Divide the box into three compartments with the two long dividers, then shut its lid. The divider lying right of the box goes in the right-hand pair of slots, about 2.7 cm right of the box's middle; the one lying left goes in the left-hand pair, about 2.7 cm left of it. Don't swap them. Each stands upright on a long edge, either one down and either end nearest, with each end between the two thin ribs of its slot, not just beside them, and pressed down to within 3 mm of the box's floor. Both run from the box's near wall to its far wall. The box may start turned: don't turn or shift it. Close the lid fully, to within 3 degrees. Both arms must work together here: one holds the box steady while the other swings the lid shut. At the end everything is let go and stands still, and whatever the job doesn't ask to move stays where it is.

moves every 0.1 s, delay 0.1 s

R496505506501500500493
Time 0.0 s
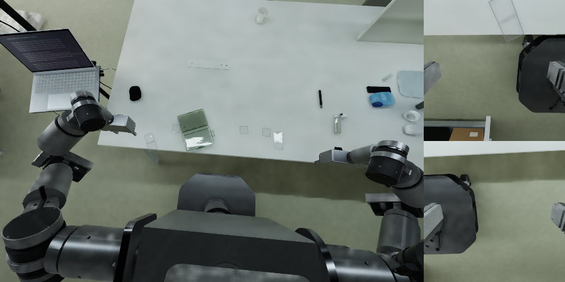C574 R625692280500600501599501487078e666648242 L404693316498600496600502491078e364646280

R493511513501500500492
R486519522502499500500
R481526530504499499500e489501514
R478531536504499499500e484502517
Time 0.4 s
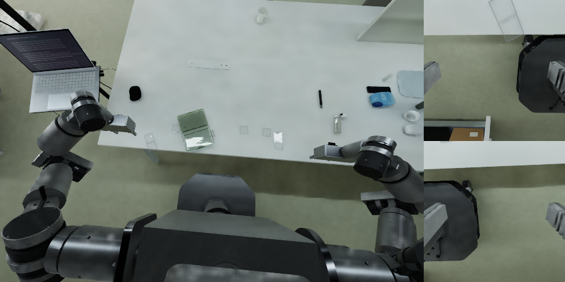C574 R621699288500600504599501488071e662650245 L404693316498600496600502491078e364646280

R476534542505499499500
R473535542505499499500
R473535542504499500500
R474536541504498500500
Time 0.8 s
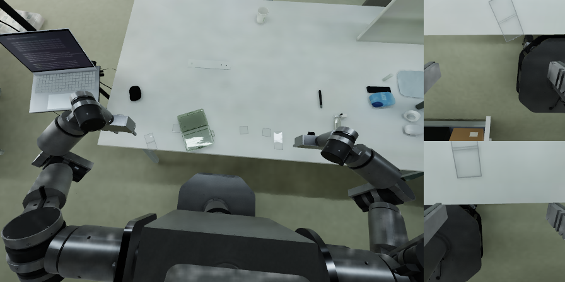C574 R611714306501599511600500490071e652652252 L404693316498600496600502491078e364646280

R473535541505498499500
R476530537504499499500
R479526531503499500500
R485519522503499500500
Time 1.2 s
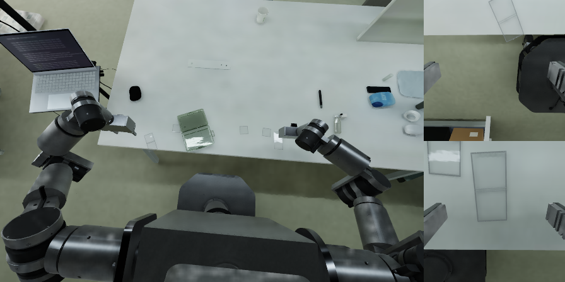C574 R601728323501599516600500493071e639655260 L404693316498600496600502491078e364646280

R489512514
R495506507
R498501501
hold
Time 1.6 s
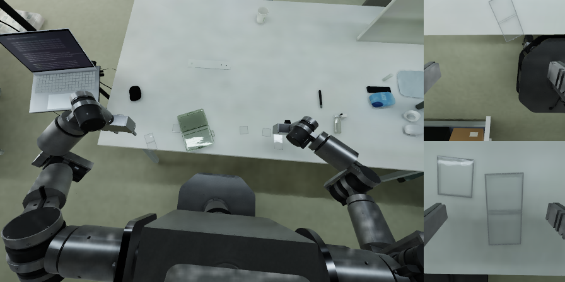C574 R597733329501598519600500494071e632655262 L404693316498600496600502491078e364646280

hold
R502508501500500500495
R503516502500499500495
R506527504
R507535505500499500500
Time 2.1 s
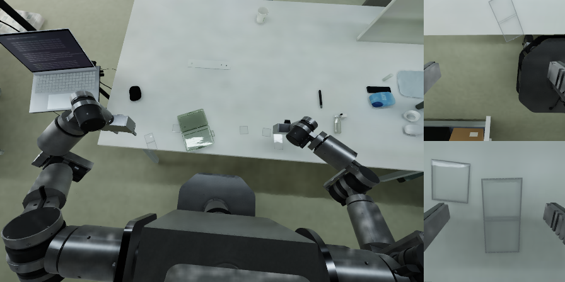C574 R599737331501598519600500495068e631656262 L404693316498600496600502491078e364646280

R504532502
R501527500
R499518500
R498511499
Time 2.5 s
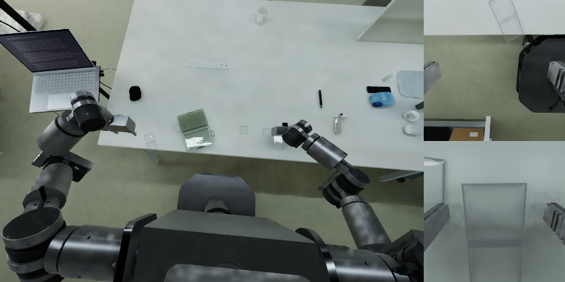C574 R601749332501598519600499496068e626659261 L404693316498600496600502491078e364646280

R499505499
hold
hold
hold
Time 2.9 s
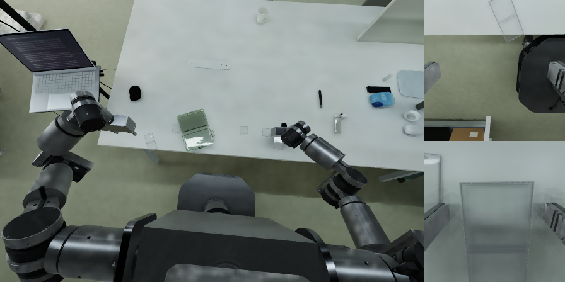C574 R600751332501598519600500496068e624659261 L404693316498600496600502491078e364646280

hold
R500501500
R500503500
R500503500
R500502500
R500502500
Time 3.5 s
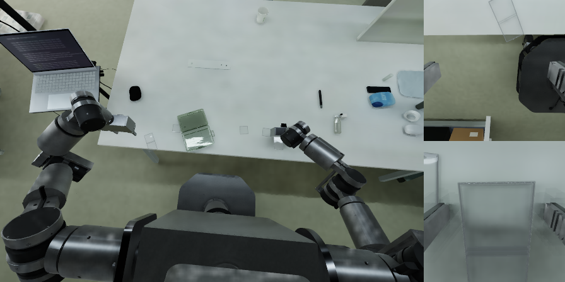C574 R600752332501598519600500496068e624659261 L404693316498600496600502491078e364646280

R500503500
R500503500
hold
R500501500500499500475
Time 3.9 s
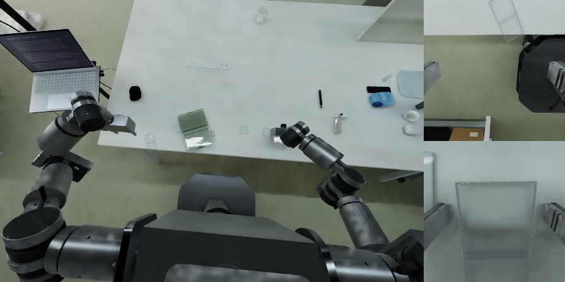C574 R600753332501598519600500496068e623660261 L404693316498600496600502491078e364646280

R500500500500499500475
R500500500500500500493
R500500500500500500495
R500500500500500500495
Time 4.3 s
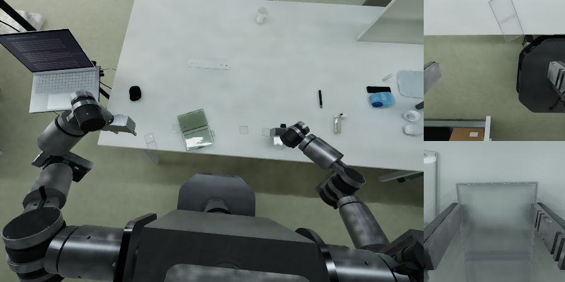C574 R600753332501598519600500497048e623660261 L404693316498600496600502491078e364647280

R500500500500500500495
R500500500500500500505
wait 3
R500491500 L510502502501499498460
R499481500 L519505504502499496460
R489469499500500503500 L534508506504499492474e501499502
R481460498500501505500 L547510508506498489489e503502502
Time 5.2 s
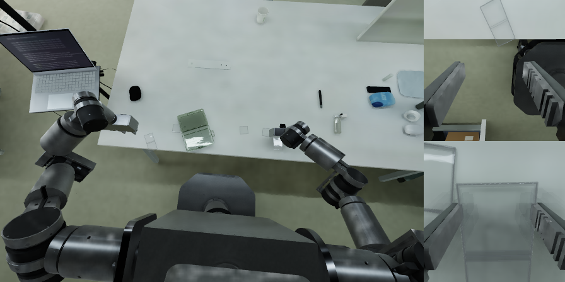C574 R597748331499598519600501498048e625659261 L410694318503600499600497493039e366648280

R462464496500500510500 L555511507507497487495
R447471494500500514500 L563511505507497486500
R442474493500501515500 L565510501507497485500
R441475492500500515500 L565507498508497485500
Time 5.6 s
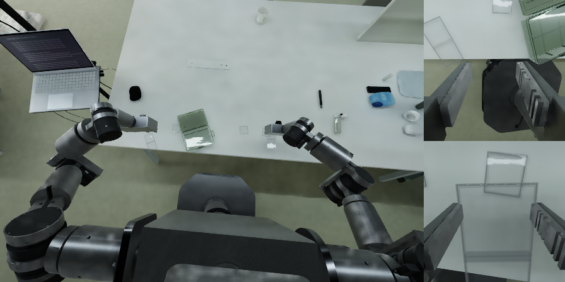C574 R580734329484597519598517496048e629657262 L435699321523597510597478496032e372655279

R441475493500500515500 L564505494508497485500
R441475493500500515500 L565503490507496485500
R441475492500500515500 L563500486507496485500
R440475492499500515500 L563498482508497485500
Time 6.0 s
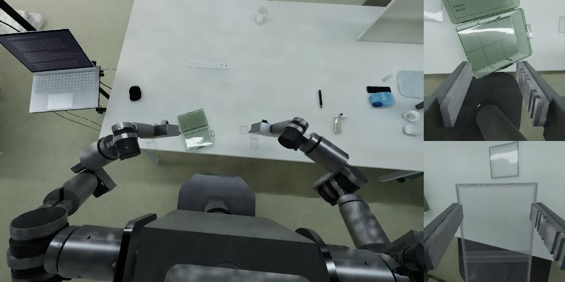C574 R554722326462591519592539496048e623658263 L463701318543587524590456498032e384668273

R440475493499500515500 L562496479508497485500
R440475493500500516500 L560494477507497485500
R447478493500500514500 L553494478507498488500
R454480494500501512500 L547495479506497489500e544529449
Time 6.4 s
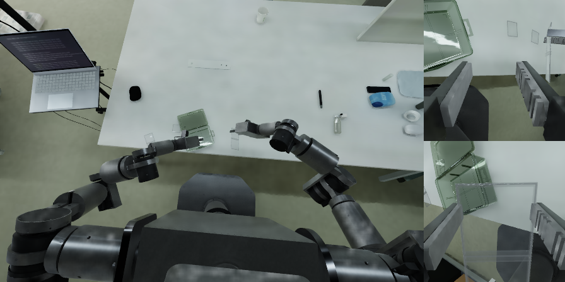C574 R528712323442580519580559496048e615660262 L490699309559572536578438496032e395678262

R467485496500500508500 L533495485504498491500e538523451
R478491497500500505500 L522498489501498494500
R489495499 L511499496
R498499499 L502500499e505502494
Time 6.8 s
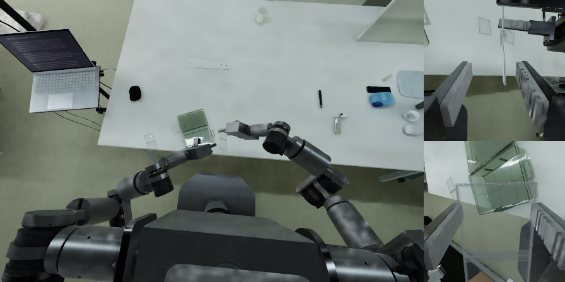C574 R515706321434573519573568495048e610661262 L503697303566563541571430494032e407686247

Le503501495
hold
hold
hold
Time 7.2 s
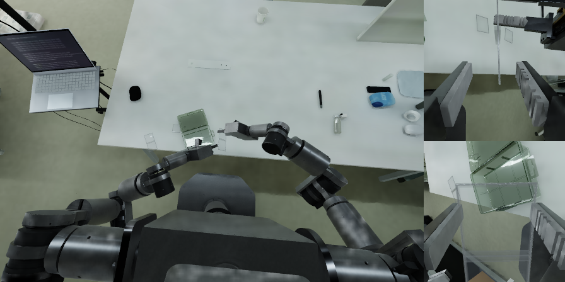C574 R515706321434572519573568495048e609661262 L504697303566563541571429494032e408686246

L506504503500500500487
L511509505500500500487
L515513507499499500500e519501491
L519515510e524500490
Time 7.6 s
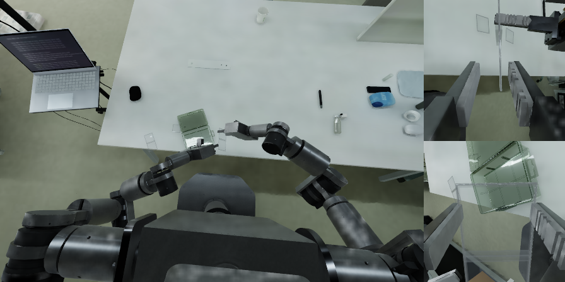C574 R515706321434572519573568495048e609661262 L507700305566563541571430494021e410686246

L517512507
L512508505
L506504503
hold
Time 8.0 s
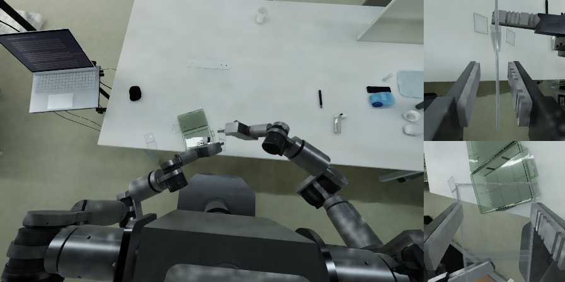C574 R515706321434572519573568495048e609661262 L513705307565563541571430495020e417686244

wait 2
L501499501
L501499502
L501500501499499500480
L500500500499499500480
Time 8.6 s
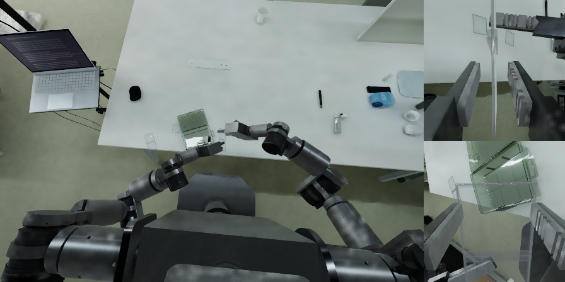C574 R515706321434572519573568495048e609661262 L514705308566563541571429495011e417686244

hold
hold
hold
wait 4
R500500500500500500519
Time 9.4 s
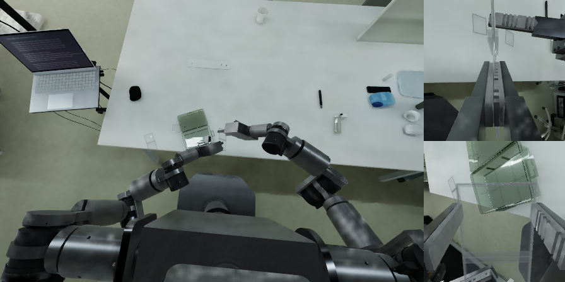C574 R515706321434572519573568495048e609661262 L514705308566563541571429496001e418686244

R500500501500500500519
hold
hold
hold
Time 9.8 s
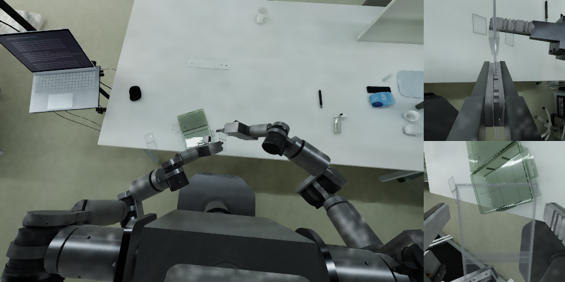C574 R515706321434572519573568495067e610661262 L514705308566563541571429496001e418686244

hold
R505494498
R510489497
R515485490503503500500 L497502504500499505500
R519481483506507500500 L493504509499498509500
R513489475512512500463 L488505515499497514500
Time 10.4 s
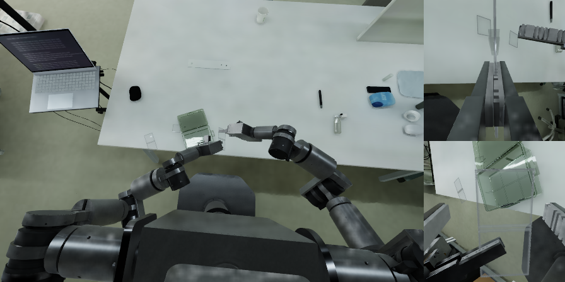C574 R519699318433570524571570495067e614664258 L512705310562567542574433497001e420685246

R505496469516515500463 L485506518498496518500
R502499472515513499485 L488504515498496514500
R501499476513512499500 L492502511499497510500
R502500483509509499500 L496501505500499505500
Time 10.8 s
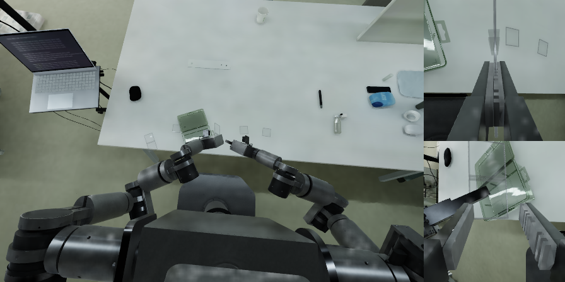C574 R522697306442563551571570495033e617677241 L507708316543579542587451503001e427680254

R500500487505505500500
R500500494502503500500
hold
hold
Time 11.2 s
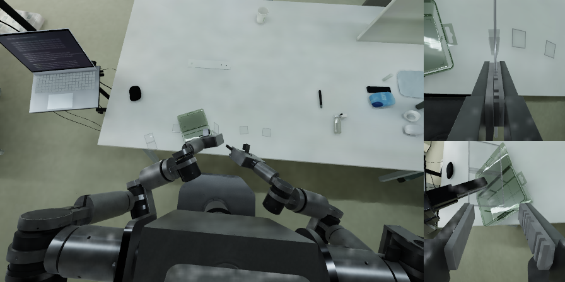C574 R522697302446560560571570494032e614681231 L507708317541581543588453503001e429679256

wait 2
L496505501500498503500
L492510503500496506500
L485517504499494511500
L480522505499492515500
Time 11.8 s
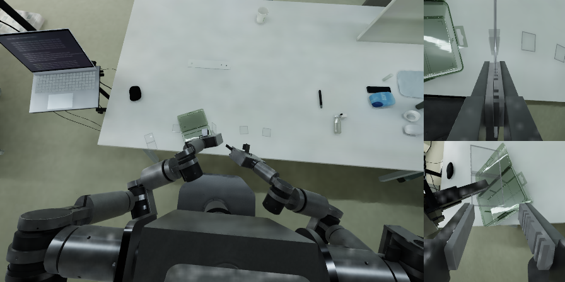C574 R522697302446560560571570494032e614681231 L503712318533583544591460508001e430678256

L477527507500490518500
L474531508500489520500
L477526507500491517500e512487514
L480521506500492515500
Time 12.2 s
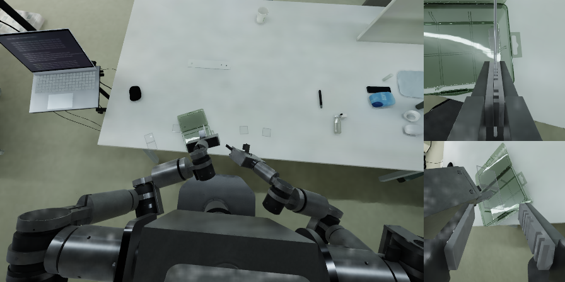C574 R522697302446560560571570494032e614681231 L493724320502589546596486523001e436674258

L485515505500494511500
L491509505500497507500
L496504502500499503500
hold
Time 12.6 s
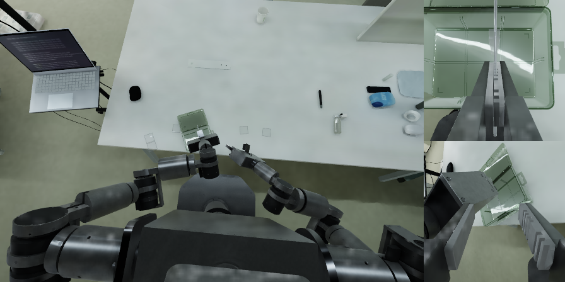C574 R522697302446560560571570494032e614681231 L487730322485588545595500531001e438669266

hold
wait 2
L504503501
L509505502500501500500
L508505502499503498500
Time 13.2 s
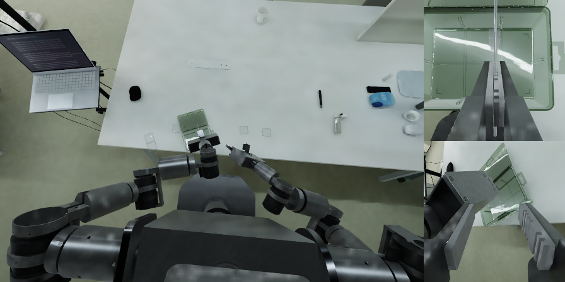C574 R522697302446560560571570494032e614681231 L487731323486588546595500530001e438668266

L504503501
hold
hold
hold
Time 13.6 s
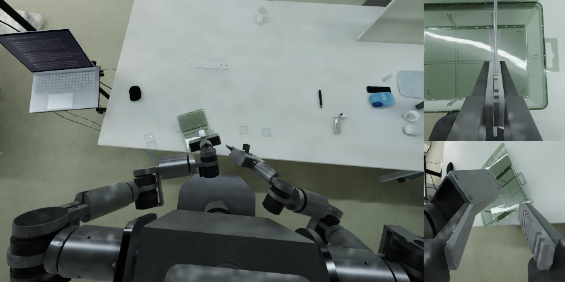C574 R522697302446560560571570494032e614681231 L489732323488588545596499528001e438668267

L500503499
L500505499501499500500
L500506500
L500507500
L500506500500500499500
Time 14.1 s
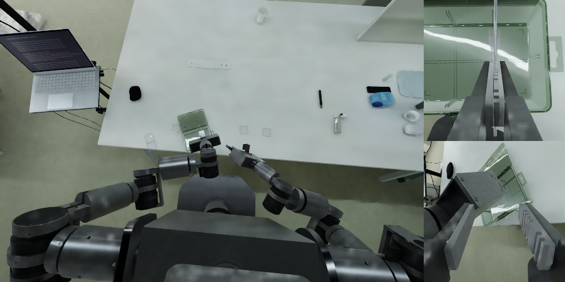C574 R522697302446560560571570494032e614681231 L489734323488588546596498529001e438668266

L501504500
L500504500
L500503499
hold
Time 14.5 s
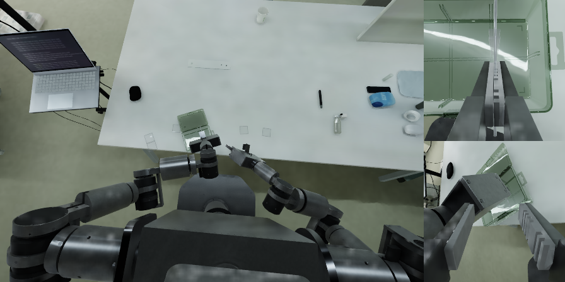C574 R522697302446560560571570494032e614681231 L490736323489588546596497528001e438669266

hold
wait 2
L499501501
L499502501501499500500
L499502500
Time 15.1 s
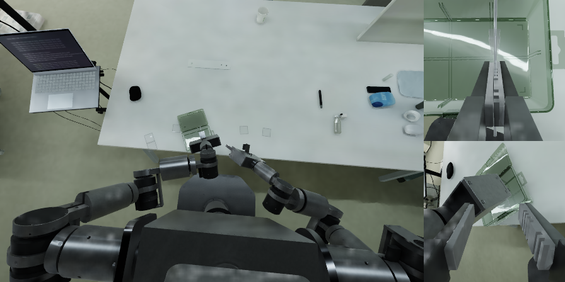C574 R522697302446560560571570494032e614681231 L489736323489588546596497529001e438669266

L499502500
L499502500
L500502500
hold
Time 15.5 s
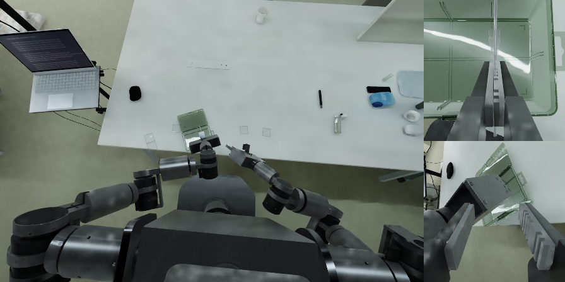C574 R522697302446560560571570494032e614681231 L489737323489588546596497529001e438669265

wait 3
L500501500
L500503500
L500503500
L500503500
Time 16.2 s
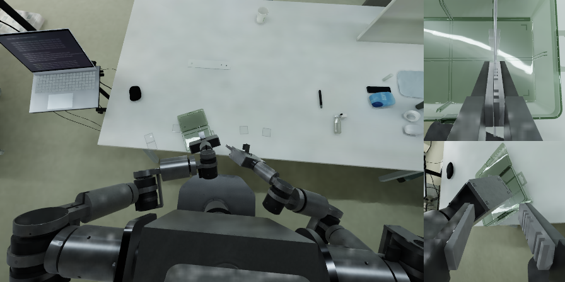C574 R522697302446560560571570494032e614681231 L489738323488588546596497529001e438669265

L500503500
L500503500
hold
hold
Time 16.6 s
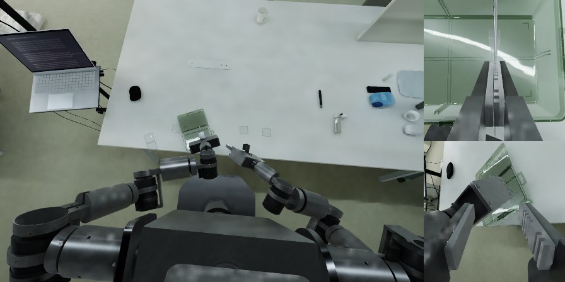C574 R522697302446560560571570494032e614681231 L488739323488588546596497529001e438669265

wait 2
L500498500
L500496500
L500496500
L500496500
L501498500
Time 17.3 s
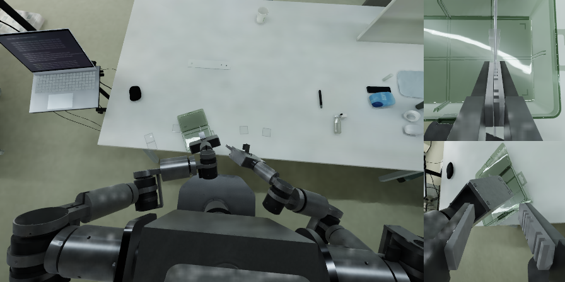C574 R522697302446560560571570494032e614681231 L489738323489588546595496530001e438669265

L501499500
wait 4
L500501500
hold
L500501500
L500502500
hold
hold
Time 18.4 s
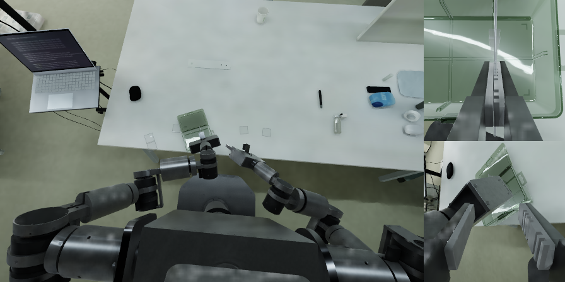C574 R522697302446560560571570494032e614681231 L489738323488588546595497530001e438669265

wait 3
L501501500
L501502500
hold
L500502500
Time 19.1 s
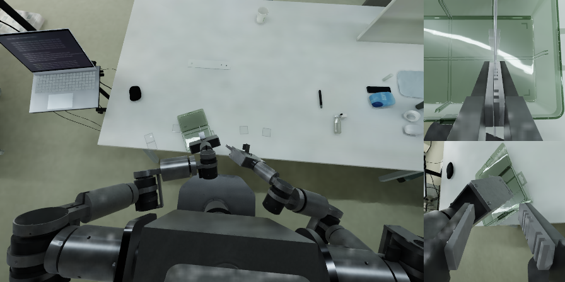C574 R522697302446560560571570494032e614681231 L489738323488588546596497529001e438669265

L500502500
hold
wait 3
L501501500500500499500
hold
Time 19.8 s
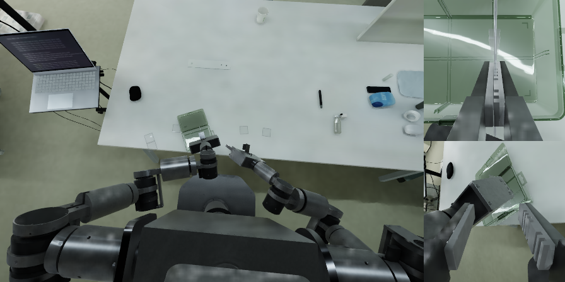C574 R522697302446560560571570494032e614681231 L489739323489588546596497529001e438669265

hold
L500501500
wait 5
L499500500
L499500500
L499501499
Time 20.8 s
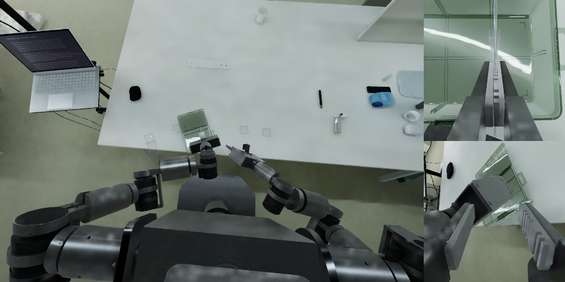C574 R522697302446560560571570494032e614681231 L489739323489588546596496529001e438670265

L499500499
Le501503494
Le501503494
hold
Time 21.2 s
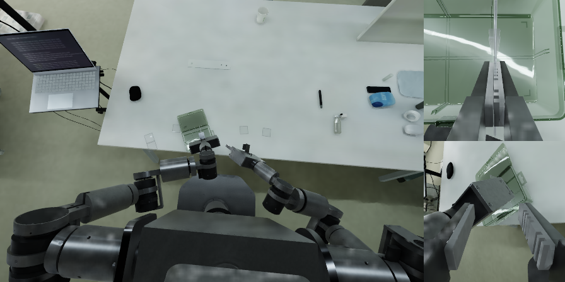C574 R522697302446560560571570494032e614681231 L489739323489588547596496529001e438670264

hold
hold
L499501500
L499502500
hold
L500501500
L501502500
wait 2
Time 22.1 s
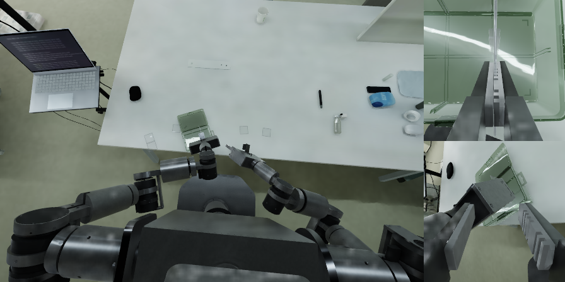C574 R522697302446560560571570494032e614681231 L489740323489588546596496529001e438671264

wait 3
L500502500
L500504500
L500504500
L500504500
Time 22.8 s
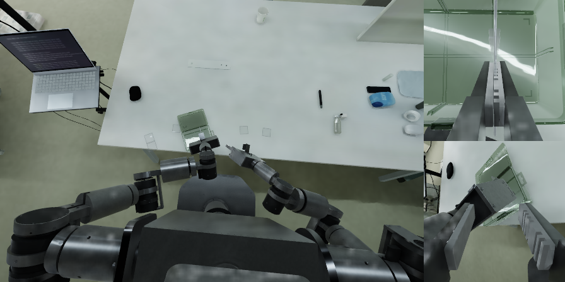C574 R522697302446560560571570494032e614681231 L489741323489588546596496529001e438671264

L500504500
L500504500
L500502500
hold
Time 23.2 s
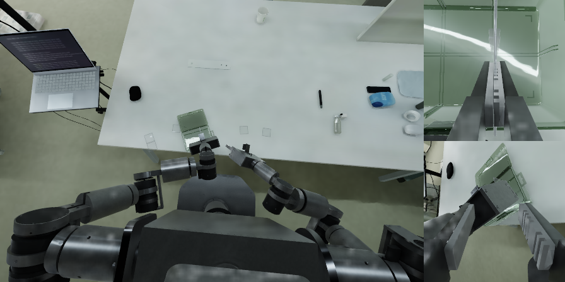C574 R522697302446560560571570494032e614681231 L488743323489588546596496529001e438670264

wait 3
L500501500
L500502500500499499500
L500502500
hold
hold
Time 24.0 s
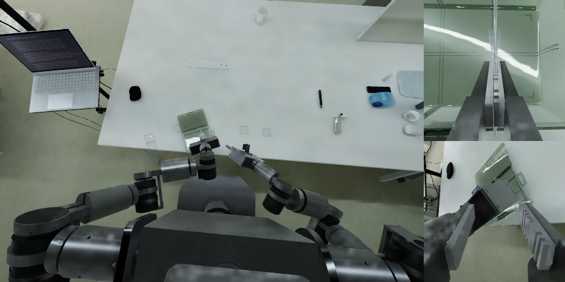C574 R522697302446560560571570494032e614681231 L489743323490588546595495530001e438670264

hold
hold
L499500500
hold
hold
L499501499500500501500
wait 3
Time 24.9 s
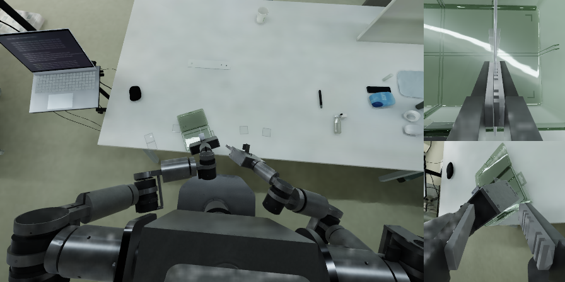C574 R522697302446560560571570494032e614681231 L489743323489588547595496530001e438670264

hold
hold
hold
L499500500
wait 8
L499500500
hold
hold
hold
hold
L500502500
L500504500
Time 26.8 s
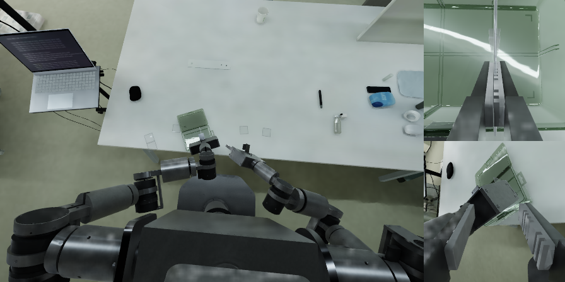C574 R522697302446560560571570494032e614681231 L489743323490588547595496530001e438671264

L500505500
L500505500
L500504499
L500503499
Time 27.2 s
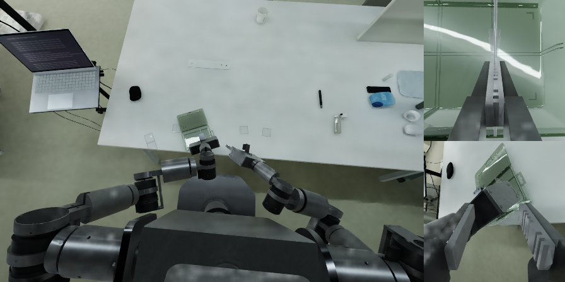C574 R522697302446560560571570494032e614681231 L488745323489588547595496530001e438670263

hold
hold
hold
hold
L500500500500500500516
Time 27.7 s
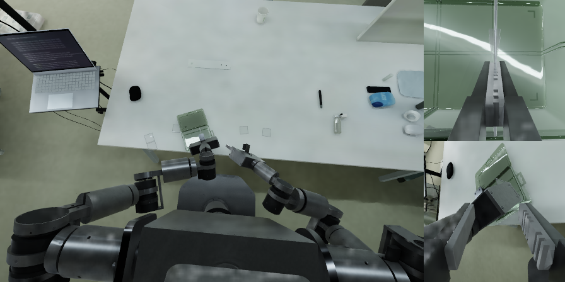C574 R522697302446560560571570494032e614681231 L488746323489588547595496530001e438671263

L500500500500500500516
hold
hold
hold
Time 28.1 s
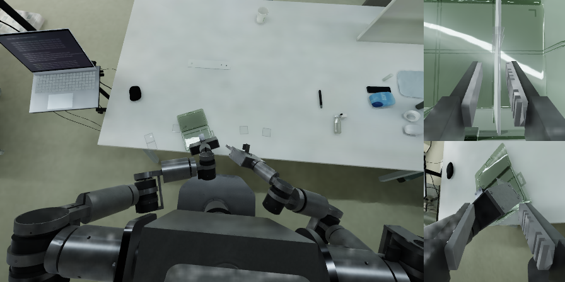C574 R522697302446560560571570494032e614681231 L488746323489588547595496530017e438671263

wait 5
L500491500
L500483500
L495471500
L492461500499500500500e496506494
L469477503494499499540e480512494
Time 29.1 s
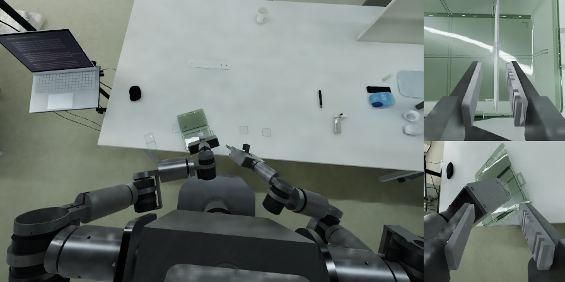C574 R522697302446560560571570494032e614681231 L487736323490588546596496529017e435672264

L448494504491498497540
L439501505490499498532
L440503504490499498513
L440504504490498498500
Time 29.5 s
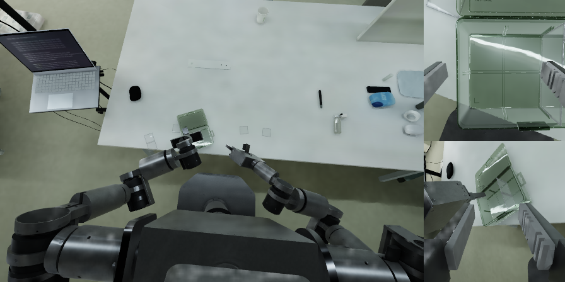C574 R522697302446560560571570494032e614681231 L467732324493594534595496530069e420676264

L440504505490499498500
L441503505490499497500
L441503504490499497500
L440503505490499498500
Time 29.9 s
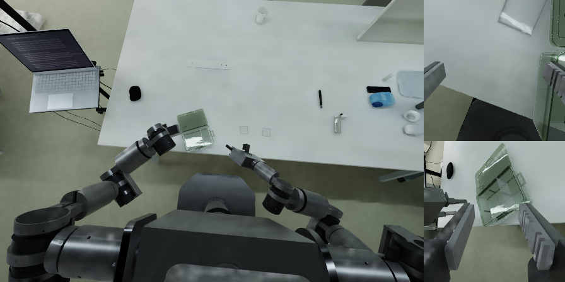C574 R522697302446560560571570494032e614681231 L441734326496598519595497532071e402676266

L441503505490499498500
L449502505491499498500
L456501504493499498500
L469501503495499499500
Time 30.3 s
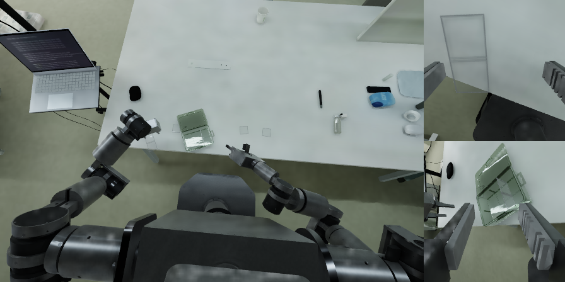C574 R522697302446560560571570494032e614681231 L416735328499600504594500533071e388672269

L479501502497499500500
L491500501
L498500500
hold
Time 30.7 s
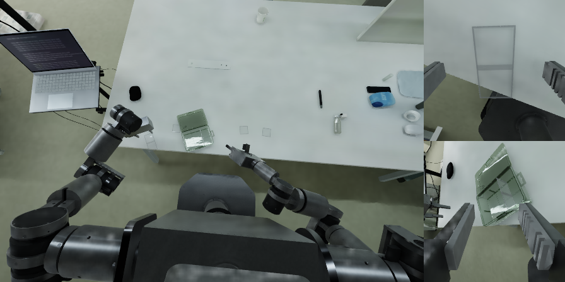C574 R522697302446560560571570494032e614681231 L409735328499600500594501534071e384669270

hold
L500507500
L500514500500499500500
L500523500
L500531500500499500500
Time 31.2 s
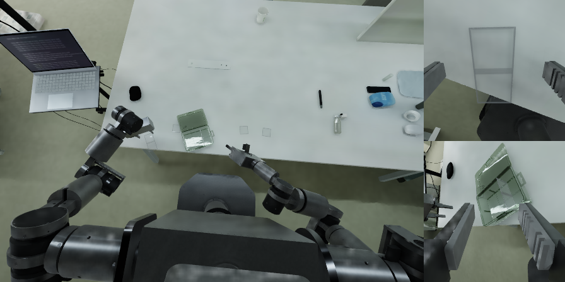C574 R522697302446560560571570494032e614681231 L409740329500600500594500535071e384670270

L500528500
L500522500
L500515500
L500510500
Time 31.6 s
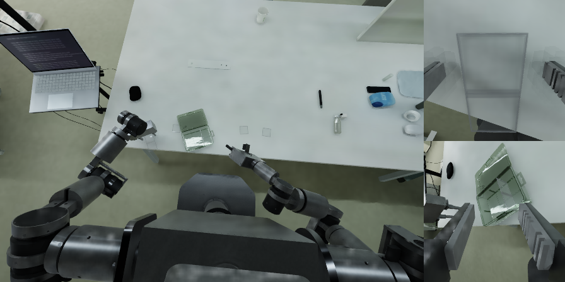C574 R522697302446560560571570494032e614681231 L409750329500600500593500536071e386671269

L500505500
hold
hold
hold
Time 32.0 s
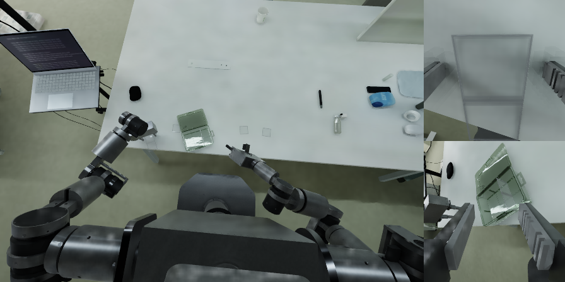C574 R522697302446560560571570494032e614681231 L409752329500600500593500536071e387672269

L500501500
L500502500
L500502500
L500502500
L500502500
L500502500
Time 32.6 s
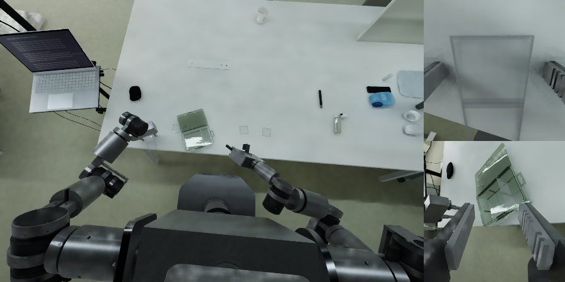C574 R522697302446560560571570494032e614681231 L409753329500600500593500536071e387672269

L500501500500500500472
L500501500500500500472
L500501500500500500492
L500500500500500500495
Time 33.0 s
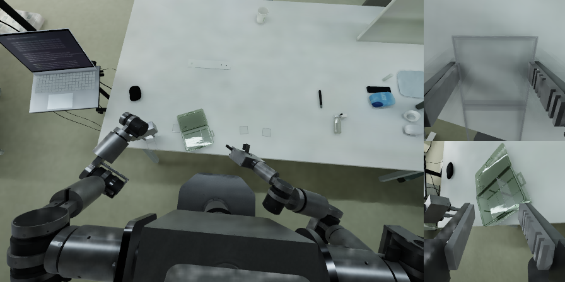C574 R522697302446560560571570494032e614681231 L409754329500600500593500536048e387672268

L500500500500500500495
L500500500500500500495
L500500500500500500505
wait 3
L500490500
L500481500
L500466500
L501453499
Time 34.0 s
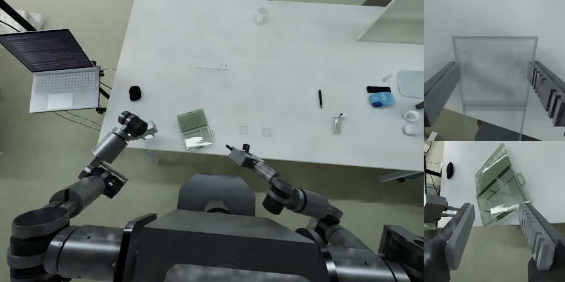C574 R522697302446560560571570494032e614681231 L409748329500600501594500535048e386671269

L514449499500501496500
L528449498500503493500
L545464496501506491500
L558478495501507488500
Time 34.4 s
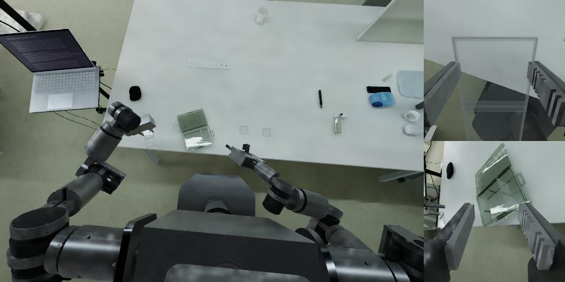C574 R522697302446560560571570494032e614681231 L418727328507600501595493532048e386669272

L563485495501507487500
L563487495501508487500
L564487495501508486500e519500504
L563488495501507486500e519500504
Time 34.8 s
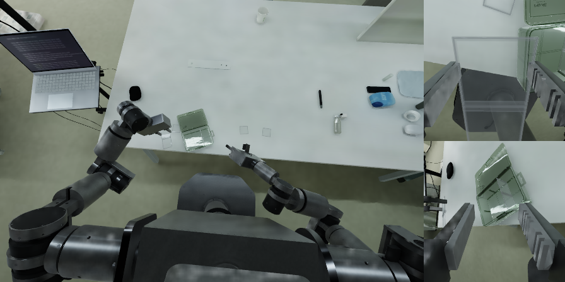C574 R522697302446560560571570494032e614681231 L445720326526596500594474521048e396670273

L563488495501507487500
L564487495501507487500
L564487494501508486500
L563487494501508486500
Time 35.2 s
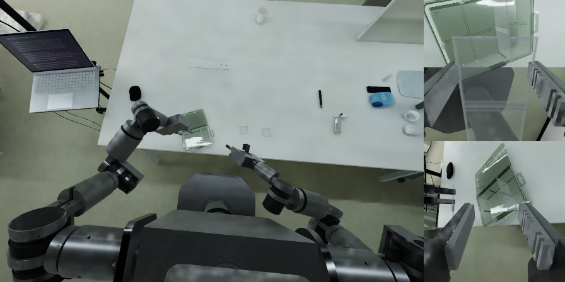C574 R522697302446560560571570494032e614681231 L473715324546589498589455510048e406670275

L563487494501507487500
L564487495502507487500e519491508
L556488496501506488500e514489510
L548489496501506489500
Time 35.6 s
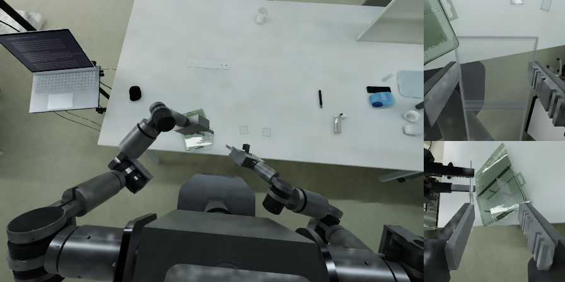C574 R522697302446560560571570494032e614681231 L501709321562578493578438499048e416667277

L535492497501504492500
L524494498500502495500
L512497499e498492508
L503499499e493495508
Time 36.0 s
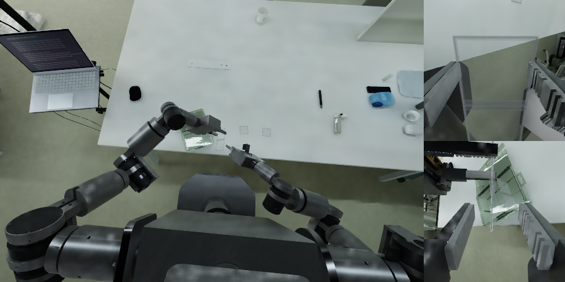C574 R522697302446560560571570494032e614681231 L514707320570571490571430494048e422664278

hold
hold
hold
R496504504500500500487
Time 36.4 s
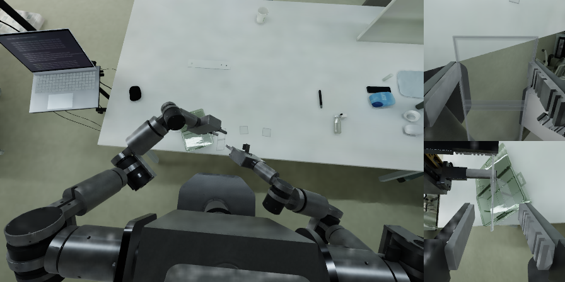C574 R522697302446560560571570494032e614681231 L514707320570571490571430494048e420663280

R492507507500500500487
R488510510
R485513513499501500500
R488509510
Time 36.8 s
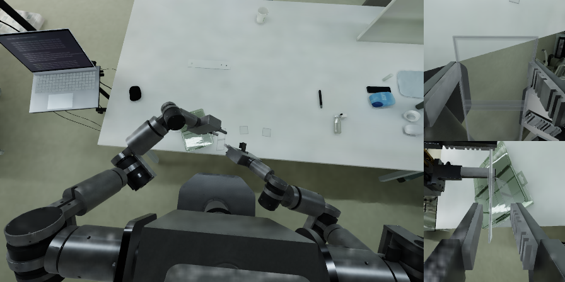C574 R519702305447560559571570493020e611681232 L514707320570571490571430494048e420663280

R491507507
R495504504
Re501498505
hold
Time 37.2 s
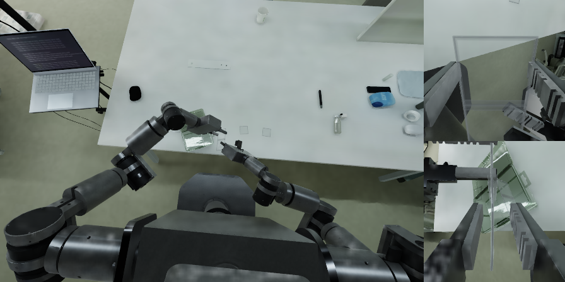C574 R515704308447561559571570492020e608680234 L514707320570571490571430494048e420663280

hold
hold
hold
R501500502
R503501504
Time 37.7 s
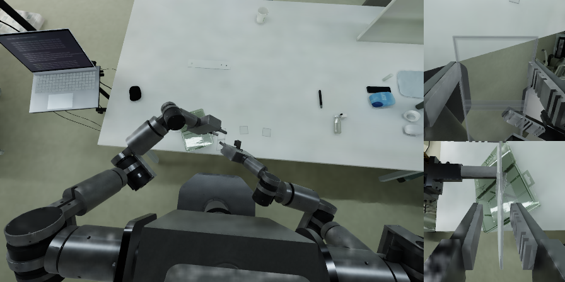C574 R514703308447560559571570492020e608680235 L514707320570571490571430494048e420663280

R502501502500500500481
R500501500500500500481
hold
hold
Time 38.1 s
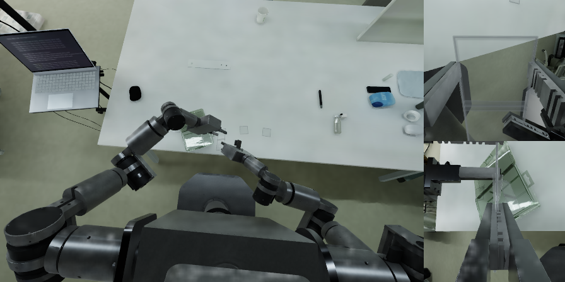C574 R515704308446560559571570492001e609680235 L514707320570571490571430494048e420663280

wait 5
L500500500500500500519
L500500500500500500519
hold
hold
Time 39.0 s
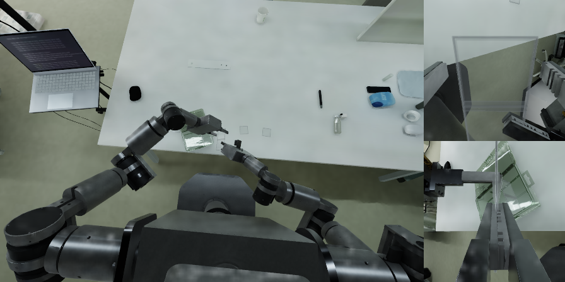C574 R515704308446560559571570492001e609680235 L514707320570571490571430494067e420663280

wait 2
L493494501
L487488502
L480483500501498496500
L474479497502495492500e461516489
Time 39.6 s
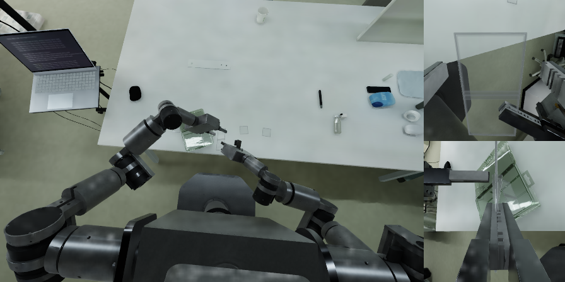C574 R515704308446560559571570492001e609680235 L511702320571570491569428494067e416665278

R500500500500500504500 L481495488502490485464e458534465
R500501500500500507500 L491508483504487479464
R501502500501500512500 L492513480503486478485
R501502500502500517500 L492512480503485477500
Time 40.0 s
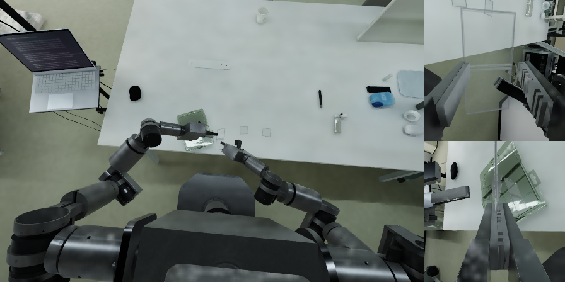C574 R514703308441555559564576494001e611681232 L505700315587549506549413500034e402678261

R502504500502500521500 L493512479503485477500
R502503500503500524500 L493512480502485478500
R502504499503500524500 L493510483502487481500
R500503498502499525500 L494508485501489483500
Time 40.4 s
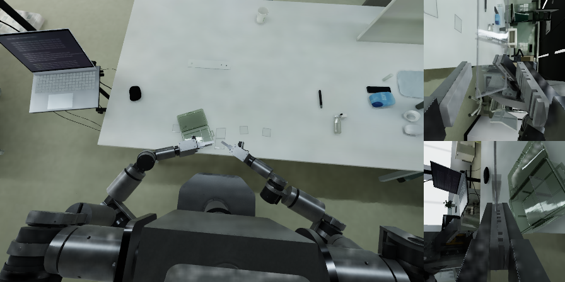C574 R515705309427530561536593497001e616684219 L502704307595516528517401500032e398688232

R500502499502499522500 L496505490500492487500
R501502500502500518500 L498503494499495491500
R501501500501500513500 L499501497499498496500
R500499500501500509500
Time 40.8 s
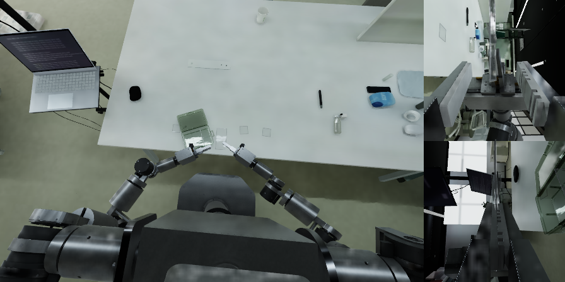C574 R516706309421505561507600500001e612686212 L500706304592500539500400499032e401688221

R500500500500500504500
hold
hold
hold
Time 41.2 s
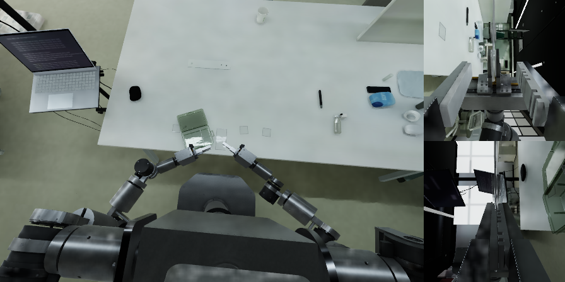C574 R516706308421501561501600500001e610686212 L500706303592500539500400500032e402688221

hold
L507500503501500499487
L513500506501500499487
L520499509501500499495
L524500511
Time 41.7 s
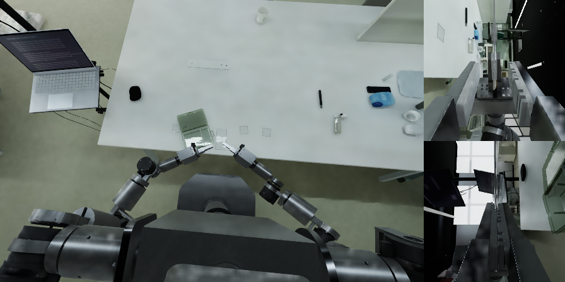C574 R516706308421501561501600500001e610686212 L504707305592499539500400499021e405688223

L519499509e508500515
L514499507501499500500e503500513
L507500503
hold
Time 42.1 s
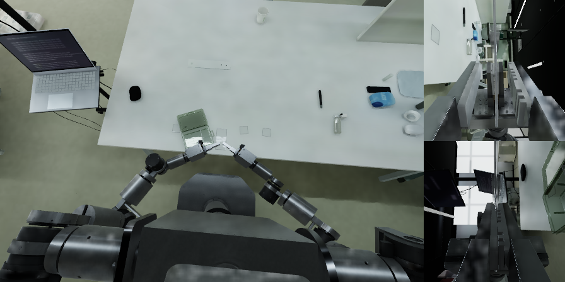C574 R516706308421501561501600500001e610686212 L511707308592499539499400498020e409688228

hold
hold
L500500502
L500500504
L500499503500500500481
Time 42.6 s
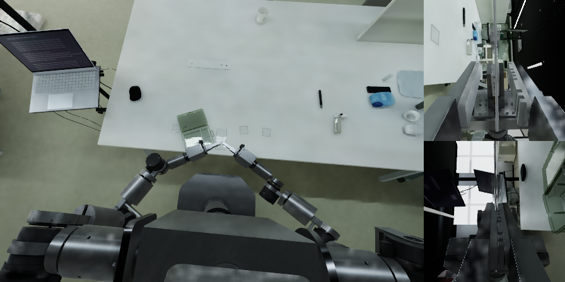C574 R516706308421501561501600500001e610686212 L512707309592499539499400498020e409688228

L500499501500500500481e497500504
hold
hold
hold
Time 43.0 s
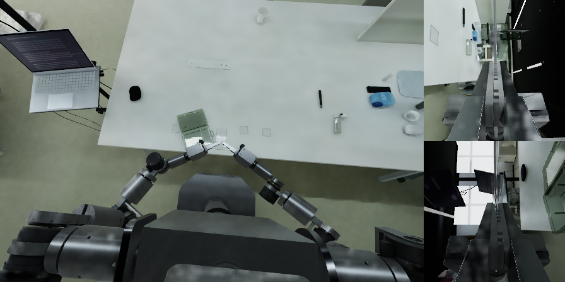C574 R516706308421500561501600501001e610686212 L512706309592498539499400498001e409688229

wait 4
R500500500500500500522
R500500500500500500522
R500500500501500500507
hold
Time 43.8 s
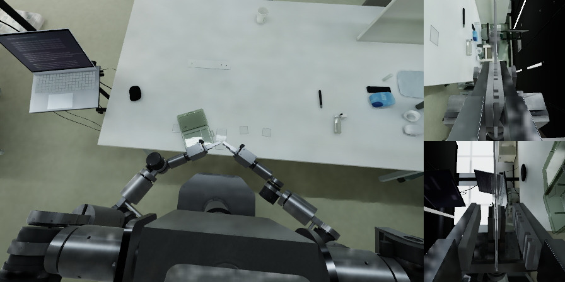C574 R516706308421500561501600500023e610686212 L512706309592498540499400498001e409688230

hold
hold
R506500495
R512500490
R525501486 L500501501500500504500
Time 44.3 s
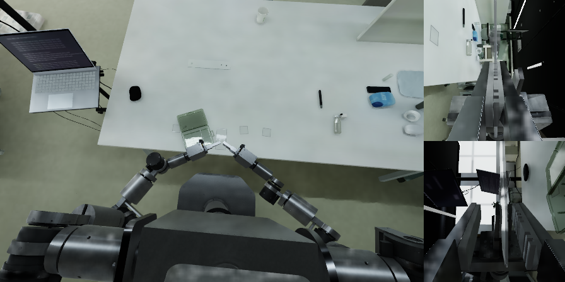C574 R517705307421499561500600501023e612686211 L512706309592498540499400498001e408688230

R534501484 L500501502500500508500
R538502489 L499509501500500513500e470498521
R522501496 L499501502501499511500e479498513
R522502497 L499495504504499515500
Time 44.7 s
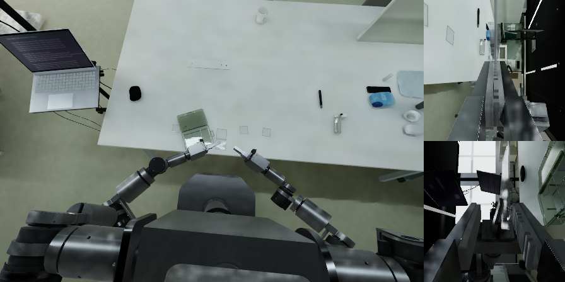C574 R531706303421500561501600501023e623685206 L512708310591511540512401501001e403688233

R524501497 L499499505503499523500
R519501498 L497505507499497529500e562498473
R509500499 L496504509499496531500e554493494
R502500500 L496502509500497530500
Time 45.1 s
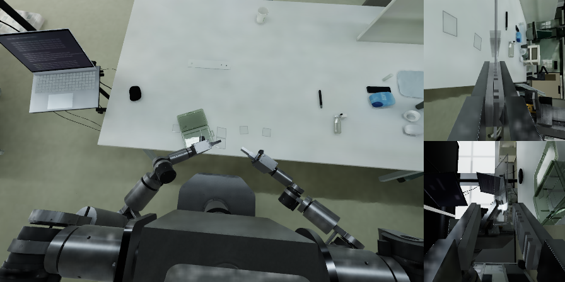C574 R538706301421500561501600501023e629684204 L512708312582540541544410500001e418688227

L497500507500498528500
L498500507500498527500e520490538
L498499507500498524500e507491547
L497499507501499522500
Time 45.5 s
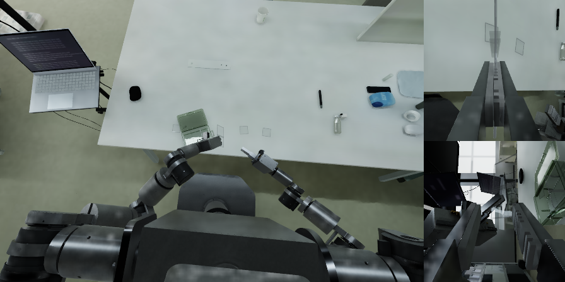C574 R538706301421500561501600501023e629684204 L511708314557570543576436503001e432683237

L499499505501499515500
L500498504500499509500e501491526
L499499502500500505500e498495516
hold
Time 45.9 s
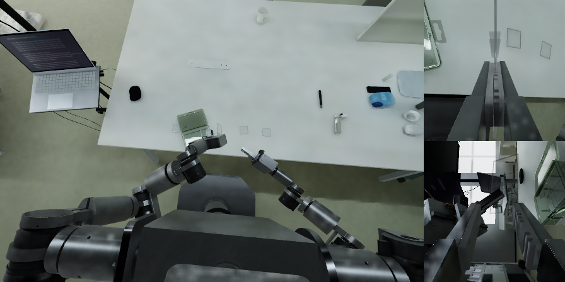C574 R538706301420500561500600501023e629684204 L510708316541580544588452504001e434679250

hold
hold
L493505500500498503500
L486510501500497506500
L476517503500495511500e493499510
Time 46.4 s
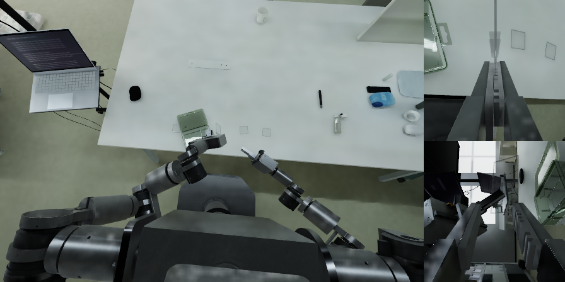C574 R538705301420500561500600501023e629684204 L508709316538581545590456505001e434679251

L468522504500492515500e493498512
L459527505500491518500
L454530505500490520500
L460527504500490518500
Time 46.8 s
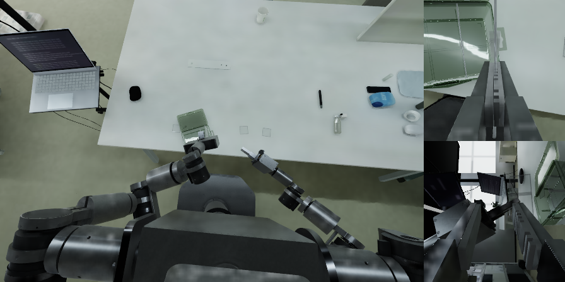C574 R538705301420500561500600501023e629684204 L493720318511588547596479517001e433678254

L466522504500492516500
L476515503500495512500
L485510502500496507500
L493505501500498503500
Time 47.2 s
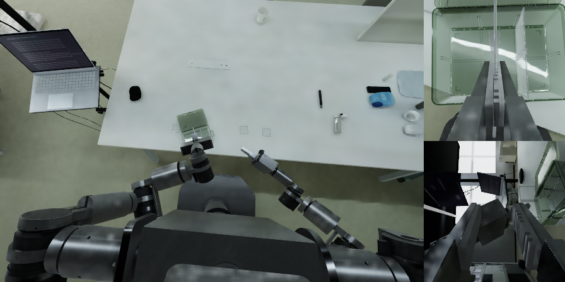C574 R538705301420500561500600501023e629684204 L479729319487587547596500527001e434677255

hold
hold
hold
L497503501501499499500
L495507502501498497500
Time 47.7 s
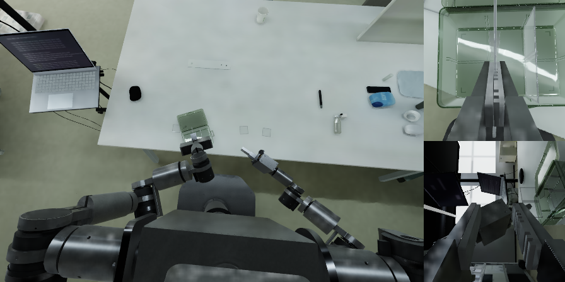C574 R538705301420500561500600501023e629684204 L478730319485587547596501528001e434677255

L495506501
L498504500
L499504500
L498504499
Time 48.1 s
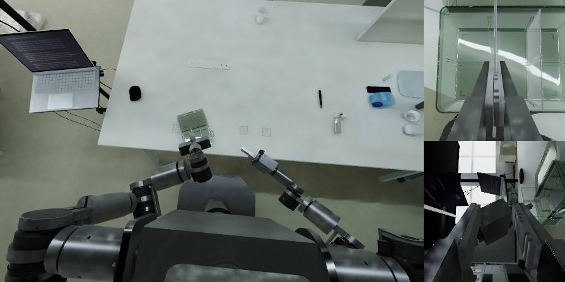C574 R538705301420500561500600501023e629684204 L477732320486587547595499530001e432678254

L498503499
L499503500
L499503500
L499503499
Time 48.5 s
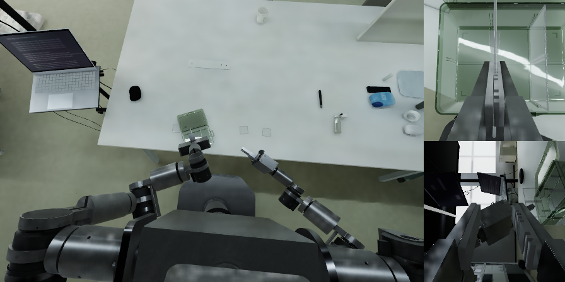C574 R538705301420500561500600501023e629684204 L476733320486587547595499530001e431679254

L499503499
L499502500
hold
hold
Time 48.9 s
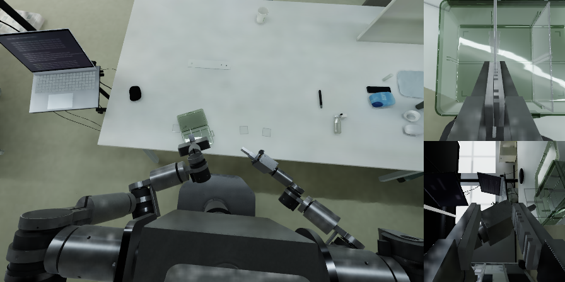C574 R538705301420500561500600501023e629684204 L476734319486587547595499530001e431679253

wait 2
L500503500
L499505499
L499505499
L499504500
L500504500
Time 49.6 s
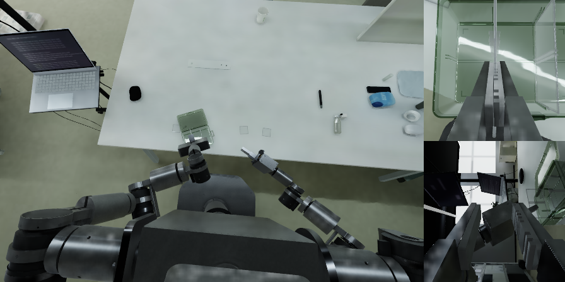C574 R538705301420500561500600501023e629684204 L475736319486587547595499530001e430679253

L500504500
hold
hold
hold
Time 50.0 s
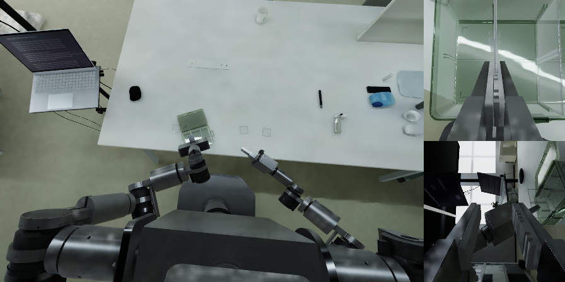C574 R538705301420500561500600501023e629684204 L475737319486587547595499530001e430679253

hold
L500501499
L500502499
L500502500
L500502500
L499503500
L500503500
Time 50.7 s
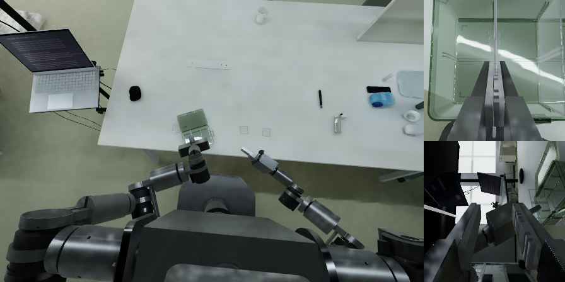C574 R538705301420500561500600501023e629684204 L475738319486587547595499530001e430679253

L500503500
L500503500
Le503501495
Le503501495
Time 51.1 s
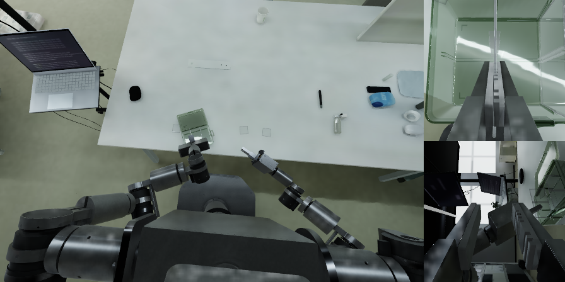C574 R538705301420500561500600501023e629684204 L475739320486587548595499530001e430680253

hold
hold
hold
hold
L500500499
L500501499
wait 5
L500501500
L501501500
hold
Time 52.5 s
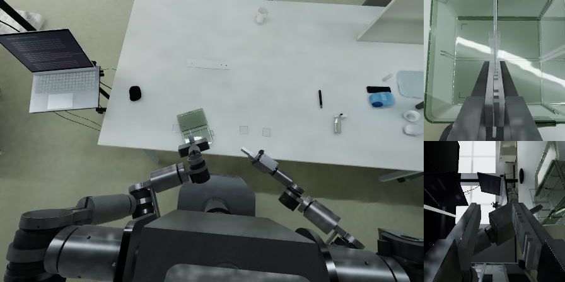C574 R538705301420500561500600501023e629684204 L475739320486587548595499530001e430680252

hold
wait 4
L501501500
hold
hold
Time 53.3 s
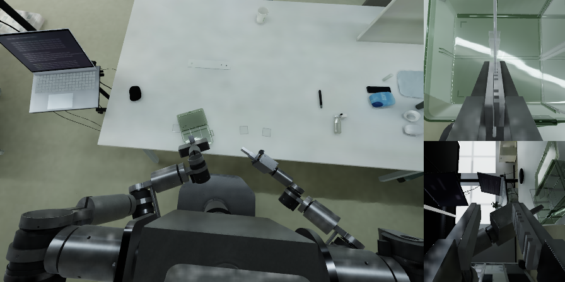C574 R538705301420500561500600501023e629684204 L475740319486587548595499530001e431680252

hold
hold
hold
L500499500
L500498500
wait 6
L500500501
L500501502
L500502501
L500503500
L500502500
hold
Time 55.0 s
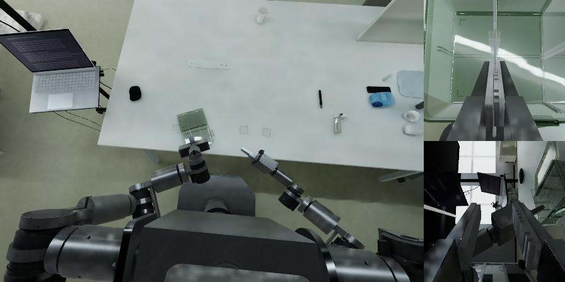C574 R538705301421500561500600501023e629684204 L475741319486587548595499530001e431680252

hold
hold
L500500500500501500500
L500501500
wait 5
L500500500501499500500
hold
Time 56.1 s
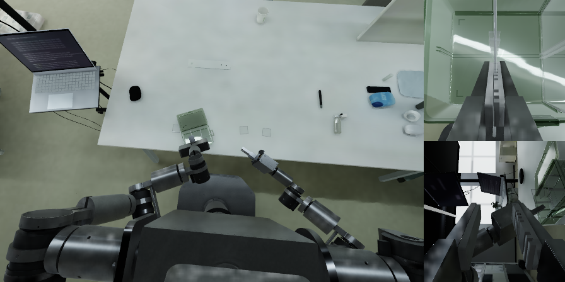C574 R538705301421500561500600501023e629684204 L475741319486587548595499530001e431680252

hold
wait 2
L501500500
L501501500
L500501501
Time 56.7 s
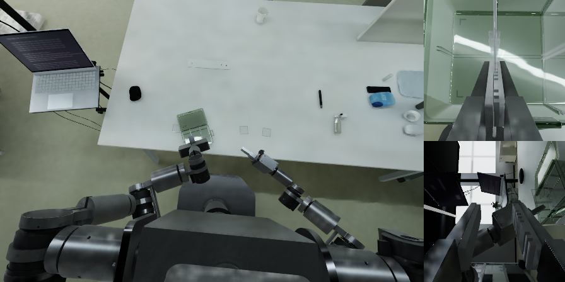C574 R538705301421500561500600501023e629684204 L475741319486587548595499530001e431680252

hold
L500502501
L500503500
L500501500
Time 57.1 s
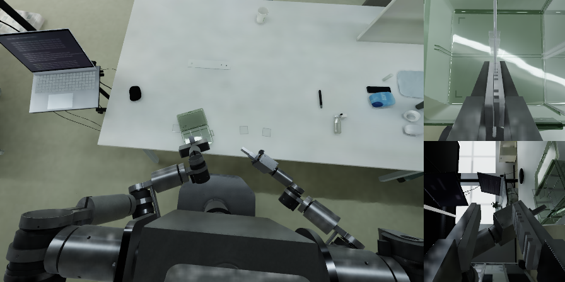C574 R538705301421500561500600501023e629684204 L475742319486587548595499530001e431680252

hold
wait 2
L501502500
L500504501499500499500
L500504501498500499500
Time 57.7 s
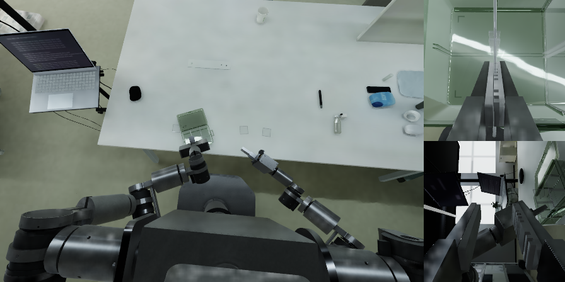C574 R538705301421500561500600501023e629684204 L475743320486587548595499530001e431680252

L500503501498500499500
L500502501498500499500
L500502500
hold
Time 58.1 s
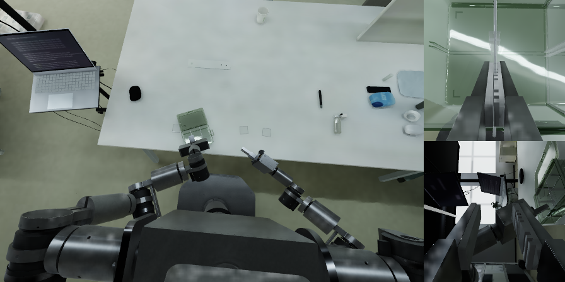C574 R538705301421500561500600501023e629684204 L475744320487588545595498530001e430679252

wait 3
L500501501499500500500
L500503501498501500500
L500503500
L500503501
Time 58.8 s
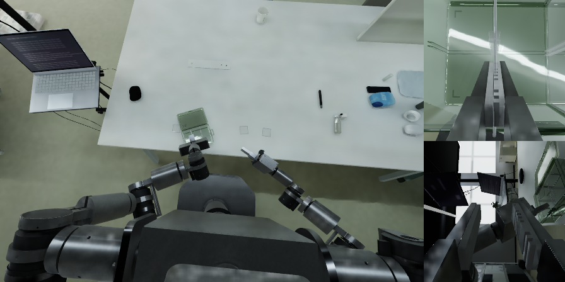C574 R538705301421500561500600501023e629684204 L475744321488589545595498530001e431679253

L499502501499500500500
L500501501
hold
hold
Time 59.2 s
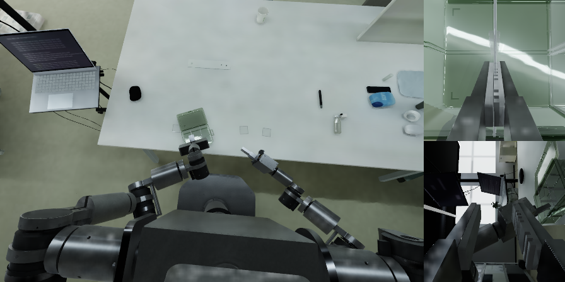C574 R538705301421500561500600501023e629684204 L475745321488589543596499529001e431679253

hold
hold
L500501500499500500516
L500501500499500500516
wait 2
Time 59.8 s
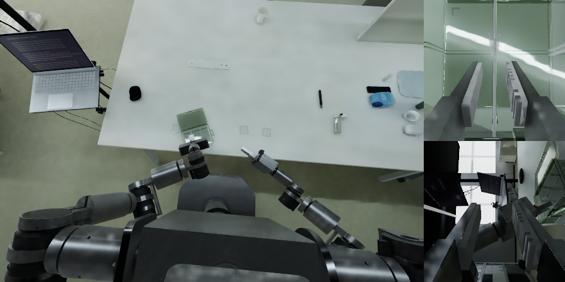C574 R538705301421500561500600501023e629684204 L475746321488590543595499530017e431679254

hold
hold
R497503501502498496518 L499491500
R495505502504497493518 L499482500
R491509504508494488500 L489480513497500499508
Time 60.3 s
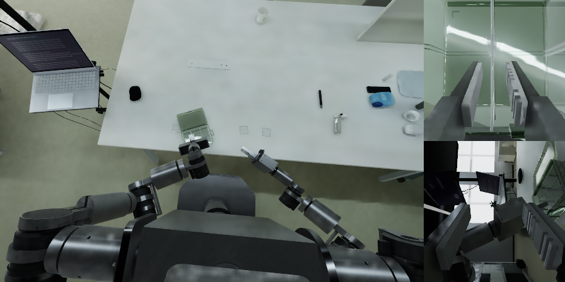C574 R538706302420501560503600503039e630683206 L475743321488590543596499529017e430678255

R487513506510491483500 L479481525494500498508
R485514508512490480500 L470489537492499498500
R484516508514489478500 L464496546489500497500e474475551
R484517508515488477500 L464499546489500497500e472469553
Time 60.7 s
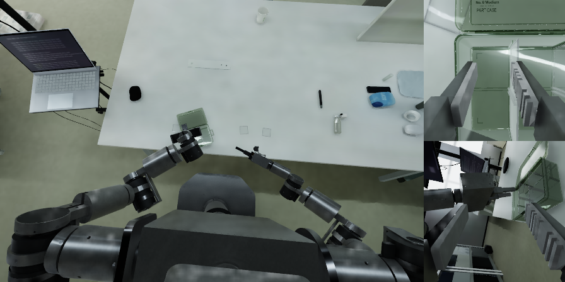C574 R532712304414514550528594521041e632681218 L465737333491594532596500529025e426674265

R485517509515489477500 L463499546491500498500
R484516509514489477500 L477509533494499498500
R484516509514488477500 L489519520498499498500
R485516510515488477500 L496520510
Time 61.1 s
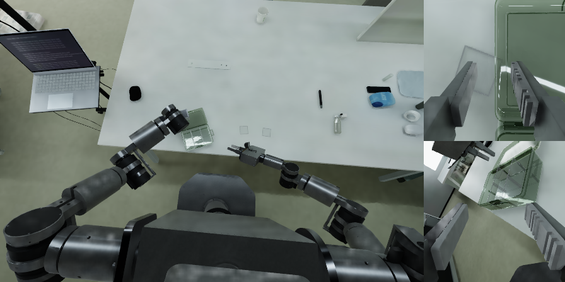C574 R524720307415536539552572547041e633675236 L452741349493598521596501530025e420662281

R484516509515489477500 L499516505e502489509
R484516510515489477500 L500508502e499491508
R484516509515488477500
R484515510515488477500
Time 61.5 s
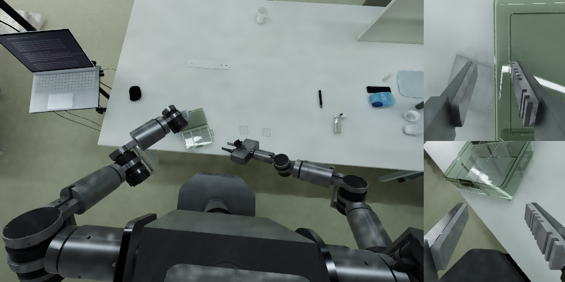C574 R518729311426557536562537569041e627662257 L451746350494598520596500529025e420659284

R484514510514488477500
R482517512512490481500
R480522513510492485500e449492503 Le498495505
R483520509505496493500e467510491 Le497494505
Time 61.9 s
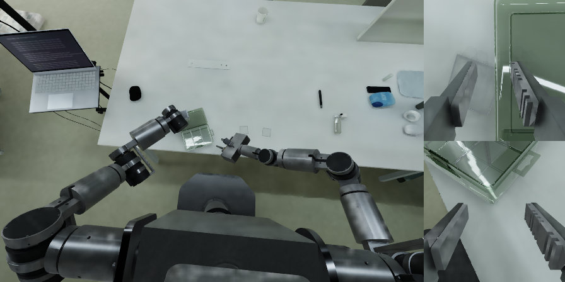C574 R511736317440571538556503583041e608647272 L451746350494598520596500529025e420659284

R487516505
R494509501
R498502498
hold
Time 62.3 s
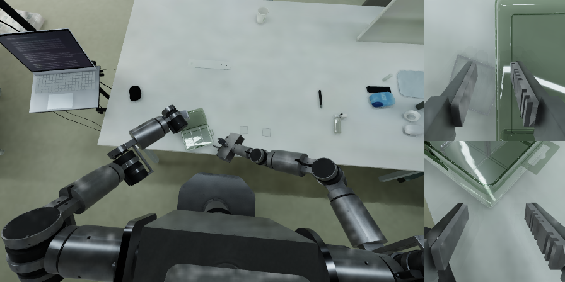C574 R508743318443572539555499583041e599651269 L451746350494598520596500529025e419658285

hold
hold
hold
R492507502 L501500500
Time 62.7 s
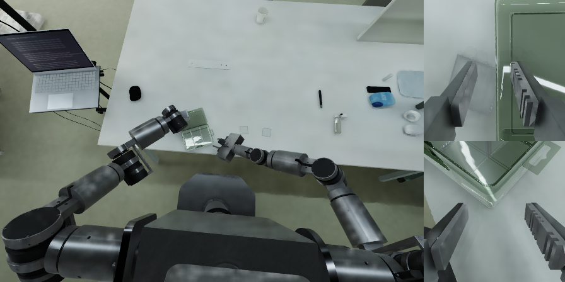C574 R507743318443572539555499583041e598652268 L451746350494598520596500529025e419658285

R483514503500501500500
R481516502 L500500500500500500476
R482516503499501500500 L501500500499500500476
R492509503500501500486
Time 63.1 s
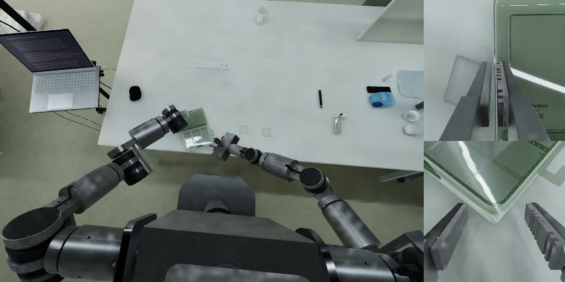C574 R502748321443572540556498583041e589658261 L451746351494598520596500530003e419657285

R495502496499500501486
R499500499500500500493
R500500499500500500494
R500500501500500500495
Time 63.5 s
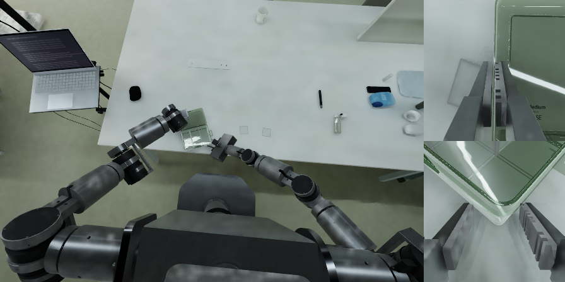C574 R499749319443572539556500583033e584661255 L450746351493598520596501530003e420657286

R500500500500500500505
hold
hold
hold
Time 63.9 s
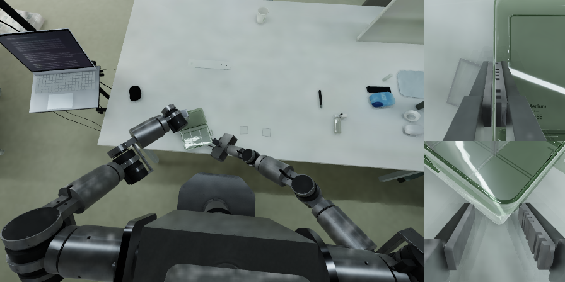C574 R500750320443572539556499583032e584661255 L451746351493598520595501530003e419657286

hold
R501500500 L500498499504500501499
R502500499 L501495499508500503499
R504500498 L501494497513500504499
R505500498 L502491496517500505499
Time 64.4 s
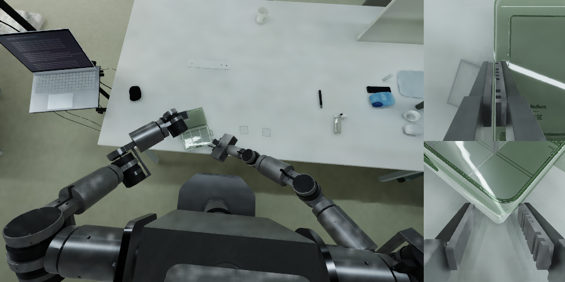C574 R500750319443572539556499583031e585661256 L451744351490595529595501530003e417661283

R504500498 L501491494517500506499
R504500498 L502490495518500506499
R503500500 L501490496518500506499e504525468
L500491497518501506499e507525465
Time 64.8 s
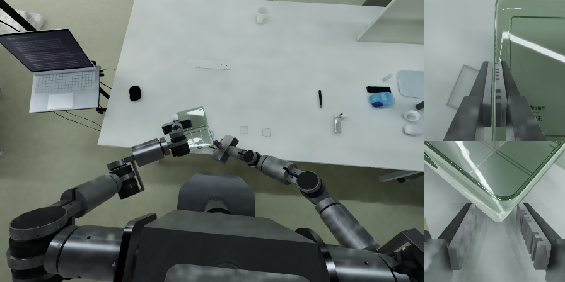C574 R502750318443572538555500583029e589660258 L452739349483583554595500530002e413671273

L501492494518500506499
L501490495519500506499
L502491494518501506499
L502491494518501506499e510512475
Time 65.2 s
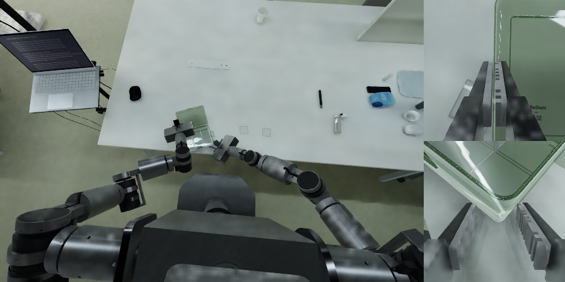C574 R502750318443572538555500583029e589660259 L453735348476562575595500530002e415679262

L502491494519500506499e514511474
L504492491518500506499
L503492492517501506499
L503492493517501506499
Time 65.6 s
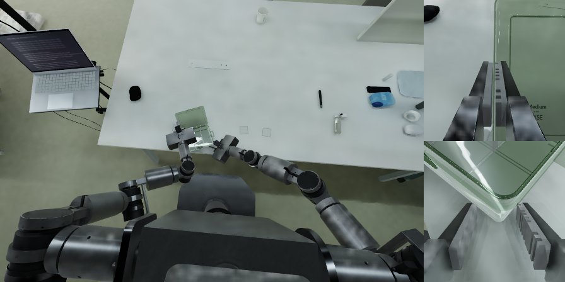C574 R502750318443572539555500583029e589660259 L453731345472537589595499531002e420681255

L503494494513500505499e521498491
L502496496509500504499e518498491
L503498498504500501499
hold
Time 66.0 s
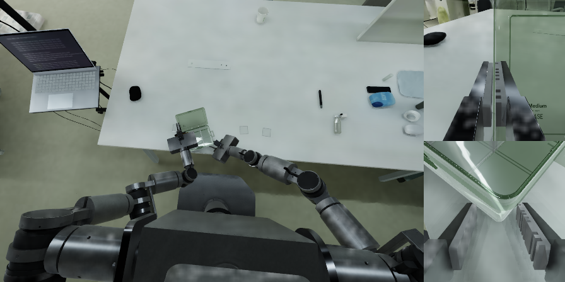C574 R502750318443572539556499583029e589660259 L454729342470519593595500531002e427681252

hold
hold
hold
L500500500500500500521
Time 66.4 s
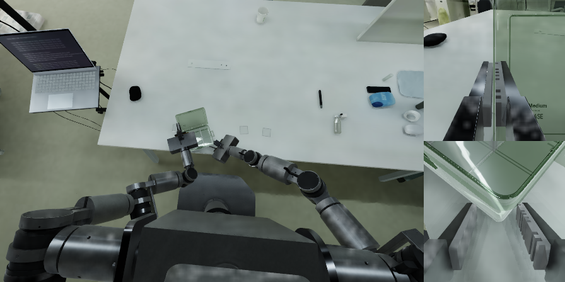C574 R502750318443572539556499583029e589660259 L454729342470519593595501531002e428681252

L500500500500500500521
L500500500500500500506
hold
hold
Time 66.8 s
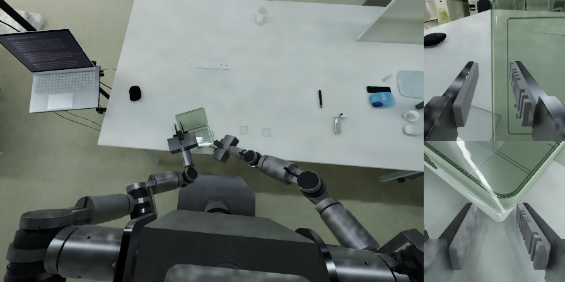C574 R502750318443572539556499583029e589660259 L454729342470519594595501530023e427681252

hold
L499500500496500499500
L500500499492500497500
L499500499486500495500
L499500499481500494500
L498500498477500491500e494505487
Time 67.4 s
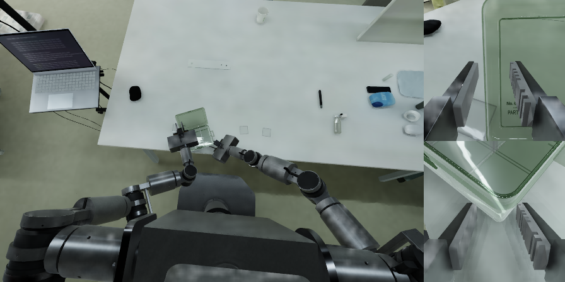C574 R502750318443572539556499583029e589660259 L456728342472536589596501529023e423683249

L499500498474500491500e501501495
L499501498474499491500
L500500500473499491500
L500499501473499490500e502483539
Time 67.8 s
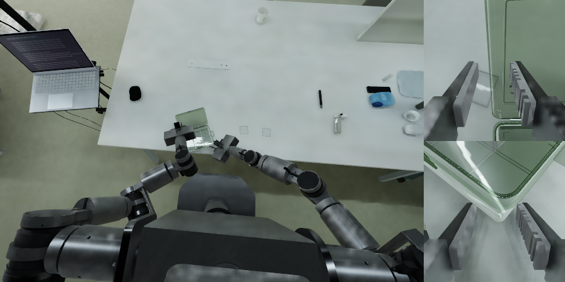C574 R502750318443572539556499583029e589660259 L455729342479571567596501528023e422682250

L501497502474499490500e496477548
L499498503474500492500
L500499502474500492500
L501499502477500492500e496465545
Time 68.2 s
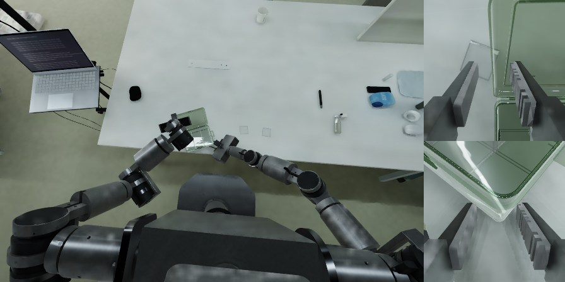C574 R502750318443572539556499583029e589660259 L454729342490594533596500529023e423672268

L501498502480500493500e492462543
L498499501486500496500
L500497502491499497500
L501499501495500498500
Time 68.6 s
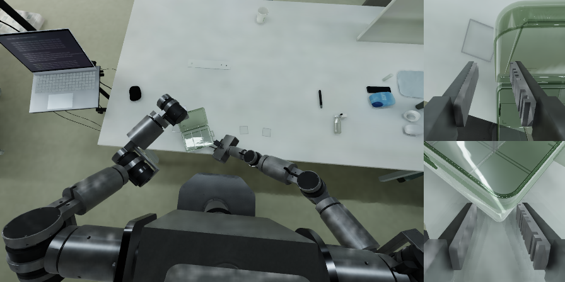C574 R502750318443572539556499583029e589660259 L454729342497600506596501529023e423659282

L501499502e496496505
hold
hold
hold
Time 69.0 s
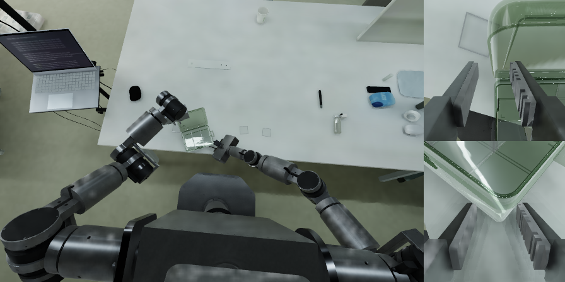C574 R502750318443572539556499583029e589660259 L454729342499600503596500529023e423656285

hold
L498499501
L497499502501500501500
L498500501501500501478
L500500500500500500478e495499502
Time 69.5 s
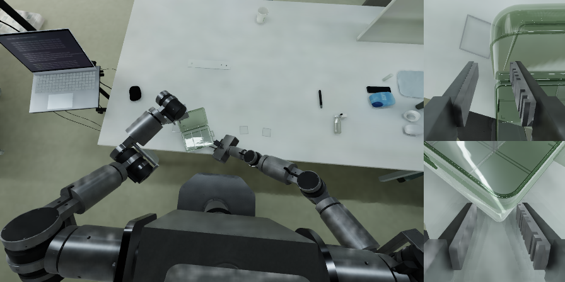C574 R502750318443572539556499583029e589660259 L454729343499600504596500529013e422656285

L500501500e495499503
hold
hold
hold
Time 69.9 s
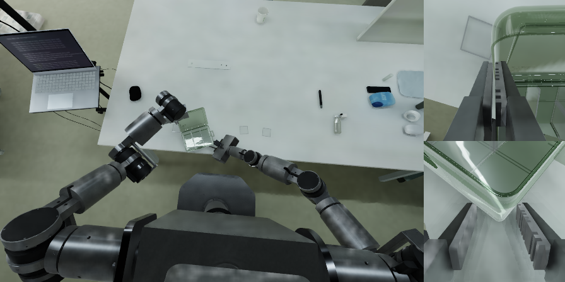C574 R502750318443572539556500583029e589660259 L454729343499600504596500529002e421657285

L501499498504500501499
L502498496508500502499
L502498492513500504499
L503497489517500505499
L504498487518500505499e484524479
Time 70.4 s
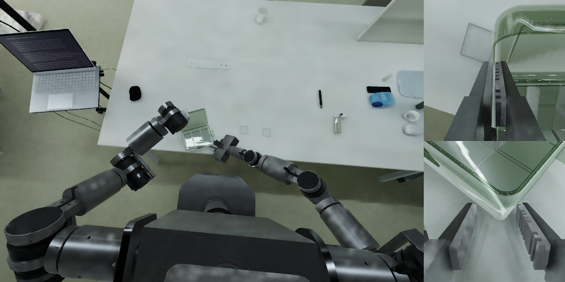C574 R502750318443572539556499583029e589660259 L455727341494598520596500529002e419665278

L504499487518500506499e486520480
L503500487518501507499
L503501487519501506499
L503502488519500506499
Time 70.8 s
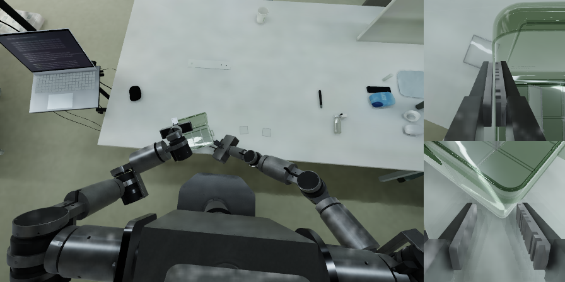C574 R502750318443572539556499583029e589660259 L456726336485587547595500530002e415675267

L504502487518500506499e506519464
L504502487518501506499e507519461
L504504486518501506499
L504504488518501506499
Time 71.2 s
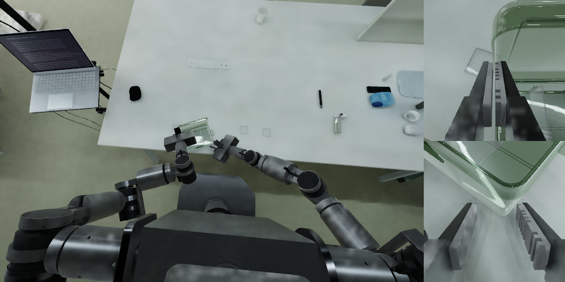C574 R502750318443572539556499583029e589660259 L457726331478568570595500530002e416683254

L504505488519501506499
L504506489519501506499e512507472
L505506489518501506499e516504478
L504507489517500506499
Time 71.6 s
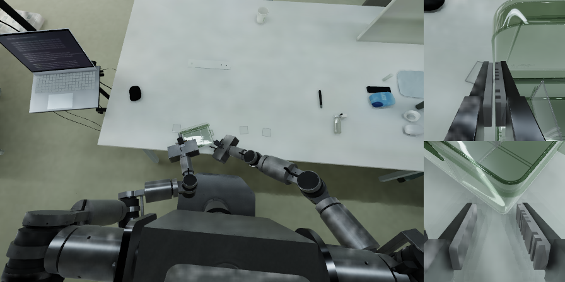C574 R502750318443572539556499583029e589660259 L458728327473542587596500529002e419685244

L504507490517500506499
L504505494513501504499
L503504496509501503499
L502502498504500502500e513497494
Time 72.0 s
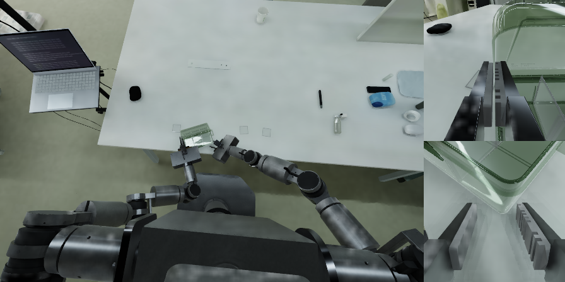C574 R502750318443572539556499583029e589660259 L459731323471519594596500529002e427684242

Le504500493
hold
hold
hold
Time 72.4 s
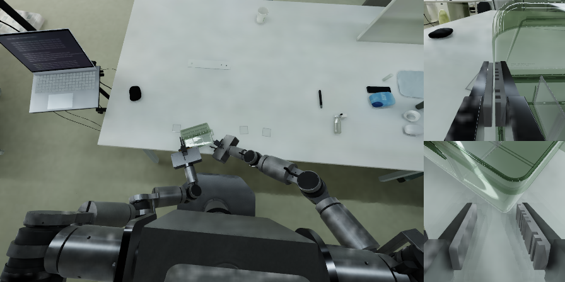C574 R502750318443572539556499583029e589660259 L459731323470517594595501530002e430683241

L501501497
L503501495
L504500495
L503500495
R500500500500500500504 L502500497e503501491
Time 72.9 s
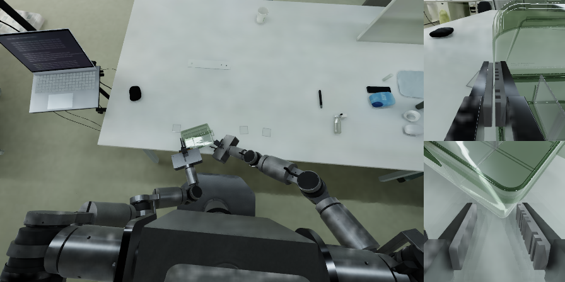C574 R502750318443572539556499583029e589660259 L460731321470517594595501530002e431683240

Le502501492
hold
hold
hold
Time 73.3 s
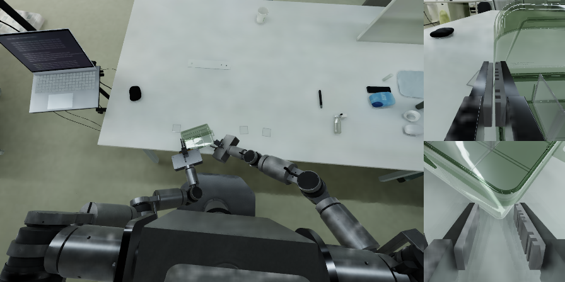C574 R502750319443572539556499583025e589660259 L460731321470517594595501530002e432683238

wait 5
L500500500500500500522
L500500500500500500522
L500500500500500500506
hold
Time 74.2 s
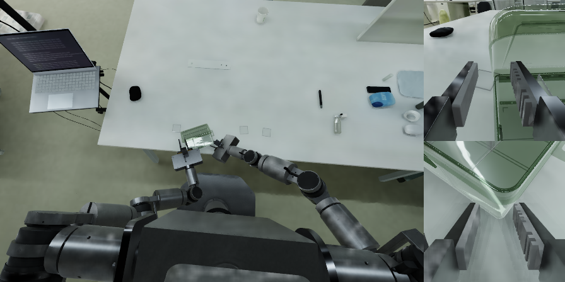C574 R502750319443572539556499583024e589660259 L461731321470517594595501530024e432683238

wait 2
L501508498
L502515496
L488511492
L473503491
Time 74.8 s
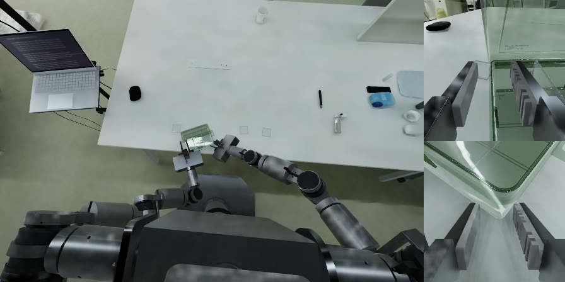C574 R502750319443572539556499583024e589660259 L461735319472518594596499529024e433683240

L478495494490500497477
L488486501479499493477
L494480504474499490500e477507466
L496479505472499490500e501502472
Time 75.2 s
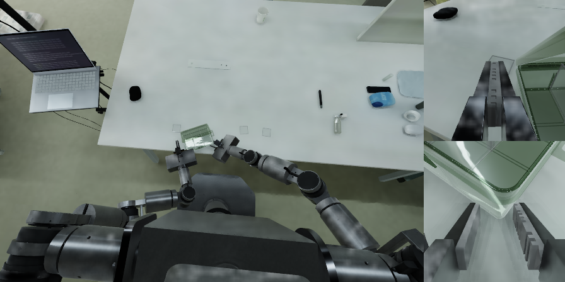C574 R502750319443572539556499583024e589660259 L454731318472538588596501529000e418688234

L496479504472498489500
L498478505473498489500
L521485509478498491500
L544490513482499493500e539480551
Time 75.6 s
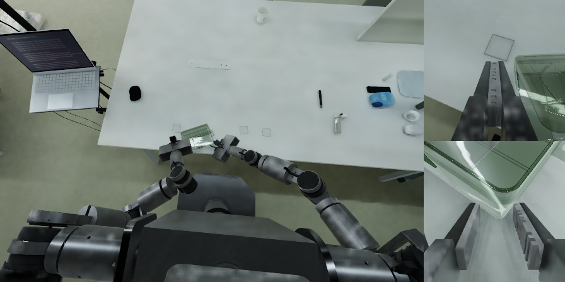C574 R502750319443572539556499583024e589660259 L454722321479574564595501531000e424686233

L546497510488500495500e522480554
L542503508494501498500
L526514494497501500500
L513520482
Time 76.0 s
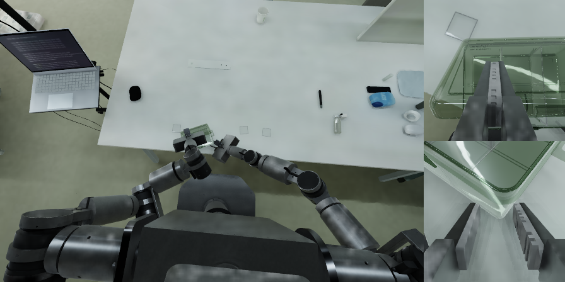C574 R502750319443572539556499583024e589660259 L472723324484584551595500531000e434679250

L508527479e493506493
L506529482e492505495
L503524487
L503519490
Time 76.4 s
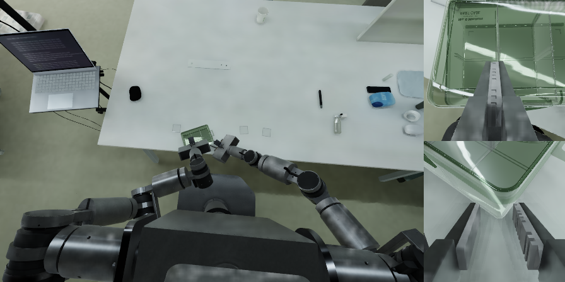C574 R502750319443572539556499583024e589660259 L475734316483585550595500531000e433680247

L502513494
L501509497
L500504500
hold
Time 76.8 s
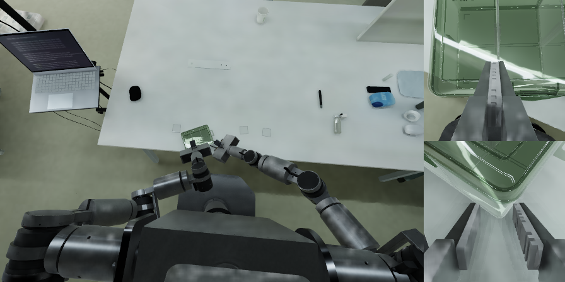C574 R502750319443572539556499583024e589660259 L476739314483584551595500531000e433681246

hold
hold
R506493496500500500524 L500493497
R511486492500500500524 L500484495
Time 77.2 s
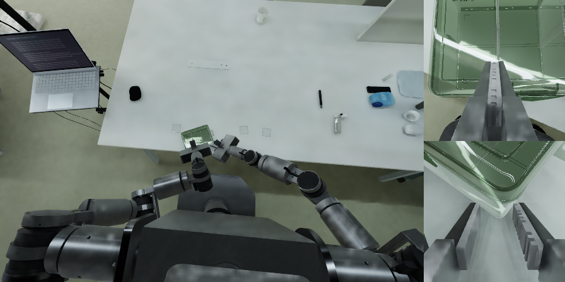C574 R502749317442572538556500583033e591658260 L476738314483584551595500531000e433681246

R523476492 L489475496500500500540
R532469488 L478468497500500500540
R534467489 L471470499500500500529
R533468489 L469473501500500500507
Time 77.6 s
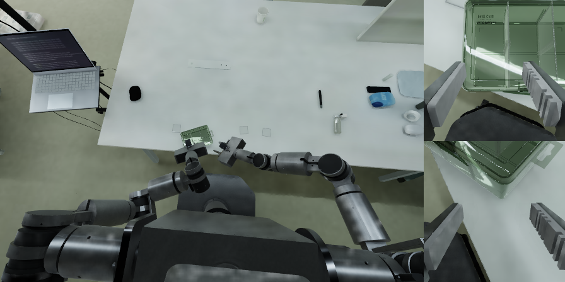C574 R510738311442572538555500584048e604646272 L471727312484585551595499531043e430683245

R525476493e533487505 L477481501
R517484497e526499499 L485488500
R508494497 L493494501e501501494
R502499500 Le504501494
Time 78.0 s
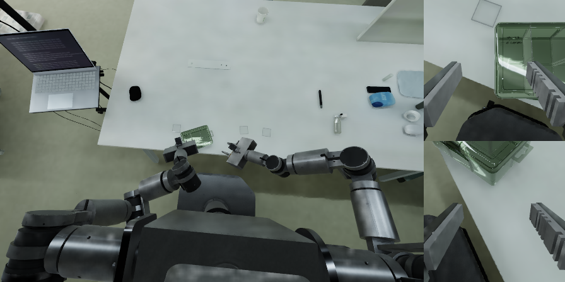C574 R520729308442572539555499584048e617639276 L462719312484585551595500530047e425684245

hold
hold
hold
hold
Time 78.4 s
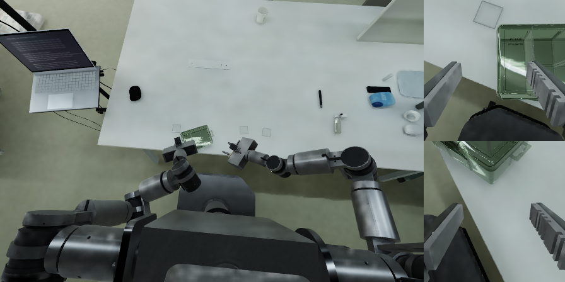C574 R521729308443572539555499583048e617639276 L461719312484585551595500530047e425684244

hold
hold
hold
hold
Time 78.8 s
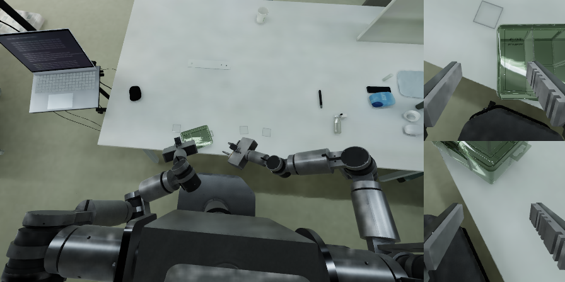C574 R521729308443572539555499583048e617639276 L461719312484585551595500530047e425684244

hold
hold
hold
hold
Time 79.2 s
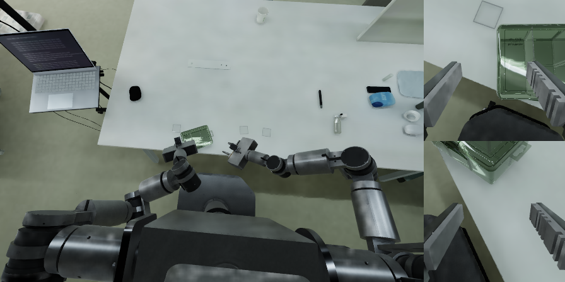C574 R521729308443572539555499583048e617639276 L461719312484585551595500530047e425684244

hold
hold
hold
hold
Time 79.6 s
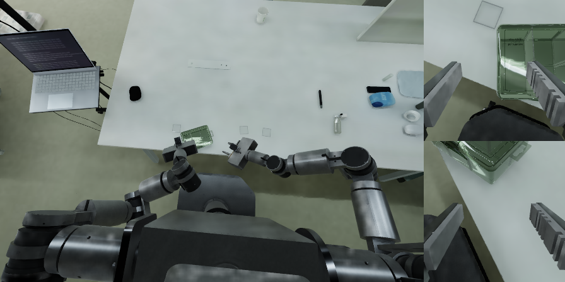C574 R521729308443572539555499583048e617639276 L461719312484585551595500530047e425684244

done
